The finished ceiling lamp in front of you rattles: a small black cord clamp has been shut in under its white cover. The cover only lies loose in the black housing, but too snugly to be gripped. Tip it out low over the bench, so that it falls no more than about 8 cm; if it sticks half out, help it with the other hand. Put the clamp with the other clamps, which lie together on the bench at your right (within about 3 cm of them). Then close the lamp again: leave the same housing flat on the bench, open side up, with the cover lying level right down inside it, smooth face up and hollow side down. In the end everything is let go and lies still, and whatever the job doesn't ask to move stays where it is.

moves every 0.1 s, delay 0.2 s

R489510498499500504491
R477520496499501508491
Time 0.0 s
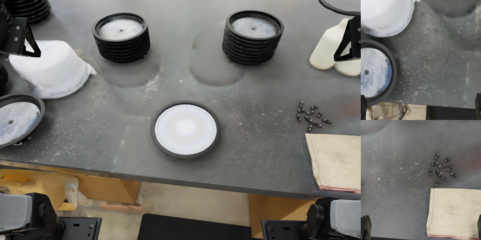C553 R590566337503588548600498497098 L415568343501588548600501496098

R468524495499501512495
R464523494500502514490
R463523494500502516490
R463524494499502517495
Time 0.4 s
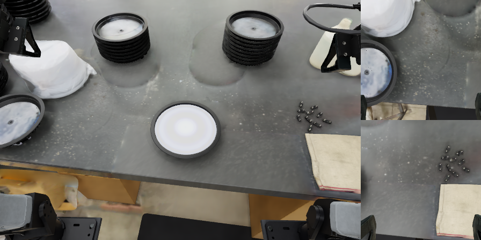C553 R583575336496589545600506497084 L415568343501588548600501496098

R462524494499503518489
R461524494499503519489
R462525493498503519495
R463525493498502520488
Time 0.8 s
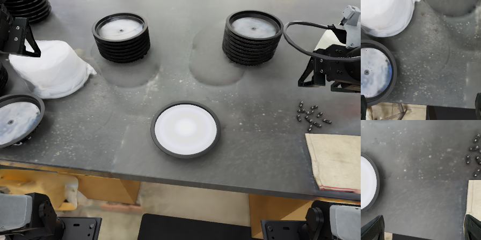C553 R572585334483588544598521496069 L415568343501588548600501496098

R462526493497502521488
R463525493497502521495
R463525493497502521488
R463525493496502522488
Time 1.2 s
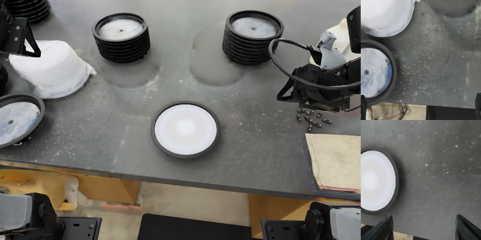C553 R562596333469585543593537493057 L415568343501588548600501496098

R467521492496502521495
R468522492495501522488
R467524493495501524488
R473519492495500520495
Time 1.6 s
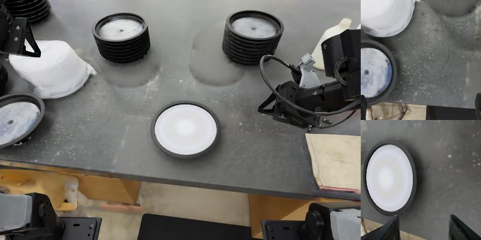C553 R552606332455578543584554490040 L415568343501588548600501496098

R473521490493500522494
R473519494495500523494
R477516492494499519500
R480517490492499519500
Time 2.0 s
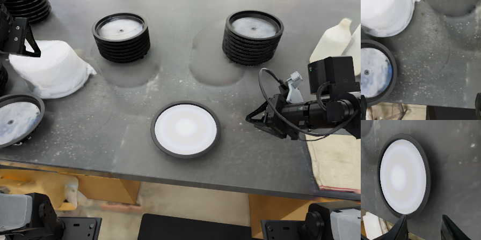C553 R545615332441568544571570489029 L415568343501588548600501496098

R482514494495499518500
R483515493494499518500
R487511492493499514500
R489509493493498513500
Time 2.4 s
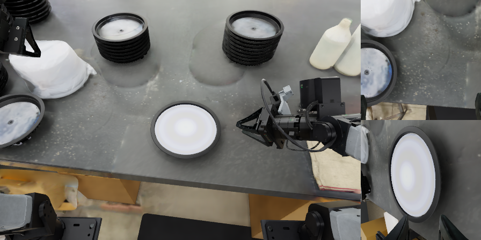C553 R540621332430558543558580486029 L415568343501588548600501496098

R491507496495498512500
R492507496496498511500
R493506495496499511500
R494505496496499510500
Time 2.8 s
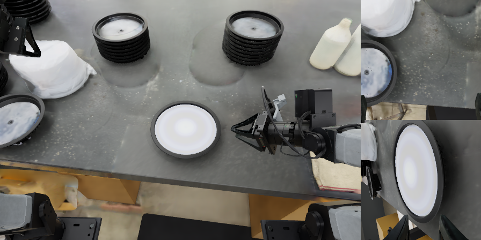C553 R537625331424552540550585483029 L415568343501588548600501496098

R495507496496499510500
R497505497496499509500
R498503496496499506500
R499500497497499504500
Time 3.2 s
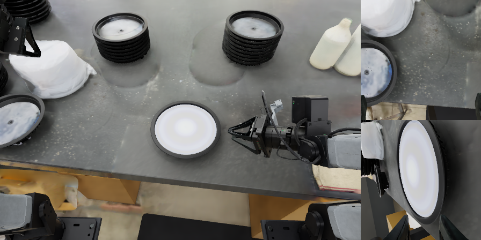C553 R536628331420546539542589482029 L415568343501588548600501496098

R499497499500499503500
R499498499
R500498499
hold
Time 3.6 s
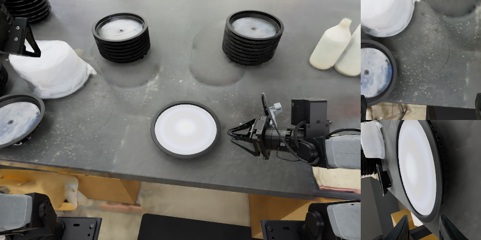C553 R535628331419545539540589481029 L415568343501588548600501496098

hold
hold
hold
hold
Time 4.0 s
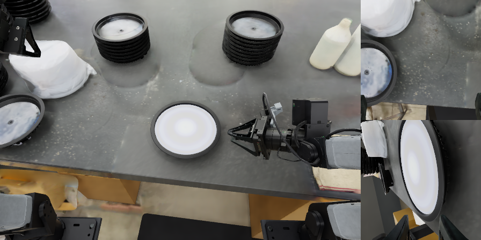C553 R535627330418544538539590481029 L415568343501588548600501496098

hold
R495511502501500501500
R491520503501500502500
R490527499497500503500
R492521495494501502500
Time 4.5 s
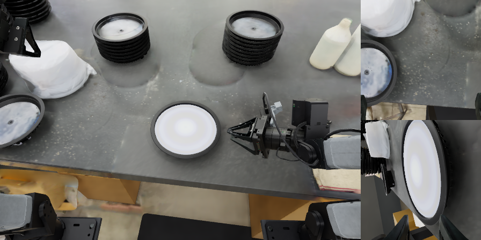C553 R535629333418540541538592486029 L415568343501588548600501496098

R491516498495501501500
R490512501
R490513503
R492512502497501499500
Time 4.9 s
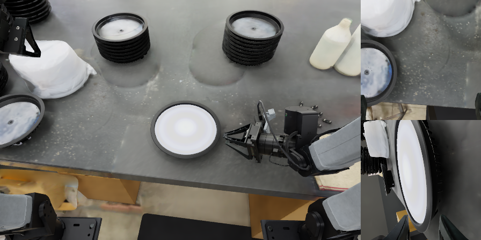C553 R532635332416538539535592484029 L415568343501588548600501496098

R493510503
R494510504
R493509505500502499500
R493508505
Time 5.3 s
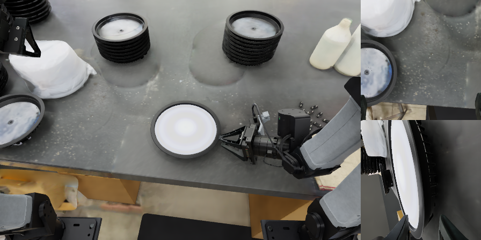C553 R530638332416538538534592482029 L415568343501588548600501496098

R495507504
R497505503
R498502504
R498501504
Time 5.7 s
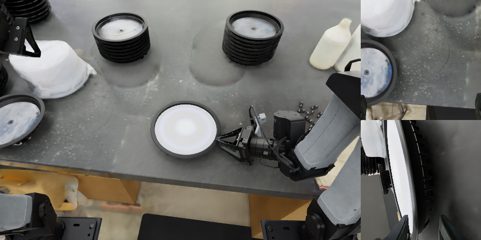C553 R529640332416538539534592482029 L415568343501588548600501496098

R498501503
R497501503
R498501503
R499500503
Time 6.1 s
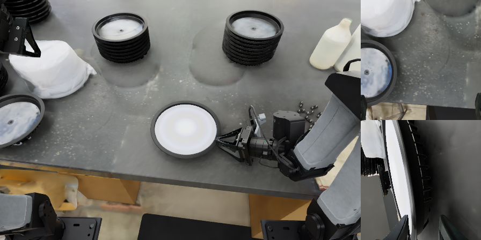C553 R528640332416539539534592482029 L415568343501588548600501496098

R500499503
R499499503
R499499502
R499498502
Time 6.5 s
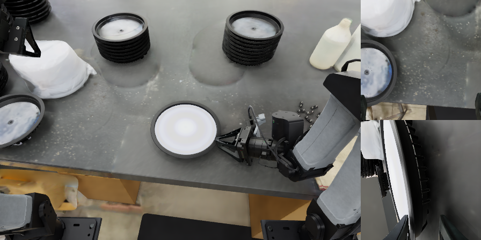C553 R528640333417540540535592481029 L415568343501588548600501496098

R499498502
R499498502
R499499502
hold
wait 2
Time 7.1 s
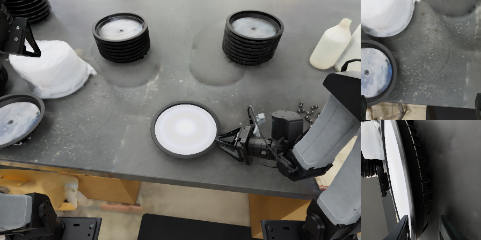C553 R528640333417539540535592482029 L415568343501588548600501496098

R497500501
R495500502
R493500503
R493501504
R496501504
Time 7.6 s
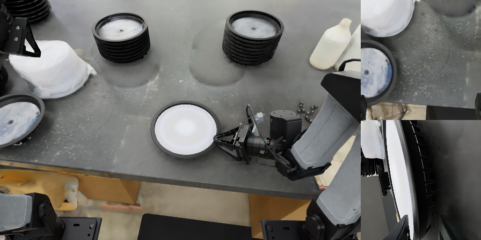C553 R526640334417539539535592483029 L415568343501588548600501496098

R499501503
R500501502
hold
hold
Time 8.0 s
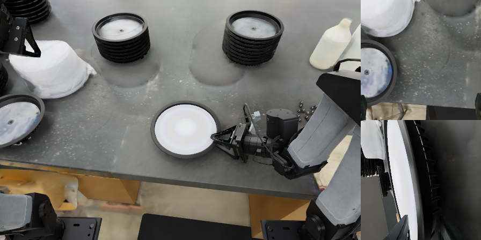C553 R525640335417539539535592483029 L415568343501588548600501496098

R501501500500500500471
R501501500500500500471
R501500500500500500488
R501500500500500500488
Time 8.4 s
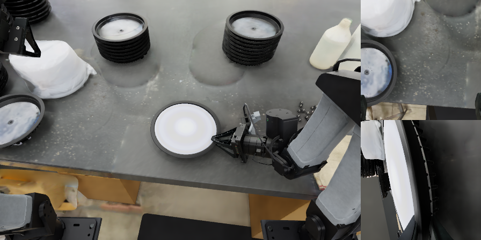C553 R525640335417539539535592482012 L415568343501588548600501496098

R501500500500500500488
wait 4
R499500499500500500514
R499500499500500500509
R500500500500500500506
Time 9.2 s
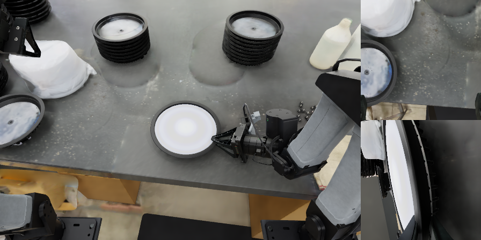C553 R525640335417539539535592483014 L415568343501588548600501496098

hold
hold
hold
hold
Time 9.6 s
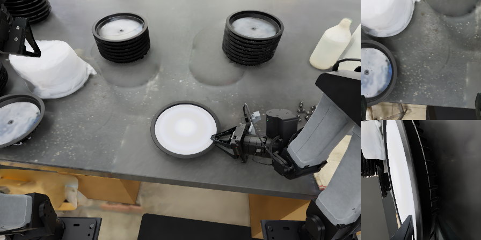C553 R525640335417539539535592482021 L415568343501588548600501496098

R499500500
R497500501
R497500501
R498500501
R498500502
R499500502
R499500502
R499500502
hold
R499500501500500500479
R499500500500500500479
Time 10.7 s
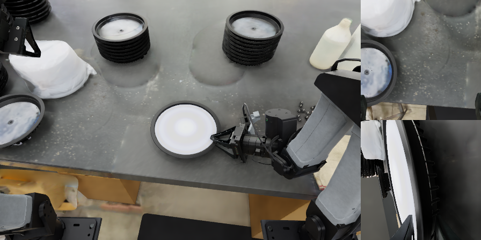C553 R525640335417539540535592482021 L415568343501588548600501496098

R500500500500500500488
R500500500500500500488
R500500500500500500488
hold
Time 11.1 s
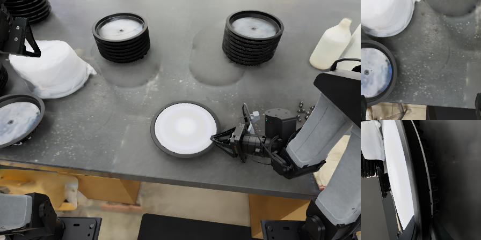C553 R525640335417539540535592482013 L415568343501588548600501496098

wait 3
R498479500499501499490
R496458501
R492440503500503494490
R487430508504505492490
R478422517508506491490
R473419524511507492490
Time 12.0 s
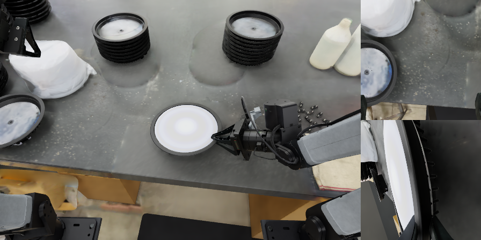C553 R524631331423554535545584469013 L415568343501588548600501496098

R468421528510509491490
R466425527508510491490
R462430528507511491490
R459437530507511491490
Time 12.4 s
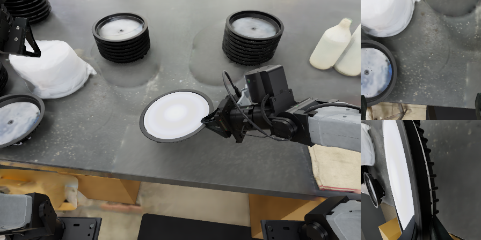C553 R514612335434565538557576468013 L415568343501588548600501496098

R461448528506511493490
R464454526506510494490
R469458524505510496490
R481465520517493490490
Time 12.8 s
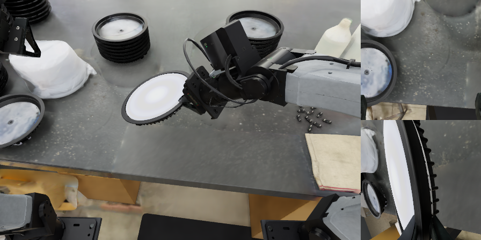C553 R499600340447574540565567464013 L415568343501588548600501496098

R492471515529475484490
R500476510537460476490
R500479507541452471490
R498478506542448470490
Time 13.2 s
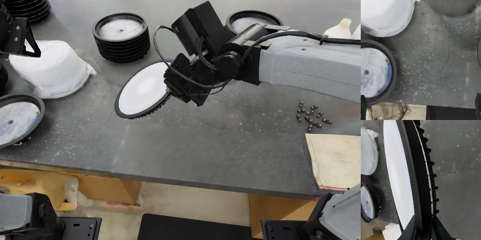C553 R495597344452576544580559486013 L415568343501588548600501496098

R498478506543446469490
R497478506543445469490
R497478506544445468490
R497478506544445468490
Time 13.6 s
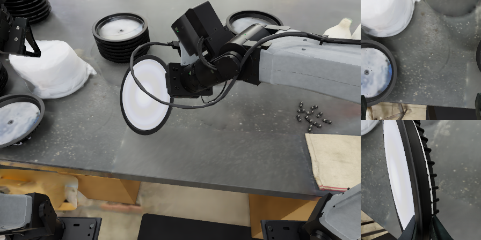C553 R496596345452576545585526547013 L415568343501588548600501496098

R497478505544445468490
R496478505543444469490
R496478504543444469490
R496478504543444469490
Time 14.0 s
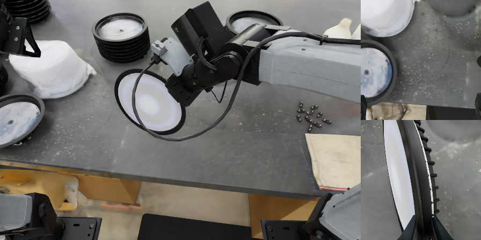C553 R496595346453576546547478586012 L415568343501588548600501496098

R496478504543444469490
R496478504543444469490
R496478504543444469490
R496485505538461484490
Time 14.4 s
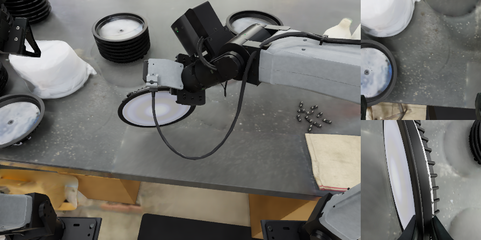C553 R495595347453576545483442580013 L415568343501588548600501496098

R495491505533477499490
R501504500526489509490
R509513493520495511490
R508516493519497514490
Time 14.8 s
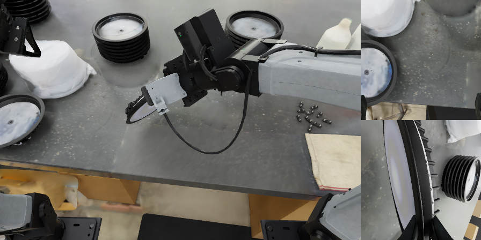C553 R491595349442561555459421545013 L415568343501588548600501496098

R507516494518498516490
R506518495517499516490
R505524496516499515490
R505536496513500513490
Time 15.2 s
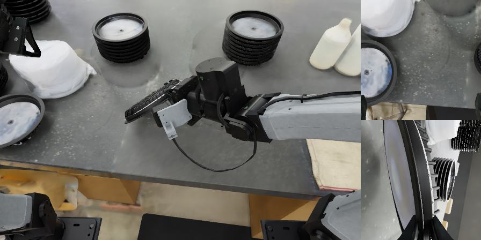C553 R492601348432533565476406524013 L415568343501588548600501496098

R506542495510500510490
R505534495507500506490
R507523494503500502490
R508512494
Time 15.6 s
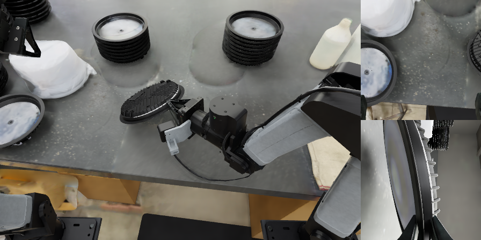C553 R493614348428513568491401509013 L415568343501588548600501496098

R508505494501500500490
R508507494
R508509494499500498490
R508511494
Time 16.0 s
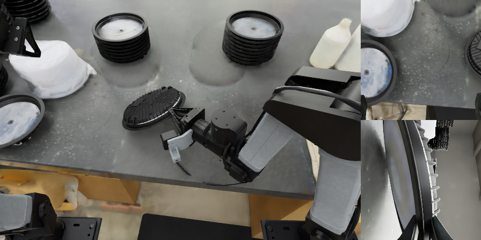C553 R494617347428511568492401508013 L415568343501588548600501496098

R508511494498500497490
R508513494498500497490
R509516493497500496490
R509518492497500496490
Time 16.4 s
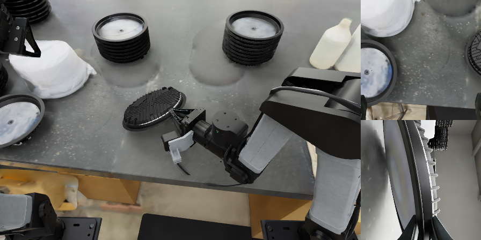C553 R494617346428510568493401507013 L415568343501588548600501496098

R509517493497500496490
R509517493496500496490
R508516493496500496490
R508516493496500496490
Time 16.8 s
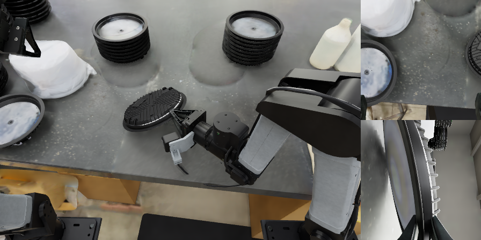C553 R494617346428509568493400507013 L415568343501588548600501496098

R508516493496500495490
R509516494496500495490
R507514494497500496490
R506512496497500497490
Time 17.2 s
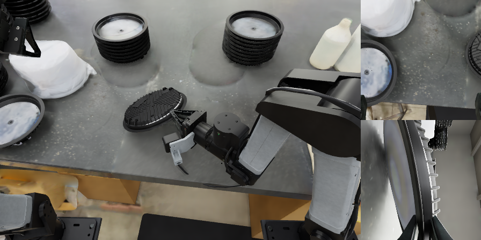C553 R495618346428510568493401507013 L415568343501588548600501496098

R504509498498500497490
R502507499
R501505500
R501504500
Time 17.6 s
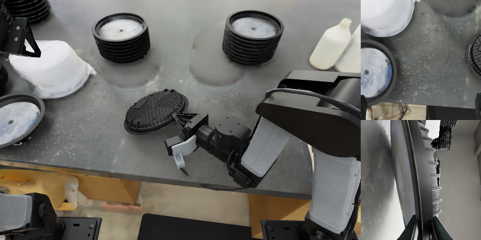C553 R496620344428513568491401509013 L415568343501588548600501496098

R500503500
hold
hold
R500496501501500501490
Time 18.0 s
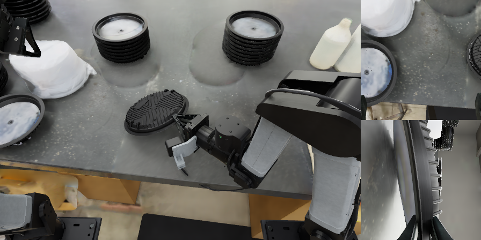C553 R496621344428514568490401510013 L415568343501588548600501496098

R500492501503500503490
R499486500504500504490
R499481500505500505490
R499480501504500505490
R499481501504500505490
R499480501504500505490
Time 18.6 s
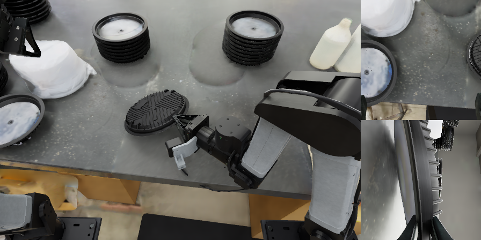C553 R496621344428514568490401509013 L415568343501588548600501496098

R499480501504500505490
R499480501504500505490
R498480501504500505490
R498481501504500505490
R498482502504500505490
R497482503504500505490
R497483503504500504490
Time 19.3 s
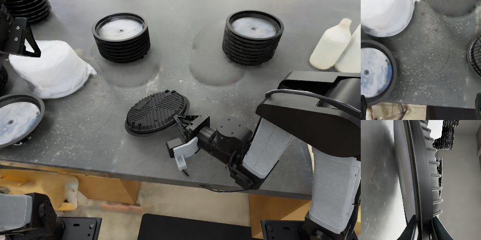C553 R497621343428514568490401510013 L415568343501588548600501496098

R497484503504500504490
R497486503503500504490
R497491502502500502490
R497496502
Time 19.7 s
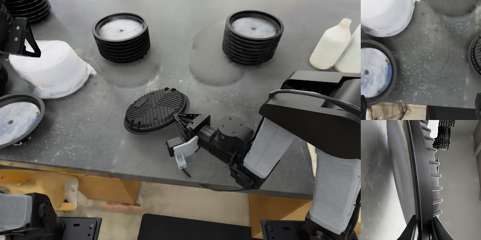C553 R497618344428510568493401507013 L415568343501588548600501496098

R498497502
R498498502
R498498502
R498498502
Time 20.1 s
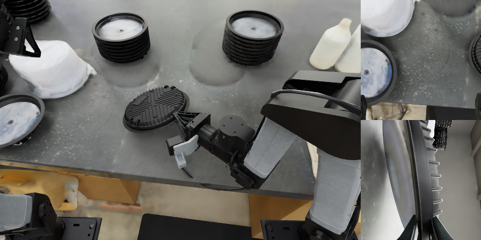C553 R497617344428510568493400507013 L415568343501588548600501496098

R498498502
R499499501
hold
hold
hold
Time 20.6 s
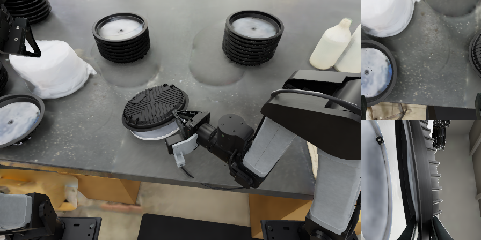C553 R496616344428509568494400506013 L415568343501588548600501496098

hold
hold
hold
hold
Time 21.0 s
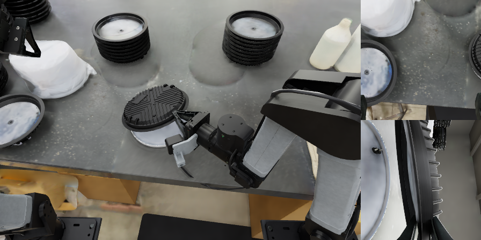C553 R496617344428509568493400506013 L415568343501588548600501496098

hold
R510485502494503504490
R519470505488505509490
R527453507484508515490
R533449508482510518490
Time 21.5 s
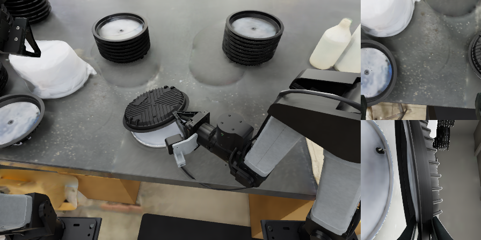C553 R497614344428513569493401512013 L415568343501588548600501496098

R524472504469509530490
R512490502459509543490
R503506500449508552490
R501512500444508556490
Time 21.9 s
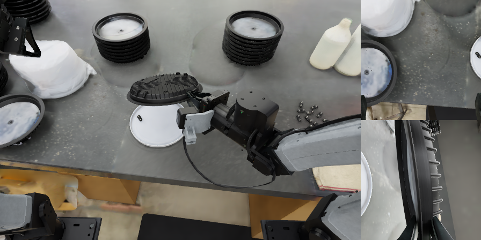C553 R506599347433510574522408533013 L415568343501588548600501496098

R501510500442509558490
R502510500441509559490
R502509500441509560490
R501507500441509561490
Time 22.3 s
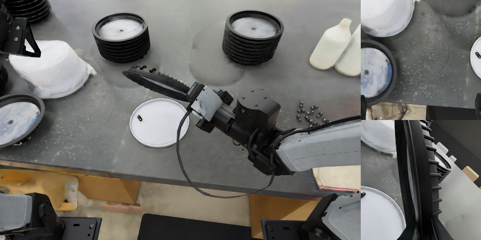C553 R506601347433512574564460565013 L415568343501588548600501496098

R501507501441509561490
R502507501441510562490
R502507501441510562490
R502507501441510561490
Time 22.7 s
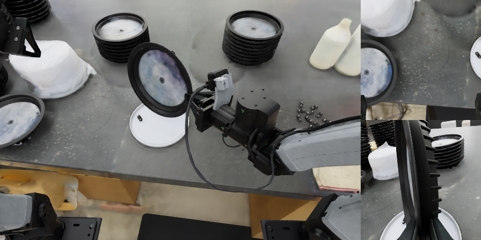C553 R506602347433513573571539558013 L415568343501588548600501496098

R517510505454511546490
R531512508468511530490
R540513509479511517490
R543518507483511510490
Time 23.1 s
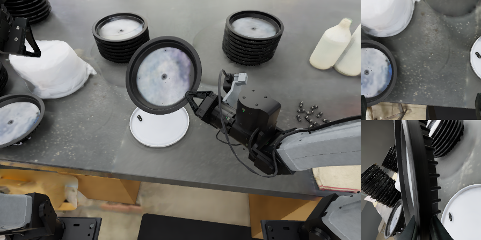C553 R509602348435513575542588522013 L415568343501588548600501496098

R542523506484510507490
R538525504486509506490
R538527504486510506490
R538531503484511506490
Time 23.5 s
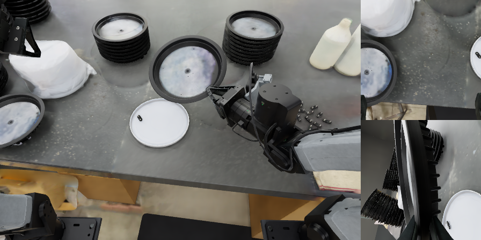C553 R523604352445517582535594504013 L415568343501588548600501496098

R529529501486509505490
R527531501486510505490
R528534501485512506490
R531542501482515507490
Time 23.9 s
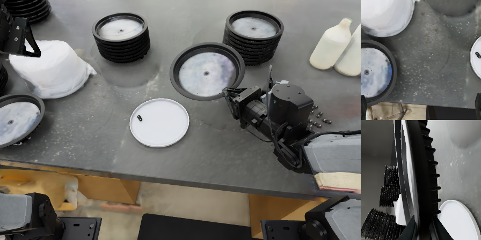C553 R532608354453522585528595490013 L415568343501588548600501496098

R530548500480517507490
R527556500481516505490
R526560499483515504490
R521550497486512502490
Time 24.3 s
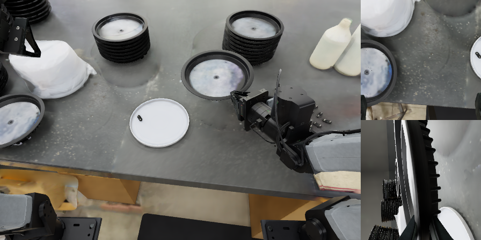C553 R538616355462530587518595475013 L415568343501588548600501496098

R518547495489508500490
R515541495493505499490
R514543494493504498490
R512542490491503497490
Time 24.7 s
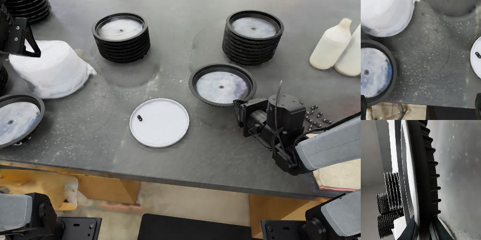C553 R541624357467532589511595470013 L415568343501588548600501496098

R510538489492502497490
R509532490494502498490
R509531490494502498490
R510532489492502497490
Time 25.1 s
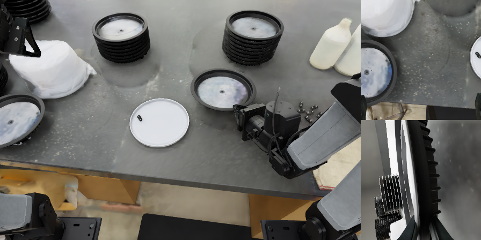C553 R542630357468533589511594469013 L415568343501588548600501496098

R510531489492502497490
R509529489493502497490
R509528489494502498490
R509526489494502497490
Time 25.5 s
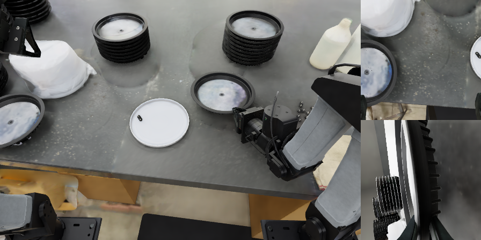C553 R542634357468534588511594468013 L415568343501588548600501496098

R509524489493502497490
R509521489493502497490
R509519489494502497490
R509519489494502498490
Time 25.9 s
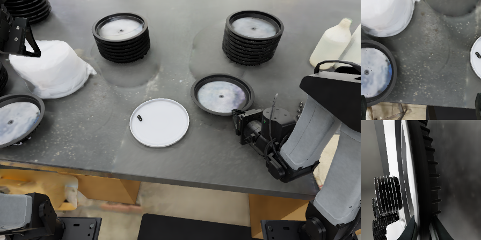C553 R542636357468534588511594468013 L415568343501588548600501496098

R509519489494502497490
R508516491494501498490
R507515492495501498490
R507514493495501498490
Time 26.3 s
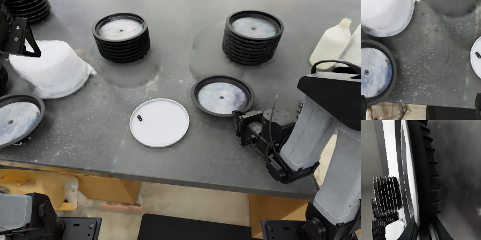C553 R543637356468535588511594467013 L415568343501588548600501496098

R506514493495501498490
R505512494495501498490
R504511495496501498490
R502507497497501498490
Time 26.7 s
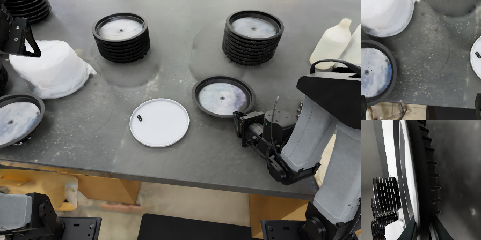C553 R544638356469536588511593466013 L415568343501588548600501496098

R501504498
hold
hold
hold
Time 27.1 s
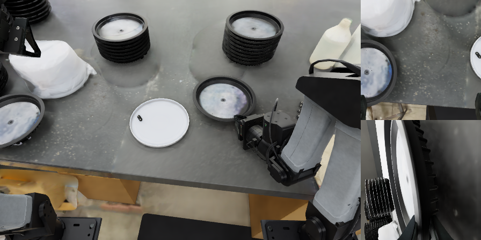C553 R545640355470539587514592464012 L415568343501588548600501496098

R499499500500501501515
R499499500500501501515
R499498500500500501512
R497494504503499501500
R497494503503499500500
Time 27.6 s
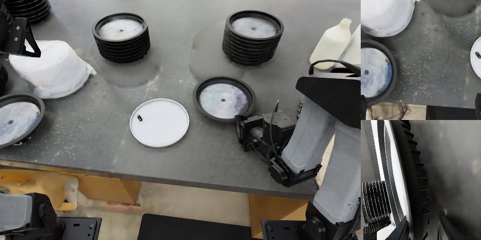C553 R546642354471541586512591461026 L415568343501588548600501496098

R496494503503498500500
R501489490502498500500
R506483477502498500500
R503474477502492495500
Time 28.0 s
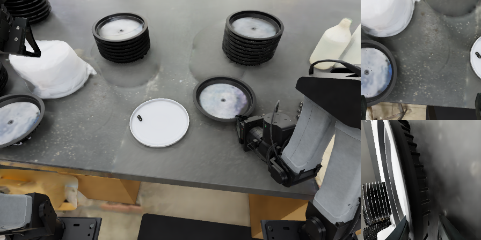C553 R546641353472541587512591461026 L415568343501588548600501496098

R496468486502486490500
R484458497506480487500
R476455502508477486500
R467455508509476485500
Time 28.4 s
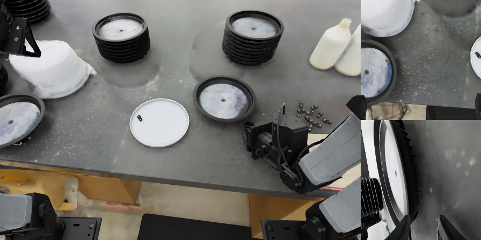C553 R549637343471551581524586454027 L415568343501588548600501496098

R460455510509475485500
R453458510509475485500
R451461510508475485500
R449465510508477486500
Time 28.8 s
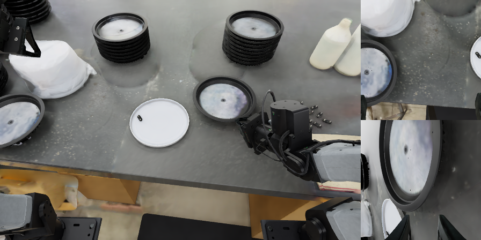C553 R541630343463559572548578461027 L415568343501588548600501496098

R450468511507479486500
R462476510506485489500
R463479510506486490500
R459480510505485489500
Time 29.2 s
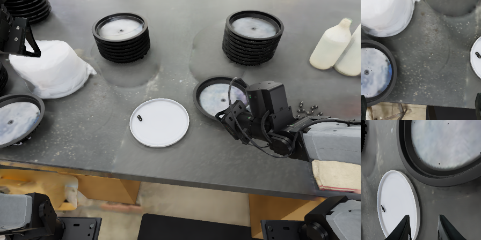C553 R527624344457564563567570474027 L415568343501588548600501496098

R462481510505486491500
R459480511506486491500
R456483510505485489500
R458484510504486491500
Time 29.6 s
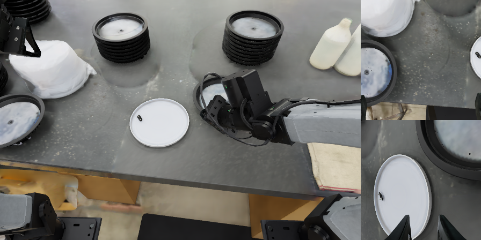C553 R517622345457570557578561483027 L415568343501588548600501496098

R457483511505486491500
R455485510504485490500
R459486509504486492500
R457487509504485491500
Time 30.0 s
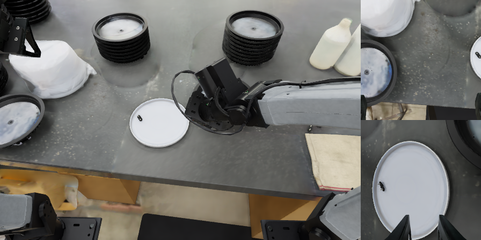C553 R505622346460577550587549494027 L415568343501588548600501496098

R455488509504484489500
R459488509504486492500
R459489509504484492500
R461491509503484490500
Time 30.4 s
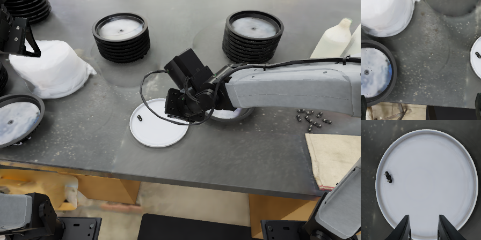C553 R493621347463582543592538507027 L415568343501588548600501496098

R464491508504486493500
R466492506504485493500
R470493506503486492500
R469493508503486493500
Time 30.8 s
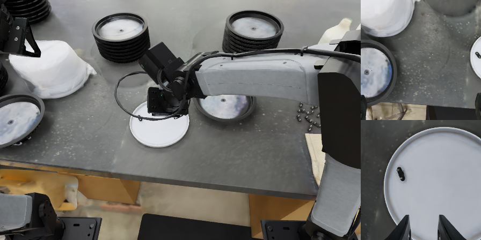C553 R485622349468587537595527518027 L415568343501588548600501496098

R476493506503489496500
R479493505502489496500
R481493504502489495500
R479494504502489496500
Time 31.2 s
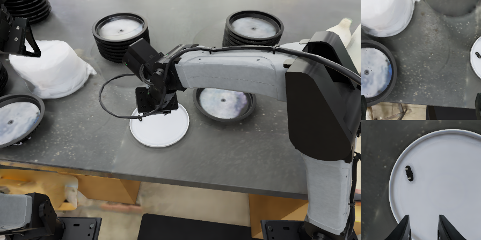C553 R480622350473590534594518528027 L415568343501588548600501496098

R480496503502489496500
R482496503502490497500
R483497503502488494500
R483498503501485491500
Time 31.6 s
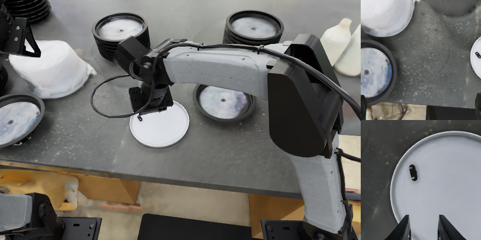C553 R477622351477592531593512536027 L415568343501588548600501496098

R483498504502486493500
R485497504503489497500
R489495502502493500500
R490493502502495501500
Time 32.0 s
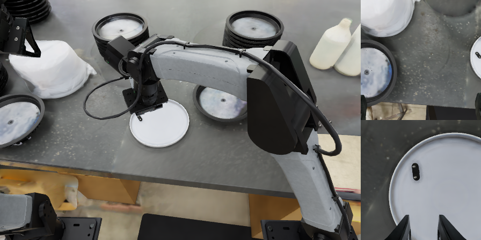C553 R475624351483595527589503545027 L415568343501588548600501496098

R490494502502496502500
R490495501501497502500
R492497500
R494498500
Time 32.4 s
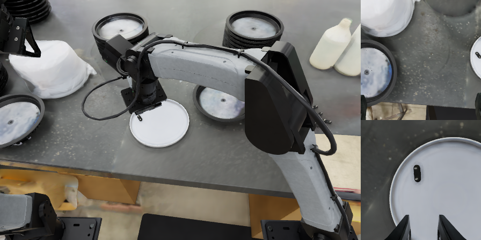C553 R474622352482594528588502548027 L415568343501588548600501496098

R497500499
hold
hold
hold
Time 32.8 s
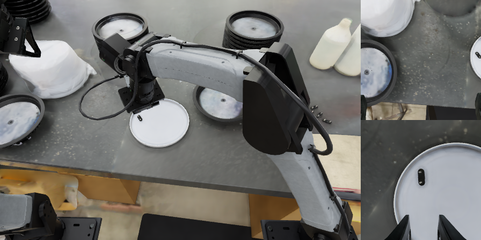C553 R473622352481594529587502549027 L415568343501588548600501496098

R496514504500499500500
R493528509500497500500
R495529508500497500500
R498532507499497499500
R500529507499497499500
R502532505498497497500
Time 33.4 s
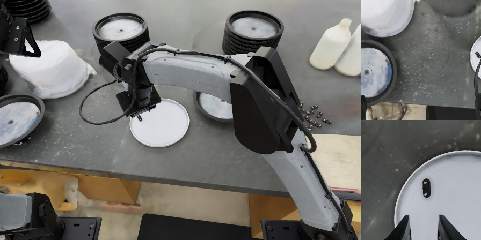C553 R469628355478593530585503552027 L415568343501588548600501496098

R506532503497498496500
R505526504498499498500
R504519506
R506517505
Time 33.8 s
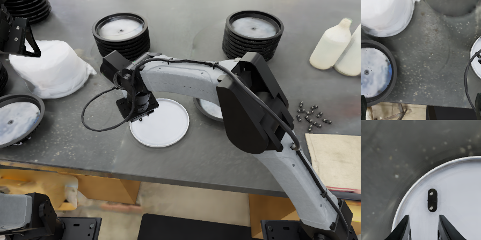C553 R467636356478593529583503555027 L415568343501588548600501496098

R508519504498501498500
R509520504498501497500
R509517505498501498500
R508515506
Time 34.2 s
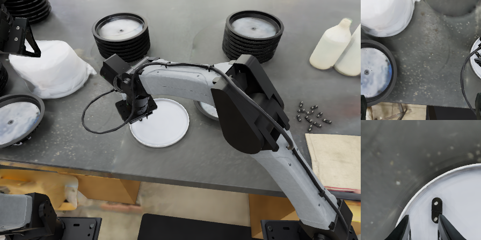C553 R466639356478593529583503556027 L415568343501588548600501496098

R507514506
R508511506
R508510505
R508510505
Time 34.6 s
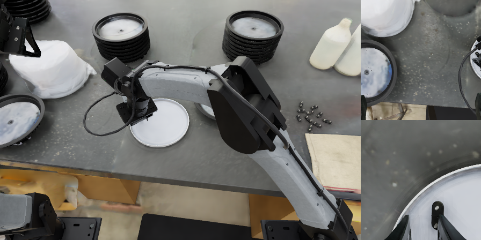C553 R465641357478593529583502556027 L415568343501588548600501496098

R508510505
R508510504
R508510504
R508509503
R507509502
R507508500
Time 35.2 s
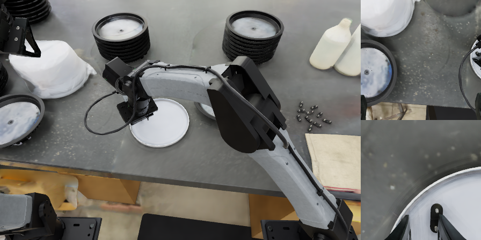C553 R466641358477593529583503556027 L415568343501588548600501496098

R505507498
R503505497
R503504498
R503503498
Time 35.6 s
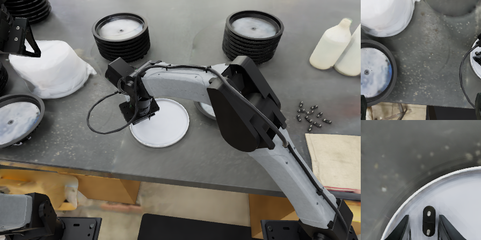C553 R467642359478593528583503555027 L415568343501588548600501496098

R503503498
R502503498
R502503498
R502503498
R502503498
R502503498
R502503498
R502503498
R502503498499500499495
R502503498499500499495
R502503498499500499492
R501503498499500499492
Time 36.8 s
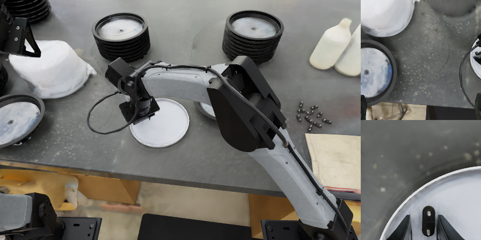C553 R467642359479593529584502555022 L415568343501588548600501496098

R500502497499500500492
R499502496498500500493
R498503495498500501494
R497502495498499501495
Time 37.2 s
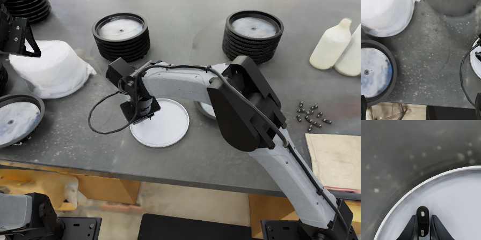C553 R468642360480593530584500554010 L415568343501588548600501496098

R497503494498499501495
R497503495498499501495
R497502494498499501506
R497503494
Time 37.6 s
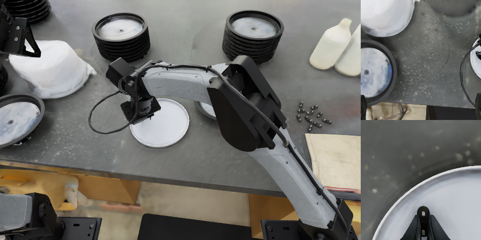C553 R468643360480593530584500554009 L415568343501588548600501496098

R497503495
R497503494
R497502494
R497503494
R497503495
R497502494
R497502494
R497502495
R497503494
R497502495
R497502495
R497502494
R499488494498502501500 L506502502499497499495
R501473494498505501500 L512503504497494497495
R502458496498507501500 L515505506496491496492
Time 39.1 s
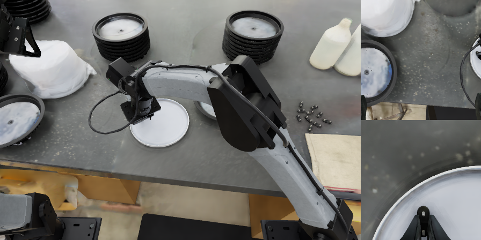C553 R468643360480593530584500554010 L415568343501588548600501496096

R498456498500506502500 L509504505497491497495
R497446505504508507500 L509501505498489497492
R500436509507509509500 L512501505498488497492
R509427508508511508500 L515502506497487496492
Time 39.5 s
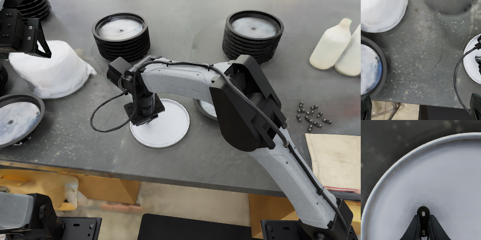C553 R473641355489597523587498550010 L421571344502590544600497502086

R504428511509509509500 L509501505498489497500
R501438513510507509500 L502497503499491499500
R512448511509508507500 L506498504499491499492
R525450509508510506500 L513501506499490498495
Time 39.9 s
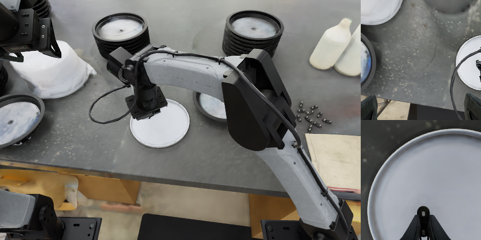C553 R476632355489596524590499544010 L425573346502592540599493510079

R534444510508511506500 L517505507497489497494
R523444513510510508500 L511503506498490497500
R524448511510509507500 L512504507498489497492
R529456507509508506500 L515504507499488497492
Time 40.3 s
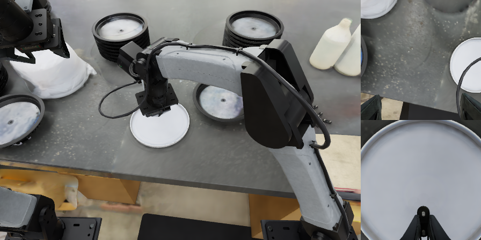C553 R487627354493597525593498536010 L431575347502593537598491517069

R537459506508509505500 L519506508498487497493
R527459510509507506500 L513504507499489498500
R527459510509507506500 L514505509499488498492
R531463508509506505500 L517506510499488497492
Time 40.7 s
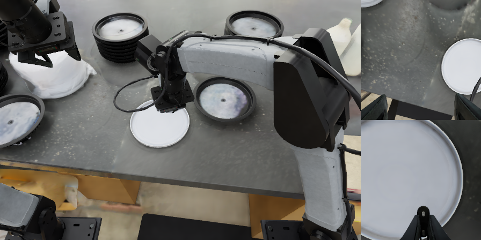C553 R498624354495597525595497530010 L437578348502595533596489526060

R538464506508507505500 L521509512498487496493
R528464509509506505500 L515506511500489497500
R527465508509504505500 L516505511501489497492
R530468507509504505500 L519506511500489497492
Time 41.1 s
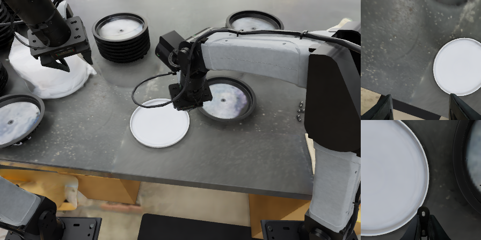C553 R510622353496596526597498522010 L444583350502596528593487535050

R538469506508504504500 L523511512499488497493
R527468507509503504500 L517509512499490498500
R526470507509502504500 L517508511500489498492
R529473506509502504500 L519508512500489497492
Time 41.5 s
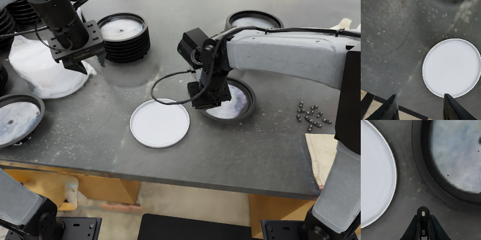C553 R522621353498596527599497517010 L451587352503597525589486543040

R538474505508504504500 L524511513500489497494
R527472506508503504500 L518508511500491497500
R525472506508502504500 L518508511500491497492
R528475505508501504500 L521508512500490496495
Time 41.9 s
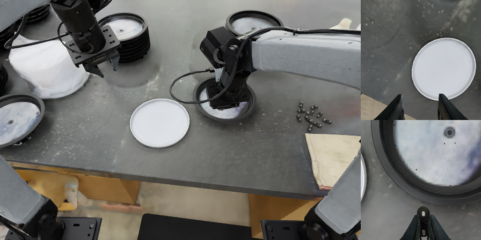C553 R534620352500596528599496512010 L457592354503597522585486551031

R537477505508502504500 L526512513500490496500
R526476506508501504500 L520510510499492497500
R525476506508501504500 L520510509499492496500
R528478505508501503500 L523510511500491496500
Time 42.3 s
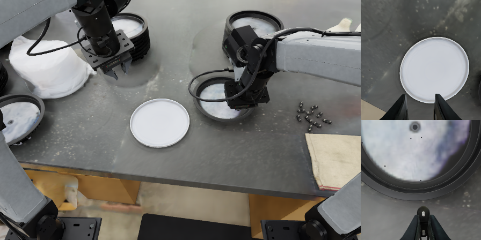C553 R546620351501596528600496507010 L464596356503598520580485558025

R537479505508502503500 L528513512499491495500
R526478507509501503500 L522510509499493496500
R525479506508500502500 L521511509499492496500
R529481506508500502500 L524510510500492496500
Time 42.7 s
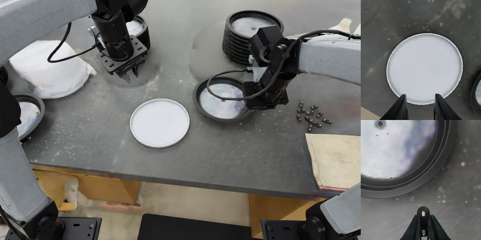C553 R558620350502596528600497502010 L470601359505598518576485563025

R537482506508502502500 L528514512499491495500
R527480506509500502500 L522512509499493496500
R526480506509499501500 L521512509498493496500
R529482506509500501500 L524512510499493496500
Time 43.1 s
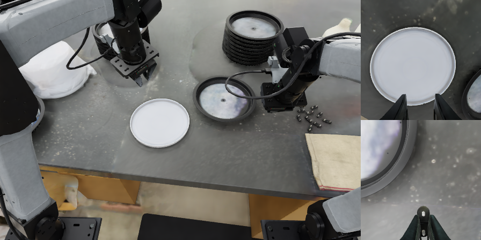C553 R570622349503596527600497498010 L477606361506599516571484569025

R535483507508501501500 L527514511499492496500
R527482507508500500500 L523513508499493496500
R522482508509499500500 L520510507499494496500
R519484508509499500500 L517507507500495497500
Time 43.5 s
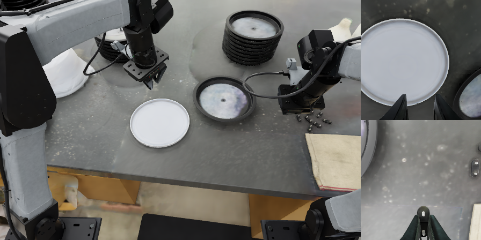C553 R581623348504596527600498494010 L483611363507599514566484573025

R519483507508500500500 L517507508500495497500
R515482508508499500500 L516507507500496497500
R512482508508499500500 L514506506500496497500
R510483509508499500500 L512504506500497498500
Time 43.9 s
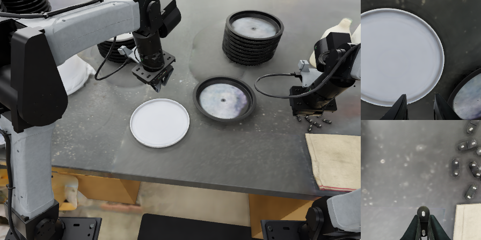C553 R587624348504596528600498492010 L487614364508599514563484576025

R509483508508499499500 L511503506500498498500
R508484509508499499500 L511503505
R508484508507500499500 L510504504500498498500
R509484508507500499500 L510504504
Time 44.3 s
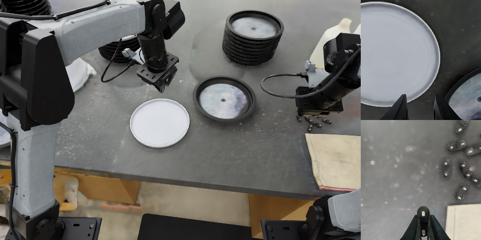C553 R590624348504596529600498492010 L489615365509599513561484578026

R507483509507500500500 L509503504
R504483509507499500500 L508501504
R502483509507499500500 L507500504
R501483510507499499500 L506500504
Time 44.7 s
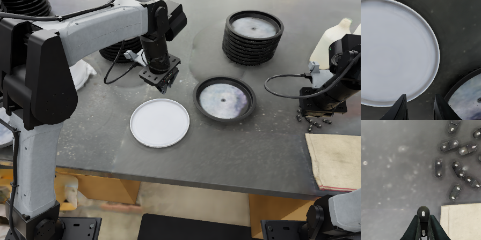C553 R592624347504596529600498491010 L490616365509599513560484578026

R501484510507499499500 L506500504
R501484509507500499500 L506500504
R501484508506500499500 L505500503
R501485507505500499500 L503500501
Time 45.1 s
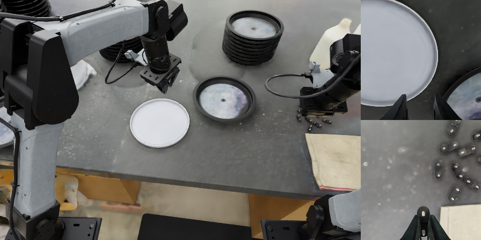C553 R592624348504595530600499491010 L491616366510599513560483579026

R501488506504500499500
R501491506503500500500
R501492506
R500494505
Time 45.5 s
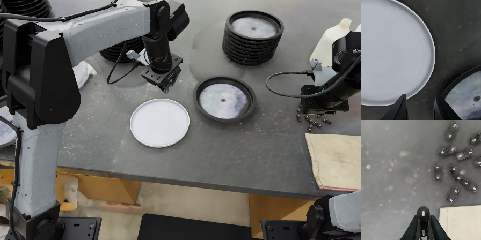C553 R592622349504594533600498491010 L492616366510599514559483579026

R501496502
R500499500
hold
hold
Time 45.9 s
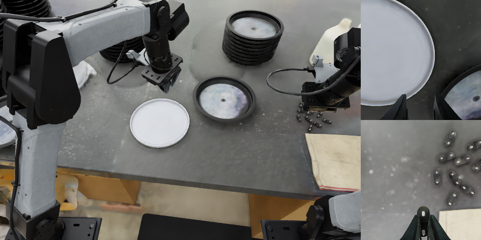C553 R592620350504594534600499491010 L492616366510599514559483579026

hold
R501513503 L505513506
R501525506 L510526511
R501535505 L512534512
R499550497493500501500 L509538508
R498553493491500502500 L508533508
R498549493492500501500 L505527506
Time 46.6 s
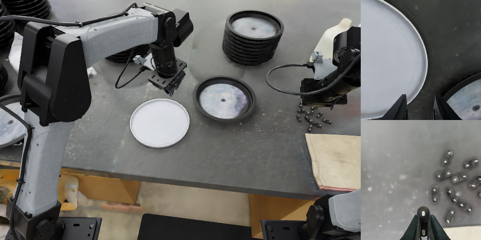C553 R594623356506591541600498491010 L496626370511598514560482578026

R498542492493500501500 L502525502
R497538490493500501500 L500523500
R497535489492500501500 L499521498
R497533488492500501500 L497520496497499502500
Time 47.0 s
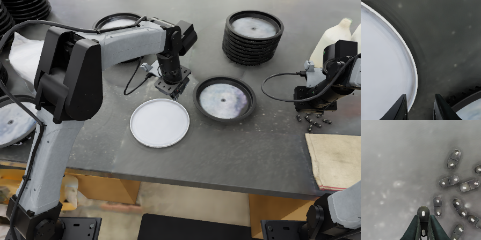C553 R594632359506591540600498491010 L499633374512598516559480578026

R497531488493500501500 L496520494497499502500
R497529488494500501500 L495519493496500503500
R496529487493500501500 L494519492496500503500
R496527486493500501500 L494517492496500503500
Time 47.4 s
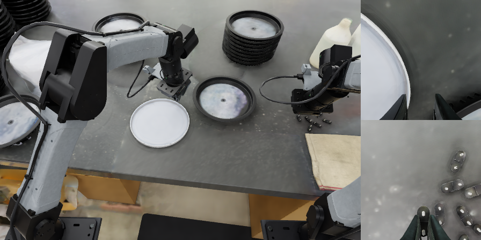C553 R595635360506591540600498491010 L500636375513598517559479578026

R496527486493500501500 L495516493497500502500
R496528487493500501500 L495517493497500502500
R496527486493500501500 L494517492496500503500
R496525485493500501500 L493515491496500503500
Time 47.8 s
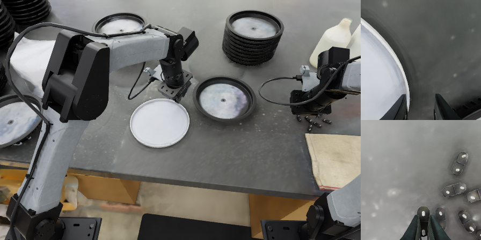C553 R595637361506591540600498491010 L501638376513598517559478578026

R496522485493500501500 L493513491496500503500
R496521485493500501500 L493510491497500503500
R496521485493500501500 L493510492497500503500
R496517487495500501500 L494510491497500502500
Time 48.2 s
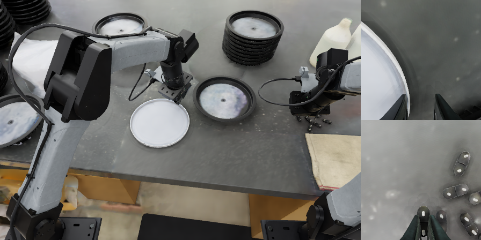C553 R595639360505592539600498491010 L500640375513598516559479578026

R497510493 L494508492497500502500
R499504498 L494508492497500502500
L495508493497500502500
L496507494497500502500
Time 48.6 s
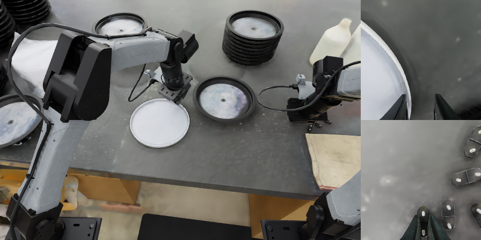C553 R594643357504594535600499491010 L500640375513598517559479578026

L495507494497500502500
L496507494497500502500
L496507494497500502500
L496507494497500502500
L496507495497500502500
L496507495497500502500
L496507495497500502500
L496507495497500502500
L496507495497500502500
R500500499499500500514 L496507495497500502494
R500500499499500500509 L496507495497500502494
L496507496498500502488
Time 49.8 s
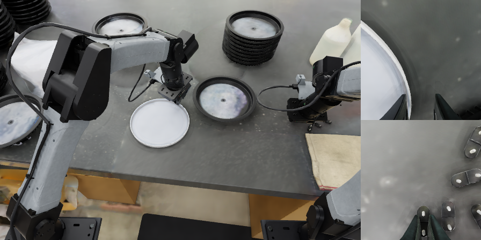C553 R594643357505594535600498491014 L500640375513598516559479578023

L497506497498500501489
L498506498499500501491
L500505500500500500494
L500505501500500500495
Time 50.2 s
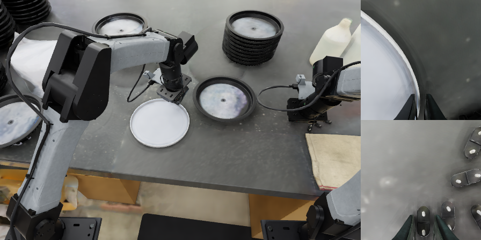C553 R594643357504594535600498491019 L499641373511598514559482579006

L501504502
L502504503
L502504503
L502504503500500500504
L502504503
L502504504
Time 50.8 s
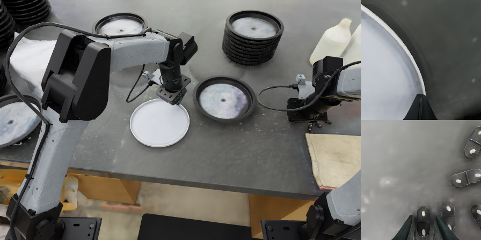C553 R594643357504594535600498491019 L498641373510599513559483579000

L503504504
L503504504
L503504504
L503504504
L503504504
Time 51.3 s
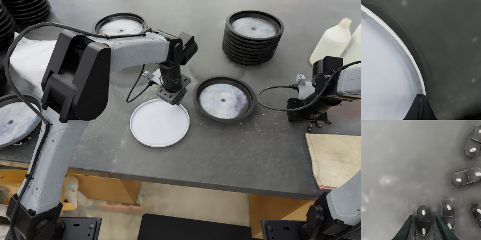C553 R594643357504594534600499491019 L498641373510599513559483579000

L503504504
L503504504
L503504504
L503504504
L503504504
L502500504501500499514
L502495503501500499512
L501496502501500499515
L502495503501500499508
L505493507503500498500
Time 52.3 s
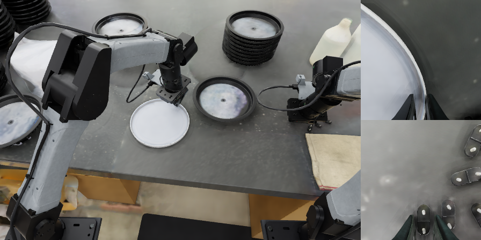C553 R594643357504594534600499491019 L498642371509599511559486579016

L504496507503500498500
L504497507503500498500
L504498506503500498500
L503500505
L503500505
L503500505
L503500505
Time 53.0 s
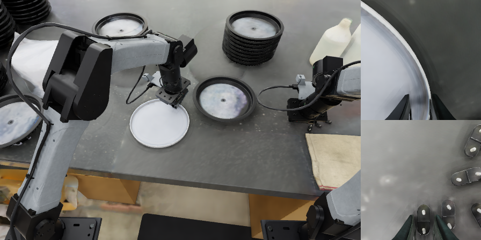C553 R594643357504594534600499491019 L498642372509599512559485579020

L503500505
L503500505
L503500505
L503500505
L503500505
L503500505
L503500505
L503500505
L503500505
L503500505
L503500505502500499494
L503500505502500498494
L504500505502500498490
L504500506503500498491
L503499505502500499494
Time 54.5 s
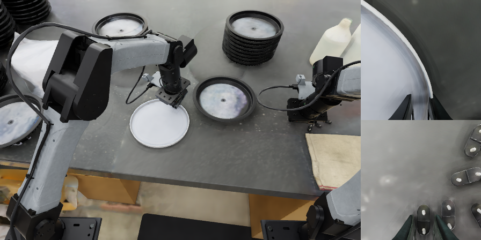C553 R594643357504594534600499491019 L498642372509599512559485579011

L502499503501500499495
L502499503
L502499503
L502499503
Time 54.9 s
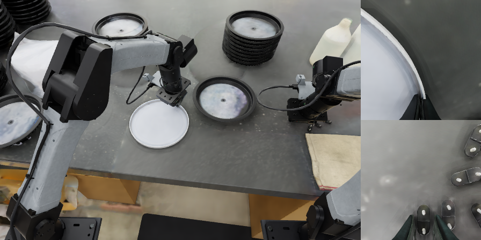C553 R594643357504594534600499491019 L498643372510599513560484578004

L502499503
L502499503501499499504
L501499503
L501499503
L501499502
L502499502
L502499502
L501499502
L501499502
L501499502
L502499502
L502499502
L501499502
L501499502
R499481493 L502482501
R498463486 L502464501
R499463491 L502465503
R502468506508500498500 L504469505503501498500
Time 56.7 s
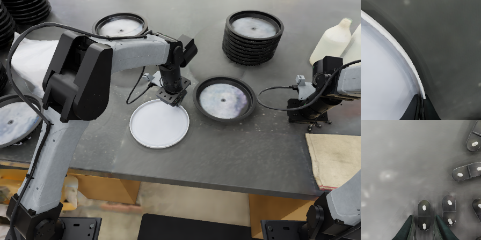C553 R593642352503596527600499492019 L498642372509599511559486580003

R502479509507500498500 L503476504503502498500
R501486505505500499500 L502479503503503499500
R501487505505500499500 L501480502503503499500
R501487505505500499500 L501480502503503499500
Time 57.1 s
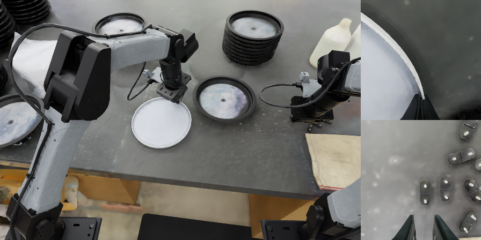C553 R593637352503595530600499491019 L499639373509599512557485581003

R501488504504500499500 L501482503503503499500
R501492503 L502483503503503499500
R500496502 L501485503503502499500
R500498501 L501488502503502499500
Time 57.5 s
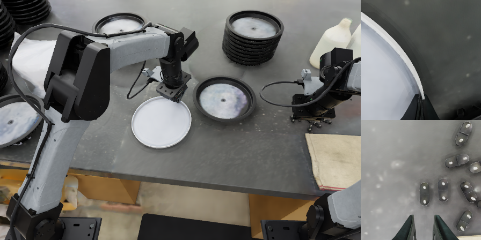C553 R593634353504594534600499491019 L499637373509599512558485580003

L501489501
L500491501
L500495500
hold
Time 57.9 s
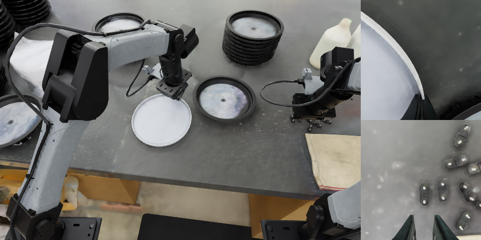C553 R593634353504594534600499491019 L499634373511598514559483579003

L499503498
L499503498
L498503498
L498503498
L498503498
L498503498
L498503498
L499502499
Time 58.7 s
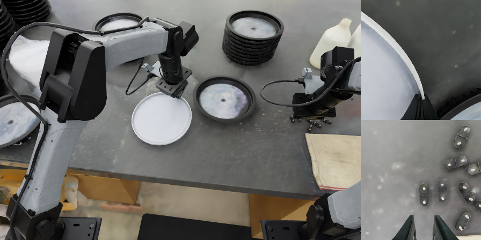C553 R593634353504594534600499491019 L499634373511598514559482579003

hold
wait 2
R500485500500501500500 L502481500506500494500
R500471499501502500500 L504461500512501489500
R500459499502504500500 L510443501516501484500
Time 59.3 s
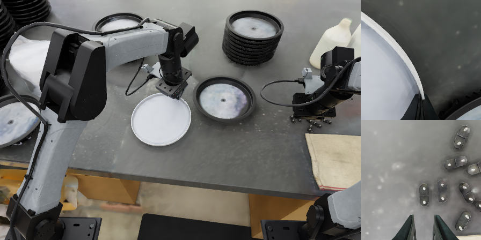C553 R593633353504594533600499491019 L499634373511598514559482578003

R501456499503505500500 L515436501518502482500
R501458495502505500500 L519444499517503482500
R500461492501505500500 L521455495515503484500
R500462489501506500500 L524463495513503484500
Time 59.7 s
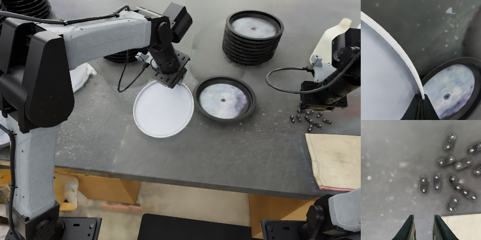C553 R593618351504594534599500488019 L502613374528588537554453570003

R499462488502506499500 L526465495513503484500
R499463485502506499500 L527466496514503483500
R498464484502506499500 L527467497515503483500
R499478490501504500500 L528472497514503484500
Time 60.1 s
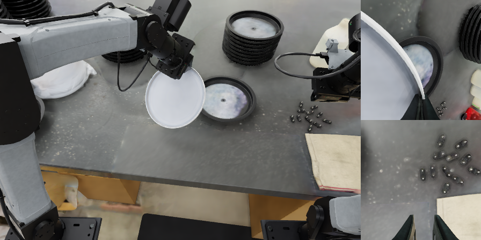C553 R592604346506593535599500483019 L510599374544573552545431557003

R499491497 L528476498514503484500
R500502499 L527481499514503484500
R500505499 L525485500514502485500
R500505499 L524489502514502486500
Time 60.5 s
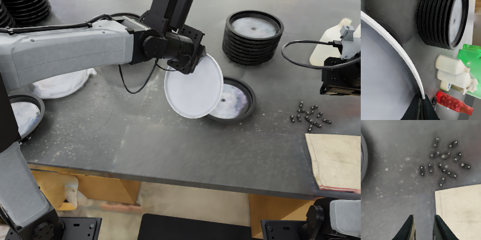C553 R592597344507592538598500481019 L520588373560550563531413539003

R500505500 L524491503515502486500
R500505500 L523496505515502486500
R500505500 L523507507514501488500
R500504500 L524522510512501489500
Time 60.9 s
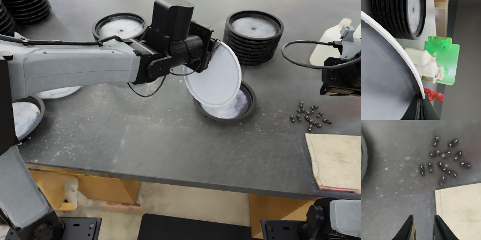C553 R592598344507592537598501480019 L528578374569520570511402517003

R500503500 L524533511511502491500
R500502500 L522536511512502491500
L521534511513502491500
L520536511513502492500
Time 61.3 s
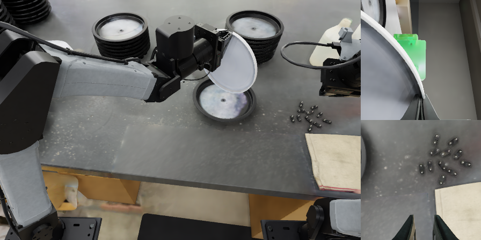C553 R592598344507593536598500480019 L535577376571491570491400497003

L521537512512502493500
L520532513508502496500
L518522512505502499500
L515512509504502499500
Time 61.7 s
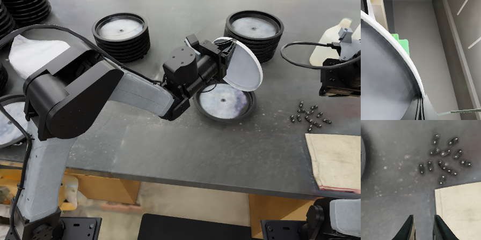C553 R592598344507593536598500480019 L539587379569476568480403485003

L513506508505502499500
L512509507504502500500
L511511505503502501500
L510512504503502501500
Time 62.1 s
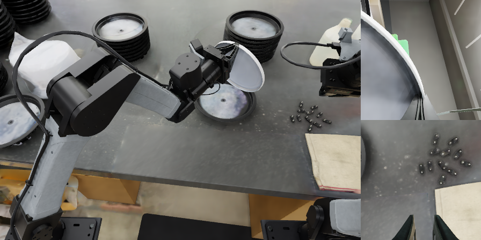C553 R592598344507593536598500480019 L541589382569474568479403484003

L511511505503502500500
L511512506503502500500
L511513505503502500500
L510511504503502501500
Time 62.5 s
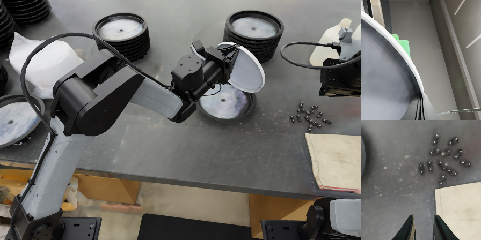C553 R592598344507593536598500480019 L542591383569474568479403484003

L508508503503502501500
L508506502503502500500
L508506502503502500500
L507506502503502500500
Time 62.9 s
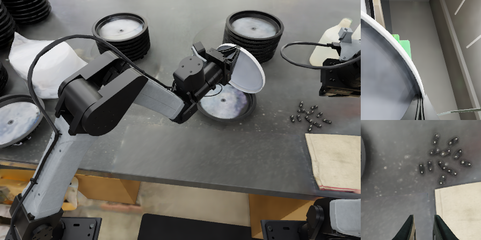C553 R592598344507593536598500480019 L543592383569474568479404484003

L507507502
L506508501
L504504500
L502499499
L501498499
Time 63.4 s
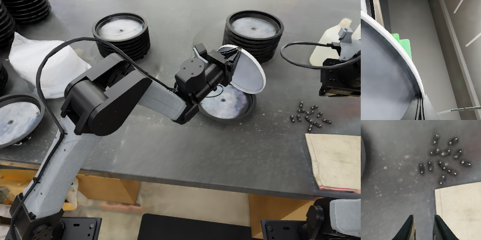C553 R592599344507593536598500480019 L544595384570473566480404482003

hold
hold
hold
hold
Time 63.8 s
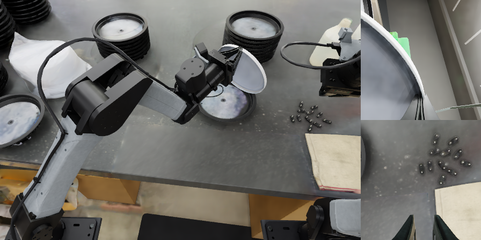C553 R592599344507593536598500480019 L545594383570472565479404481003

L500501501499499501522
L500501501499499500522
L500501501499500500513
hold
L500502500
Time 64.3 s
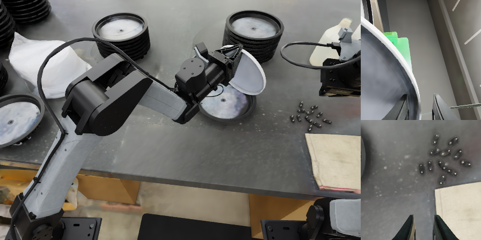C553 R592599344507593536598500480019 L545593383570472565479404481024

hold
L494502491494499506518
L489502482488500512518
L480497474486499515521
L473480472489499512513
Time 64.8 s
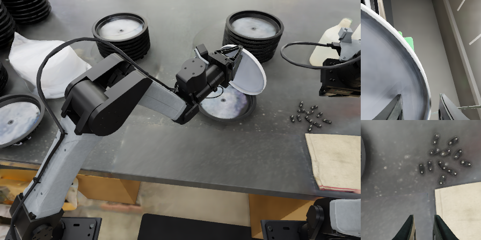C553 R592599344507593536598500480019 L545601382573486567489401491041

L471483474490499511506
L472497477489499512500
L474513479488499513500
L475522479487499514500
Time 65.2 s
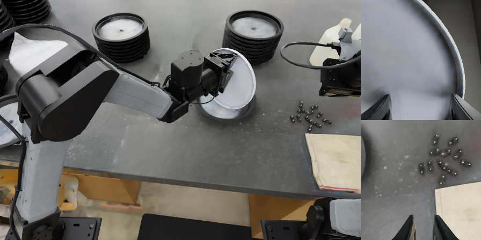C553 R592599344507593536598500480019 L538601374574510567507401508054

L481512485492499509500
L483514487492499508500
L483521487491499510500
L484519489492499509500
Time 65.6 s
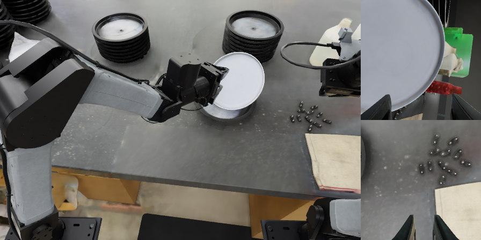C553 R592599344507593536598500480019 L533610369571530564521405521054

L487520491492499509500
L488521492492499509500
L490520494493499508500
L494512497496499505500
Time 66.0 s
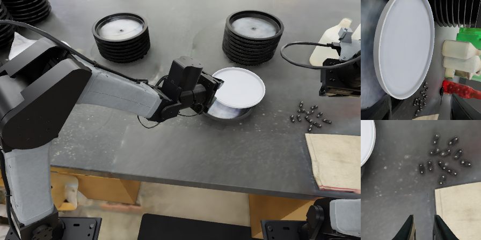C553 R592599344507593536598500480019 L529620366565547559534412533054

L497512500496499505500
L498513502495499506500
L499514503495499506500
L499508502498499503500
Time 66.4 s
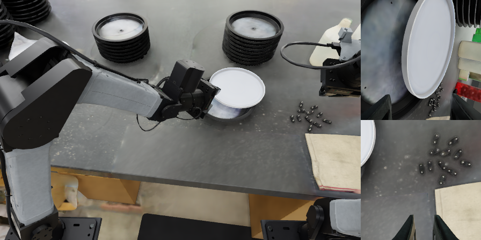C553 R592599344507593536598500480019 L528625364562555556539416538054

L499506502498499502500
L499507502498499503500
L499510502497499504500
L499510502497499504500
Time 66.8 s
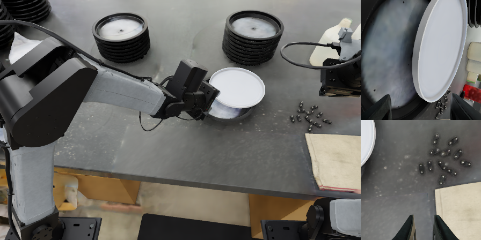C553 R592599344507593536598500480018 L528628365560559554542419541054

L499510502497499504500
L499506502498499503500
L499504502
L498502502
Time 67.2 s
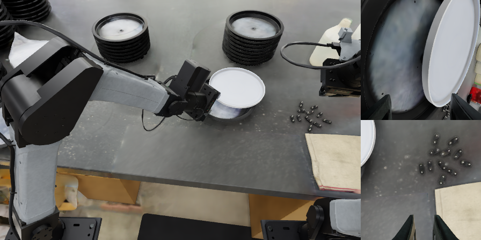C553 R592599344507593536598500480018 L528631365558563552545422543054

L498502501
L498502501
L498502501
L498501501
L498501501
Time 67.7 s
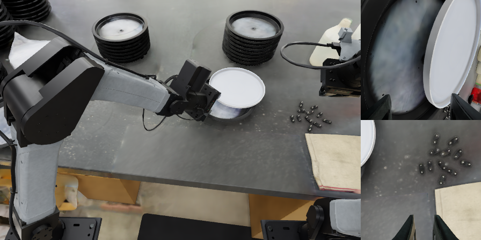C553 R592599344507593536598500480018 L528631365557563552546423544054

L499500502
hold
hold
hold
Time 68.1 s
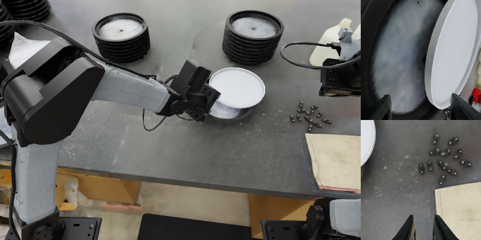C553 R592599344507593536598500480018 L528631365557563552546423544054

hold
L499493500495500505494
L499485500490500510494
L504475503490500510488
L507472506491500509489
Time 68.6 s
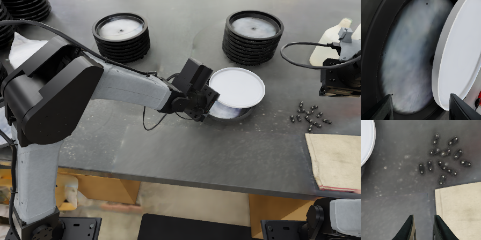C553 R592599344507593536598500480018 L526632364550573547553432550049

L507479506490500510488
L506485506489500512491
L507489507489500512495
L508489508489500511500
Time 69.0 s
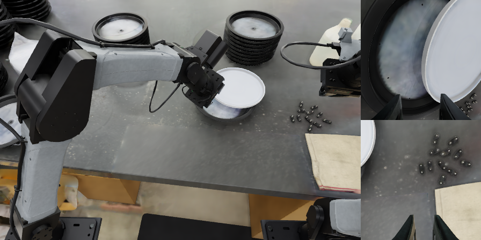C553 R592599344507593536598500480018 L527624365537586535562449559032

L507493507501520512500
L507497506512541513500
L502500502518558517500
L501500501520567519500
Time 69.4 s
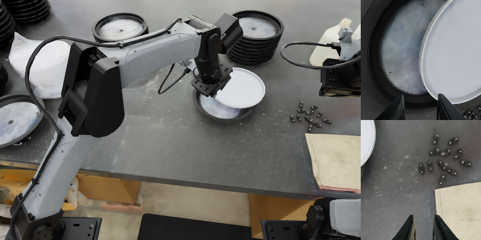C553 R592599344507593536598500480018 L529621366529592526576462552031

L500501500521571521500
L500502500522573522500
L500502499522574522500
L500502499523575522500
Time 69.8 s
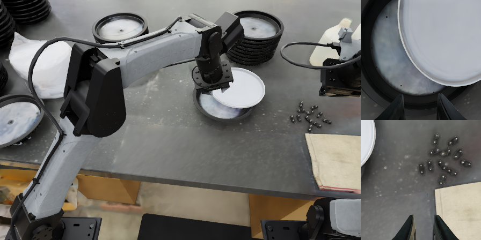C553 R592599344507593536598500480018 L528621366529592525596474486031

L500502500523575522500
L500503500523575522500
L500502499523575522500
L500503499522575522500
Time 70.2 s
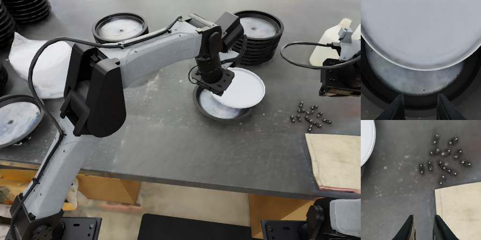C553 R592599344507593536598500480018 L526621367528593524563502422031

L500503499522575522500
L500502499522575522500
L501502499522575522500
L501502499522575522500
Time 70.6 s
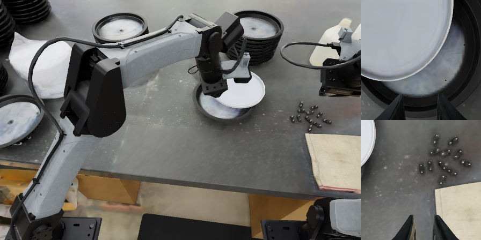C553 R592599344507593536598500480018 L525621369526593525493528404031

L503508501516554515500
L505513502509533509500
L505517502504517504500
L505518502501509502500
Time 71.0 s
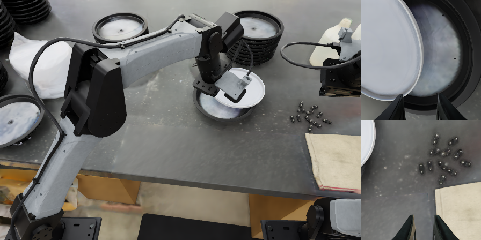C553 R592599344507593536598500480018 L526621370525593526438536431031

L504515501500505501500
L504514500
L505513501
L505512501
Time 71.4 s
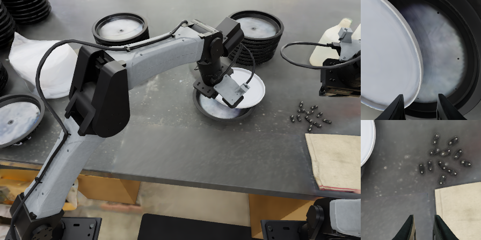C553 R592599344507593536598500480018 L527625371525593526432536436031

L505510501
L504506501
L503504500
L503503500
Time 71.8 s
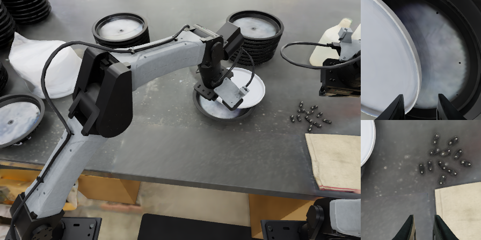C553 R592599344507593536598500480018 L527628372524594525432535436031

L503503500
L503503500
L502503499
L501504498
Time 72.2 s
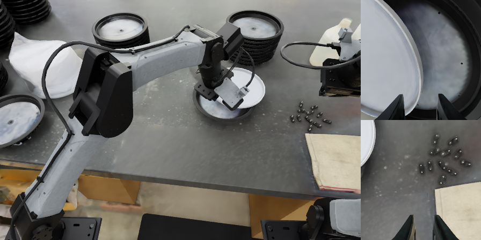C553 R592599344507593536598500480018 L528627372525593526432536436031

L501504498
L501503498
L501502497
L500502498
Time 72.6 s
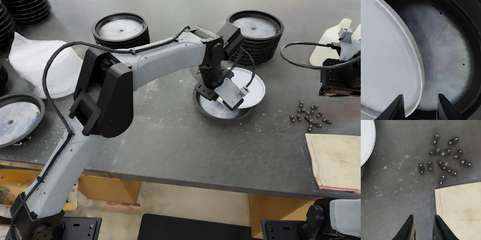C553 R592599344507593536598500480018 L528628372525593526432536436031

L499502498
L499502499
L499502499
L499502499
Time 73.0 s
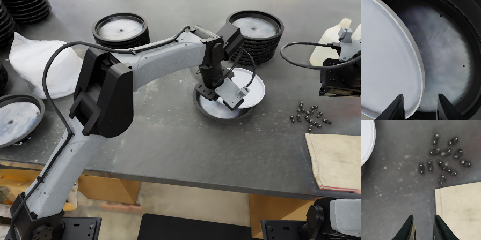C553 R592599344507593536598500480018 L529628372526593525432536436031

L499502499
L499502499
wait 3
L501505501
L503509503
L504512504
L504511504
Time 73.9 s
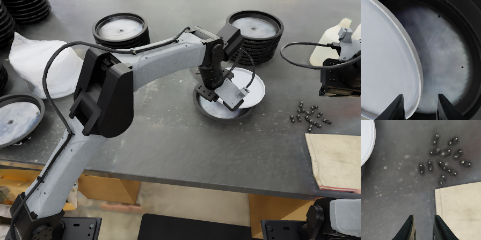C553 R592599344507593536598500480018 L529629372526593525432536436031

L505503505
L506497506502500498494
L507497506502500497494
L508498507502500497495
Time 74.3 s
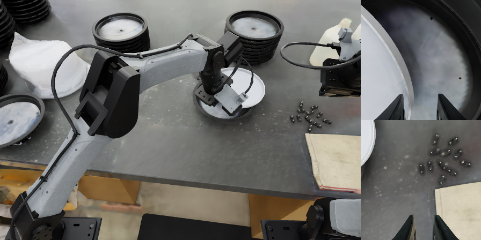C553 R592599344507593536598500480018 L528635372523595523431533435028

L507498506502500498500
L506496506502500498500
L506492506503500497500
L507488507503500497500
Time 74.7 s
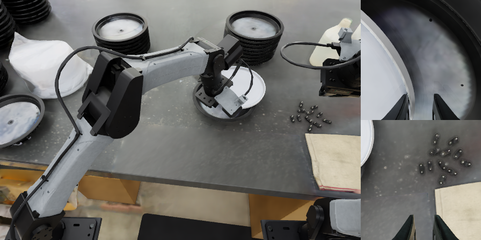C553 R592599344507593536598500480018 L529638372523595522431532435023

L506488505503500497500
L505488505503500497500
L504489505502500498500
L504489504502500498500
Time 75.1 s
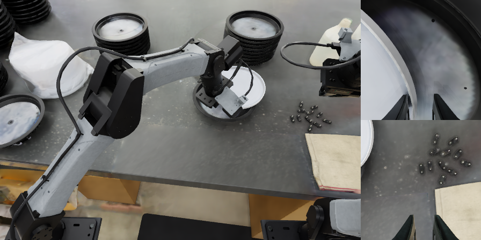C553 R592599344507593536598500480018 L529638373524594523431533435023

L504490504
L501496501
L500498500
hold
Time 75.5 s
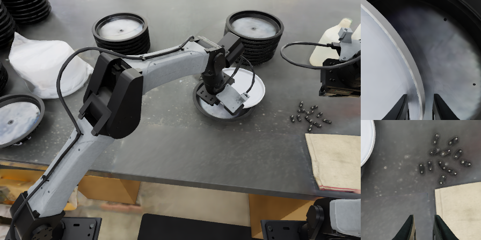C553 R592599344507593536598500480018 L531635374526593525432536436023

hold
hold
hold
hold
L500499500500500500494
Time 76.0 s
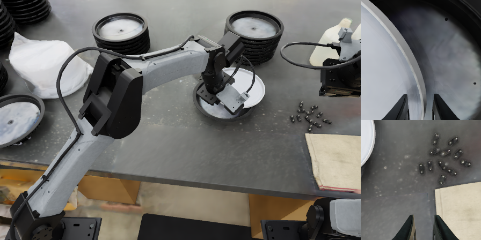C553 R592599344507593536598500480018 L531635374526593525432536436023

L500499500500500500494
L500499500500500500489
L500499501500500500490
L501499501500500500493
L501500501501500499495
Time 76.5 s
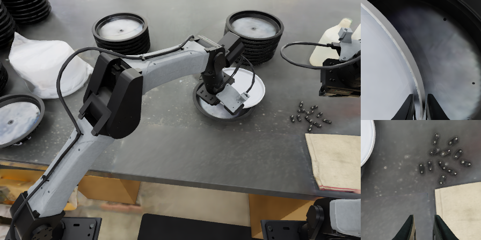C553 R592599344507593536598500480018 L530635374525594524432535436007

L500502500500500500495
L500503499
L499504499
L499504499500500500504
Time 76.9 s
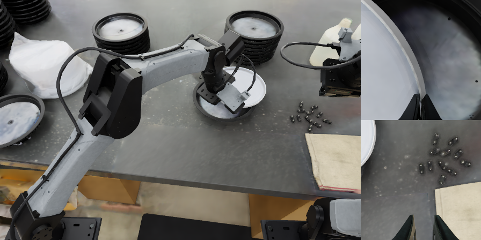C553 R592599344507593536598500480018 L531634374526593525432536436005

L499503499
L498503498
L499501499
L498500499
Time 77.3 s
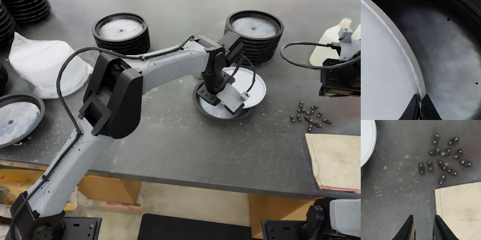C553 R592599344507593536598500480018 L531635374526593525432536436005

L499499499
L499498499
L499497499
L499496500
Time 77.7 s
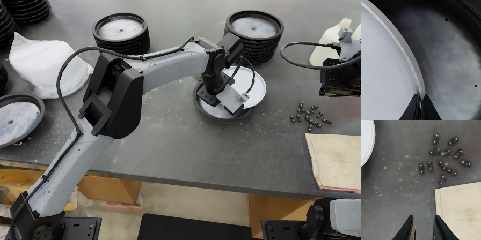C553 R592599344507593536598500480018 L531636374526593525432536436004

L500495500
L501494500
L501494501
L500494501
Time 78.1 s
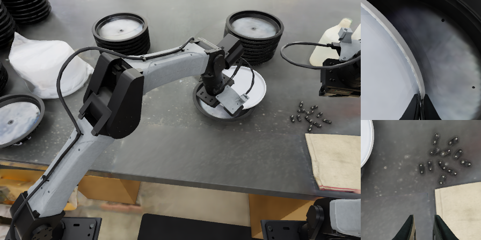C553 R592599344507593536598500480018 L530637374526594524432535436004

L500494501
L498485498500500500500
L495475495
L493464493500500500500
L493455493
L490449491503499497500
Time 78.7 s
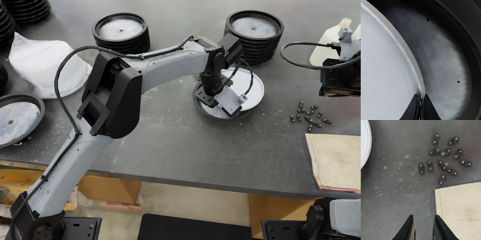C553 R592599344507593536598500480018 L527634371522595521430530435004

L487446488503499497500
L481450482501499499500
L479456481
L477462479499499501500
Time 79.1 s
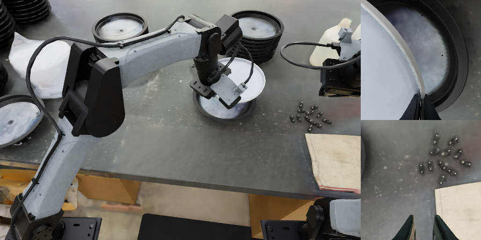C553 R592599344507593536598500480018 L522617366523595522431532435004

L476464478
L486476487496486497500
L495488496494473493500
L500500501489456489500
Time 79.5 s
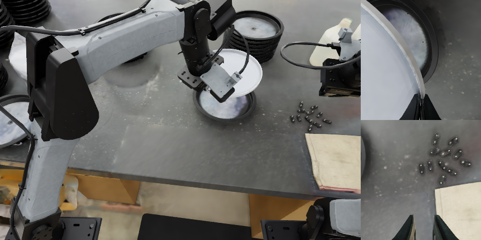C553 R592599344507593536598500480018 L514604359522595521432531434004

L500504501485444486500
L501504501482434484500
L502502502481428482500
L502500502481425481500
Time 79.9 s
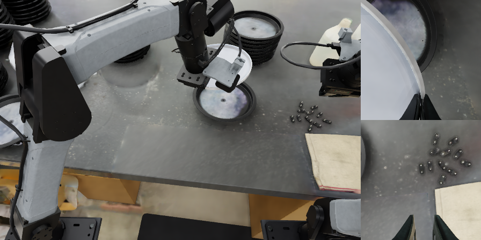C553 R592599344507593536598500480018 L513604357522595520472526408004

L502500502481424481500
L502500502480423481500
L502500503480423481500
L502500503480423481500
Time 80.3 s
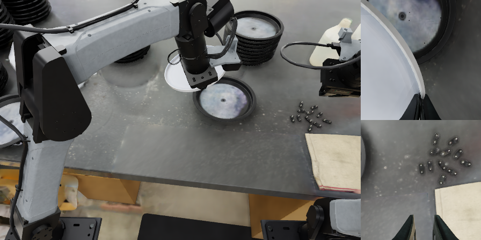C553 R592599344507593536598500480018 L513605355523595520544508411004

L503500503481423481500
L503499504481423481500
L502500504481423481500
L502500504482425482500
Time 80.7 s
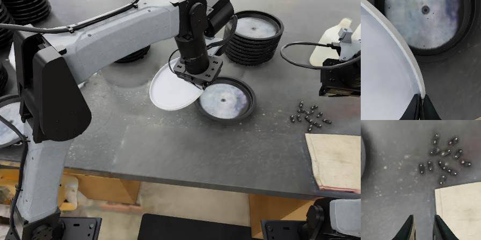C553 R592599344507593536598500480018 L515605354525595520592484465004

L502500504482428482500
L502500504485436484500
L502500504487443486500
L502500504491461491500
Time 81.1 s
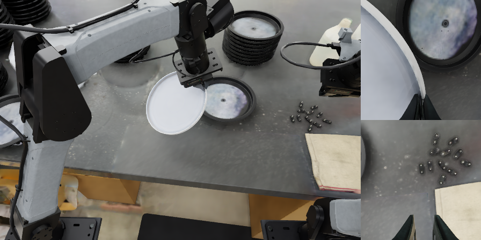C553 R592599344507593536598500480018 L517604354525595521588469535004

L501500504495476495500
L501500504498487497500
L502499504500493498500
L502500504501496499500
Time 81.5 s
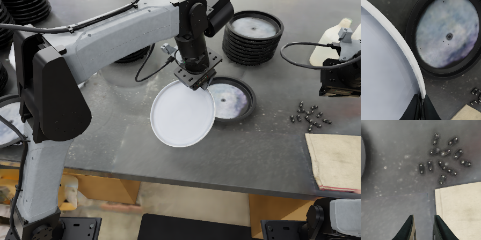C553 R592599344507593536598500480018 L517604354525594521571467562004

L501500504501497500500
L501500504
L502500504
L502500504
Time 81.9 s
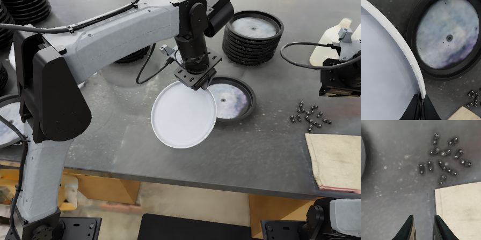C553 R592599344507593536598500480018 L517604354525594521569467565004

L501500504
L501500504
L501502502
L501503502
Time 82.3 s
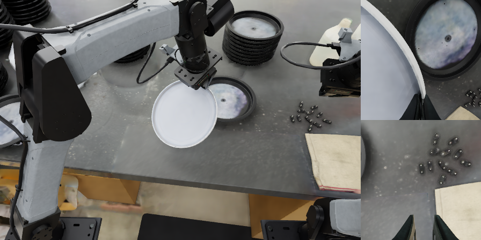C553 R592599344507593536598500480018 L518603355525594522568466565004

L500505501
L500505501
L500504500
L500504500
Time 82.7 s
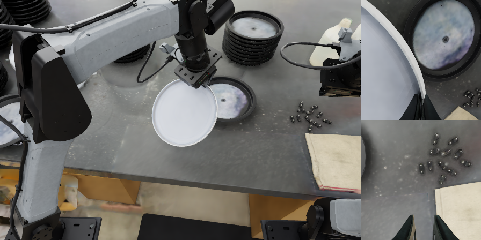C553 R592599344507593536598500480018 L518603355525594523568466565004

hold
hold
hold
L501487501505500494500
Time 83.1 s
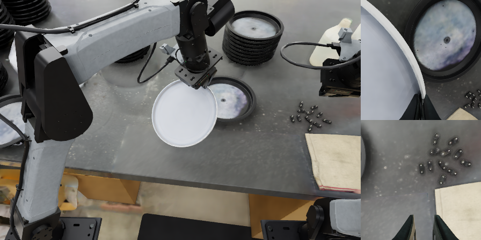C553 R592599344507593536598500480018 L518603355525594523568466565004

L502472502511500488500
L498464498513500486500
L496453495515500484500
L498454497516500483500
L497464497515500484500
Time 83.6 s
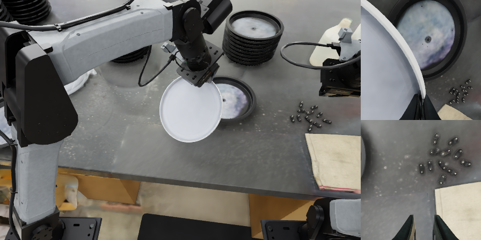C553 R592599344507593536598500480018 L521596359539585536561447558004

L498477498513500486500
L499483499513500486500
L501486501513500486500
L501488501513500485500
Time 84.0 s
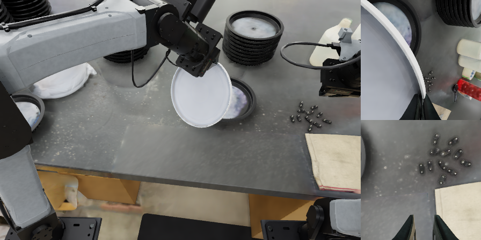C553 R592599344507593536598500480018 L524587362555566551548425545004

L502491502514500485500
L502495501513500486500
L503499502513500486500
L504501503513500486500
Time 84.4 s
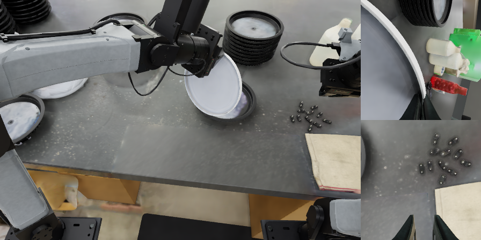C553 R592599344507593536598500480018 L528584366566543562531410530004

L505506504513500486500
L507516506512501488500
L509530508510501490500
L510537508509501491500
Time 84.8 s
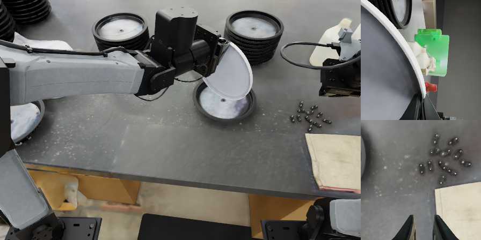C553 R592599344507593536598500480018 L532578369572511568507401509004

L510536507510501490500
L509531505509501491500
L506528503505501495500
L504524502
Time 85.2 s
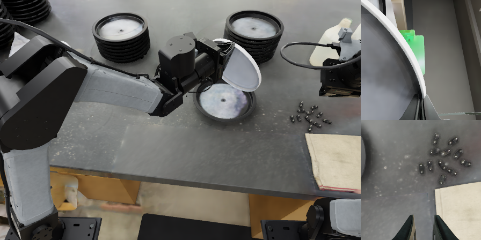C553 R592599344507593536598500480018 L536585373572488568490401493004

L503514501
L504507501
L504503502
L505501503
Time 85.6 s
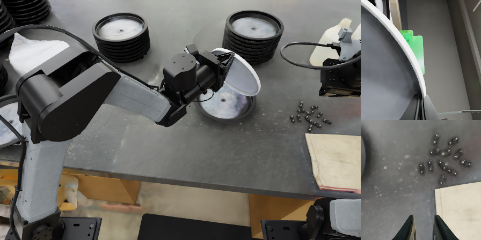C553 R592599344507593536598500480018 L537593374572488568490401493004

L505499503502501498500
L505498503502501498500
L504497501
L503495500
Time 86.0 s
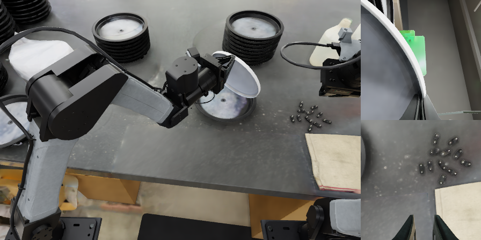C553 R592599344507593536598500480018 L539595376572488568490401493004

L502494500
L501494500
L502494499
L502494499
L501494499
L501496499
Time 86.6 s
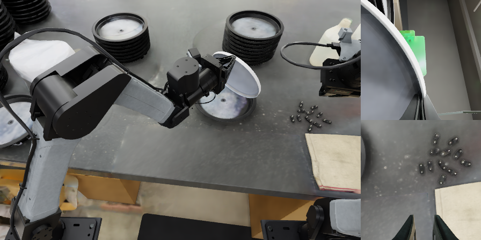C553 R592599344507593536598500480018 L539595376572487568490401492004

L500498499
L500498500
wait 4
L503501502
L505501504
L506504506
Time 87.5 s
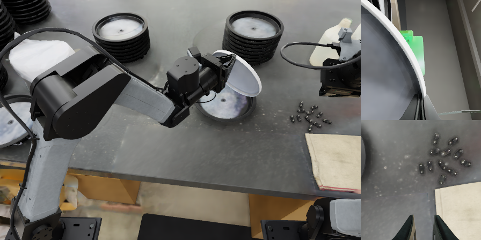C553 R592599344507593536598500480018 L539594376572486568489401492004

L506509506
L504511505
L502513503
L501514501
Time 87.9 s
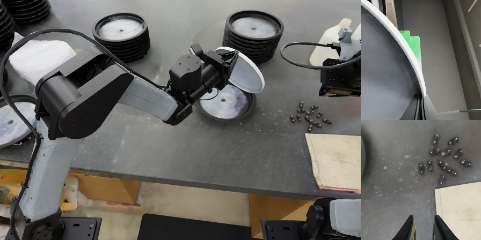C553 R592599344507593536598500480018 L541593378572484568487401490004

L500513501
L500510501
L500507501
L499506501
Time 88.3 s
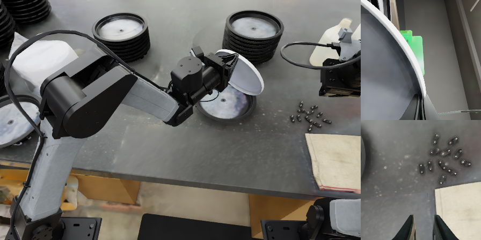C553 R592599344507593536598500480018 L541596378572485568488401491004

L500506501
L500506501
L499506501
L499505501
L499504501
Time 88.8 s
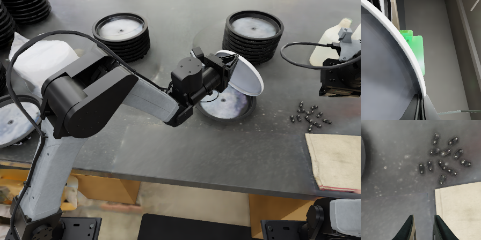C553 R592599344507593536598500480018 L542596378572485568488401491004

L499504501
L499504501
L499504501
L500504500
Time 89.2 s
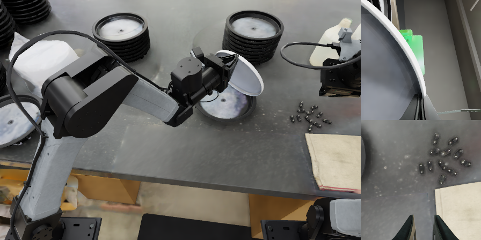C553 R592599344507593536598500480018 L542596378573485567488401491004

L499504500
L499504500
L499504500
L500504500
L499504500500499501514
L499503500500500501506
L499502500
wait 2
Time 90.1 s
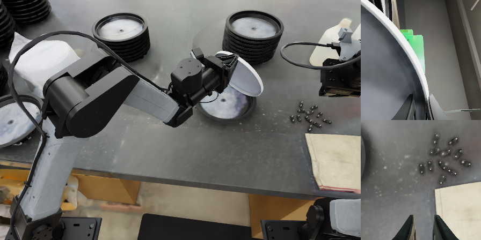C553 R592599344507593536598500480018 L542597378573485567488401491009

hold
hold
L500501500500500501513
L500501500500500501513
L500499500500500500507
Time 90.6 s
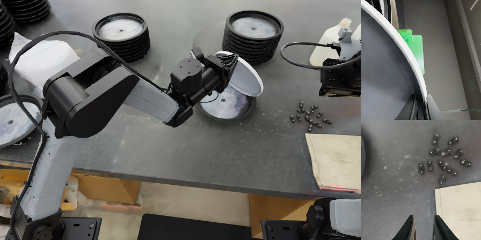C553 R592599344507593536598500480018 L542597378573486567489401491015

L500497499
L500497499
L500497499
L500497499
L500497499
L500498499
L500498499
L500498499
L500498499
L500498499
L500498499
L500498499
L500498499
L500498499
L500498500
L500498500
L492496490495500505523
L484494481490500511523
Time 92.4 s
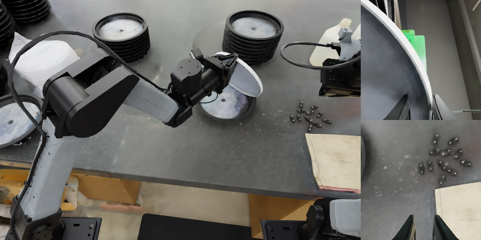C553 R592599344507593536598500480018 L541598378573487567489401492022

L480493477487500514520
L480486479489500512510
L481501481489499512505
L482519482488499513500
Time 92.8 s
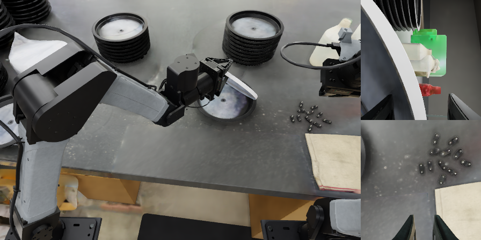C553 R592599344507593536598500480018 L535601372573511568507401508053

L488518489492499509500
L490520491492499509500
L490524491490500511500
L492519493492500509500
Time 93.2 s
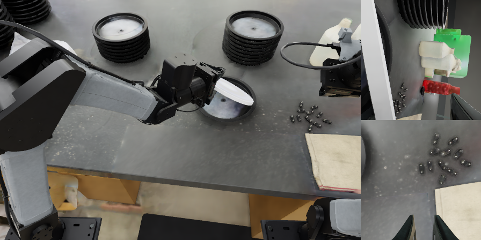C553 R592599344507593536598500480018 L530609368570530565521405521054

L495518495493500508500
L496519496493499508500
L498521497492500509500
L500513500495500506500
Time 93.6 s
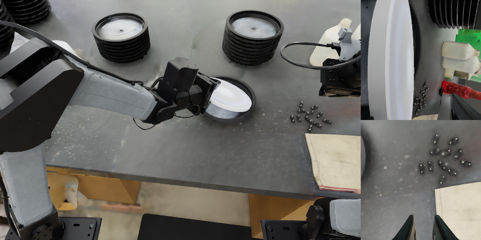C553 R592599344507593536598500480018 L527620365565546560533411532054

L505510504496500505500
L507510506496500505500
L508512506496500505500
L507508506498500503500
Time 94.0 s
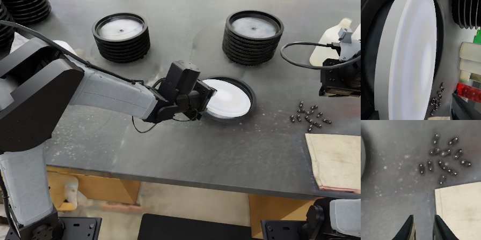C553 R592599344507593536598500480018 L525625363561555557539417538054

L507505506499500502500
L507505506498500503500
L507507506497500503500
L507508506498500503500
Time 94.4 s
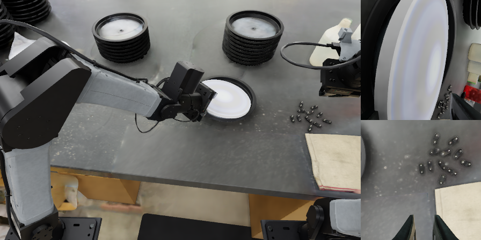C553 R592599344507593536598500480018 L525628363559559555542419541054

L507509505498500503500
L506506505498500503500
L506503505
L506500505
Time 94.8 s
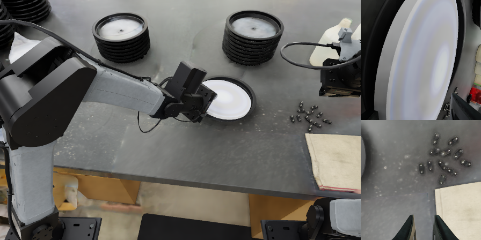C553 R592599344507593536598500480018 L526631364557563553545422544054

L506501505
L505501505
L505501505
L504500503
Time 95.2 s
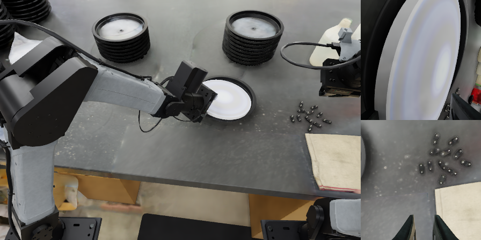C553 R592599344507593536598500480018 L526631364557563553545423544054

L502500502
hold
hold
hold
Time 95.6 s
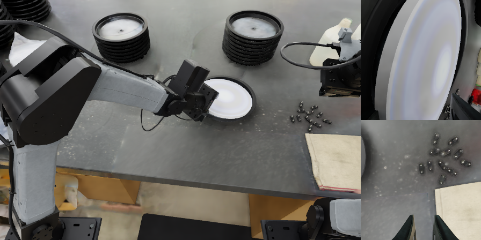C553 R592599344507593536598500480018 L527631365557563553545423544054

hold
hold
L502500503
L503500505
L503500504
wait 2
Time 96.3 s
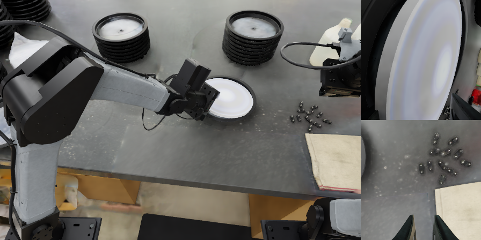C553 R592599344507593536598500480018 L528631366557563553546423544054

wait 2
L498500501
L497500503
L498500502
L498500501
L498500501
L498500502
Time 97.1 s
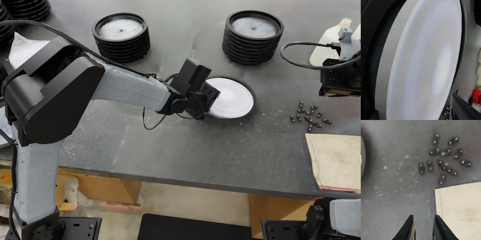C553 R592599344507593536598500480018 L528631366557563553546423543054

L498500501
L498500502
L498500502
L498500501
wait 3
L494495494
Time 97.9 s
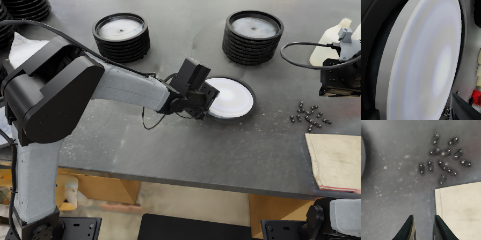C553 R592599344507593536598500480018 L528631366556563553546423544054

L489490489
L479478480
L471464472
L470451471
L472449473502500498500
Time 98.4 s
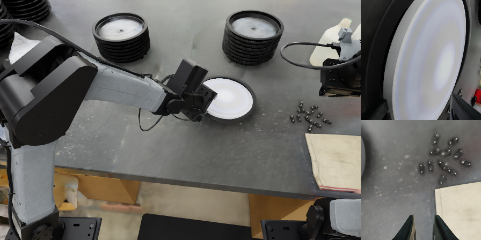C553 R592599344507593536598500480018 L523628362555565551547424545054

L480467482
L488486489
L492502493
L493507492
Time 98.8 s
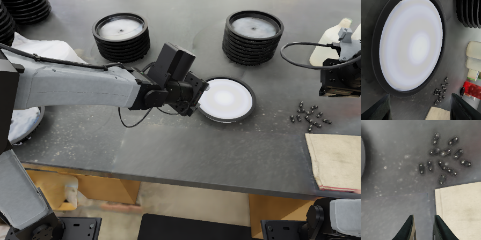C553 R592599344507593536598500480018 L518613357558562554545421543054

L493505493
L493505493
L495501495
L498496497
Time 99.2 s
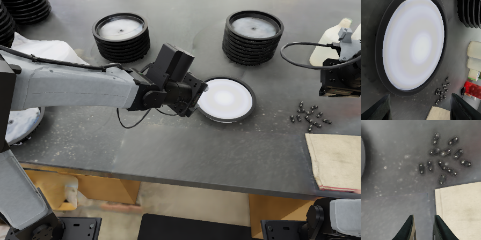C553 R592599344507593536598500480018 L516616356556564552546423544054

L499495499
L500497499
hold
hold
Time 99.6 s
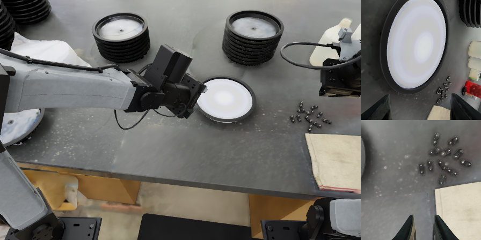C553 R592599344507593536598500480018 L516614355557563553546422544054

hold
hold
hold
hold
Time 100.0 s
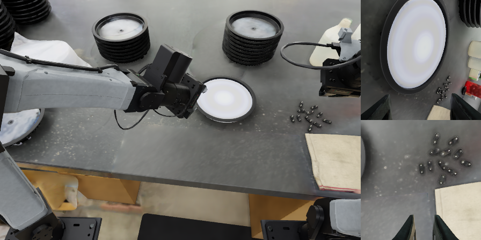C553 R592599344507593536598500480018 L516614355557563553546423544054

hold
hold
hold
hold
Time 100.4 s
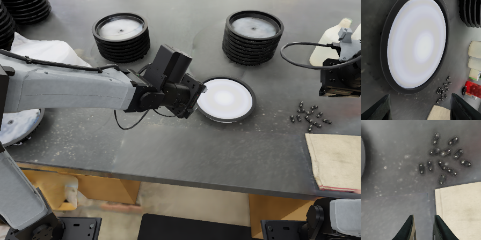C553 R592599344507593536598500480018 L516614355557563553546423544054

hold
hold
hold
hold
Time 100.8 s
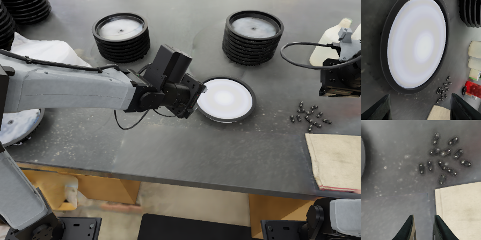C553 R592599344507593536598500480018 L516614355557563553546423544054

done
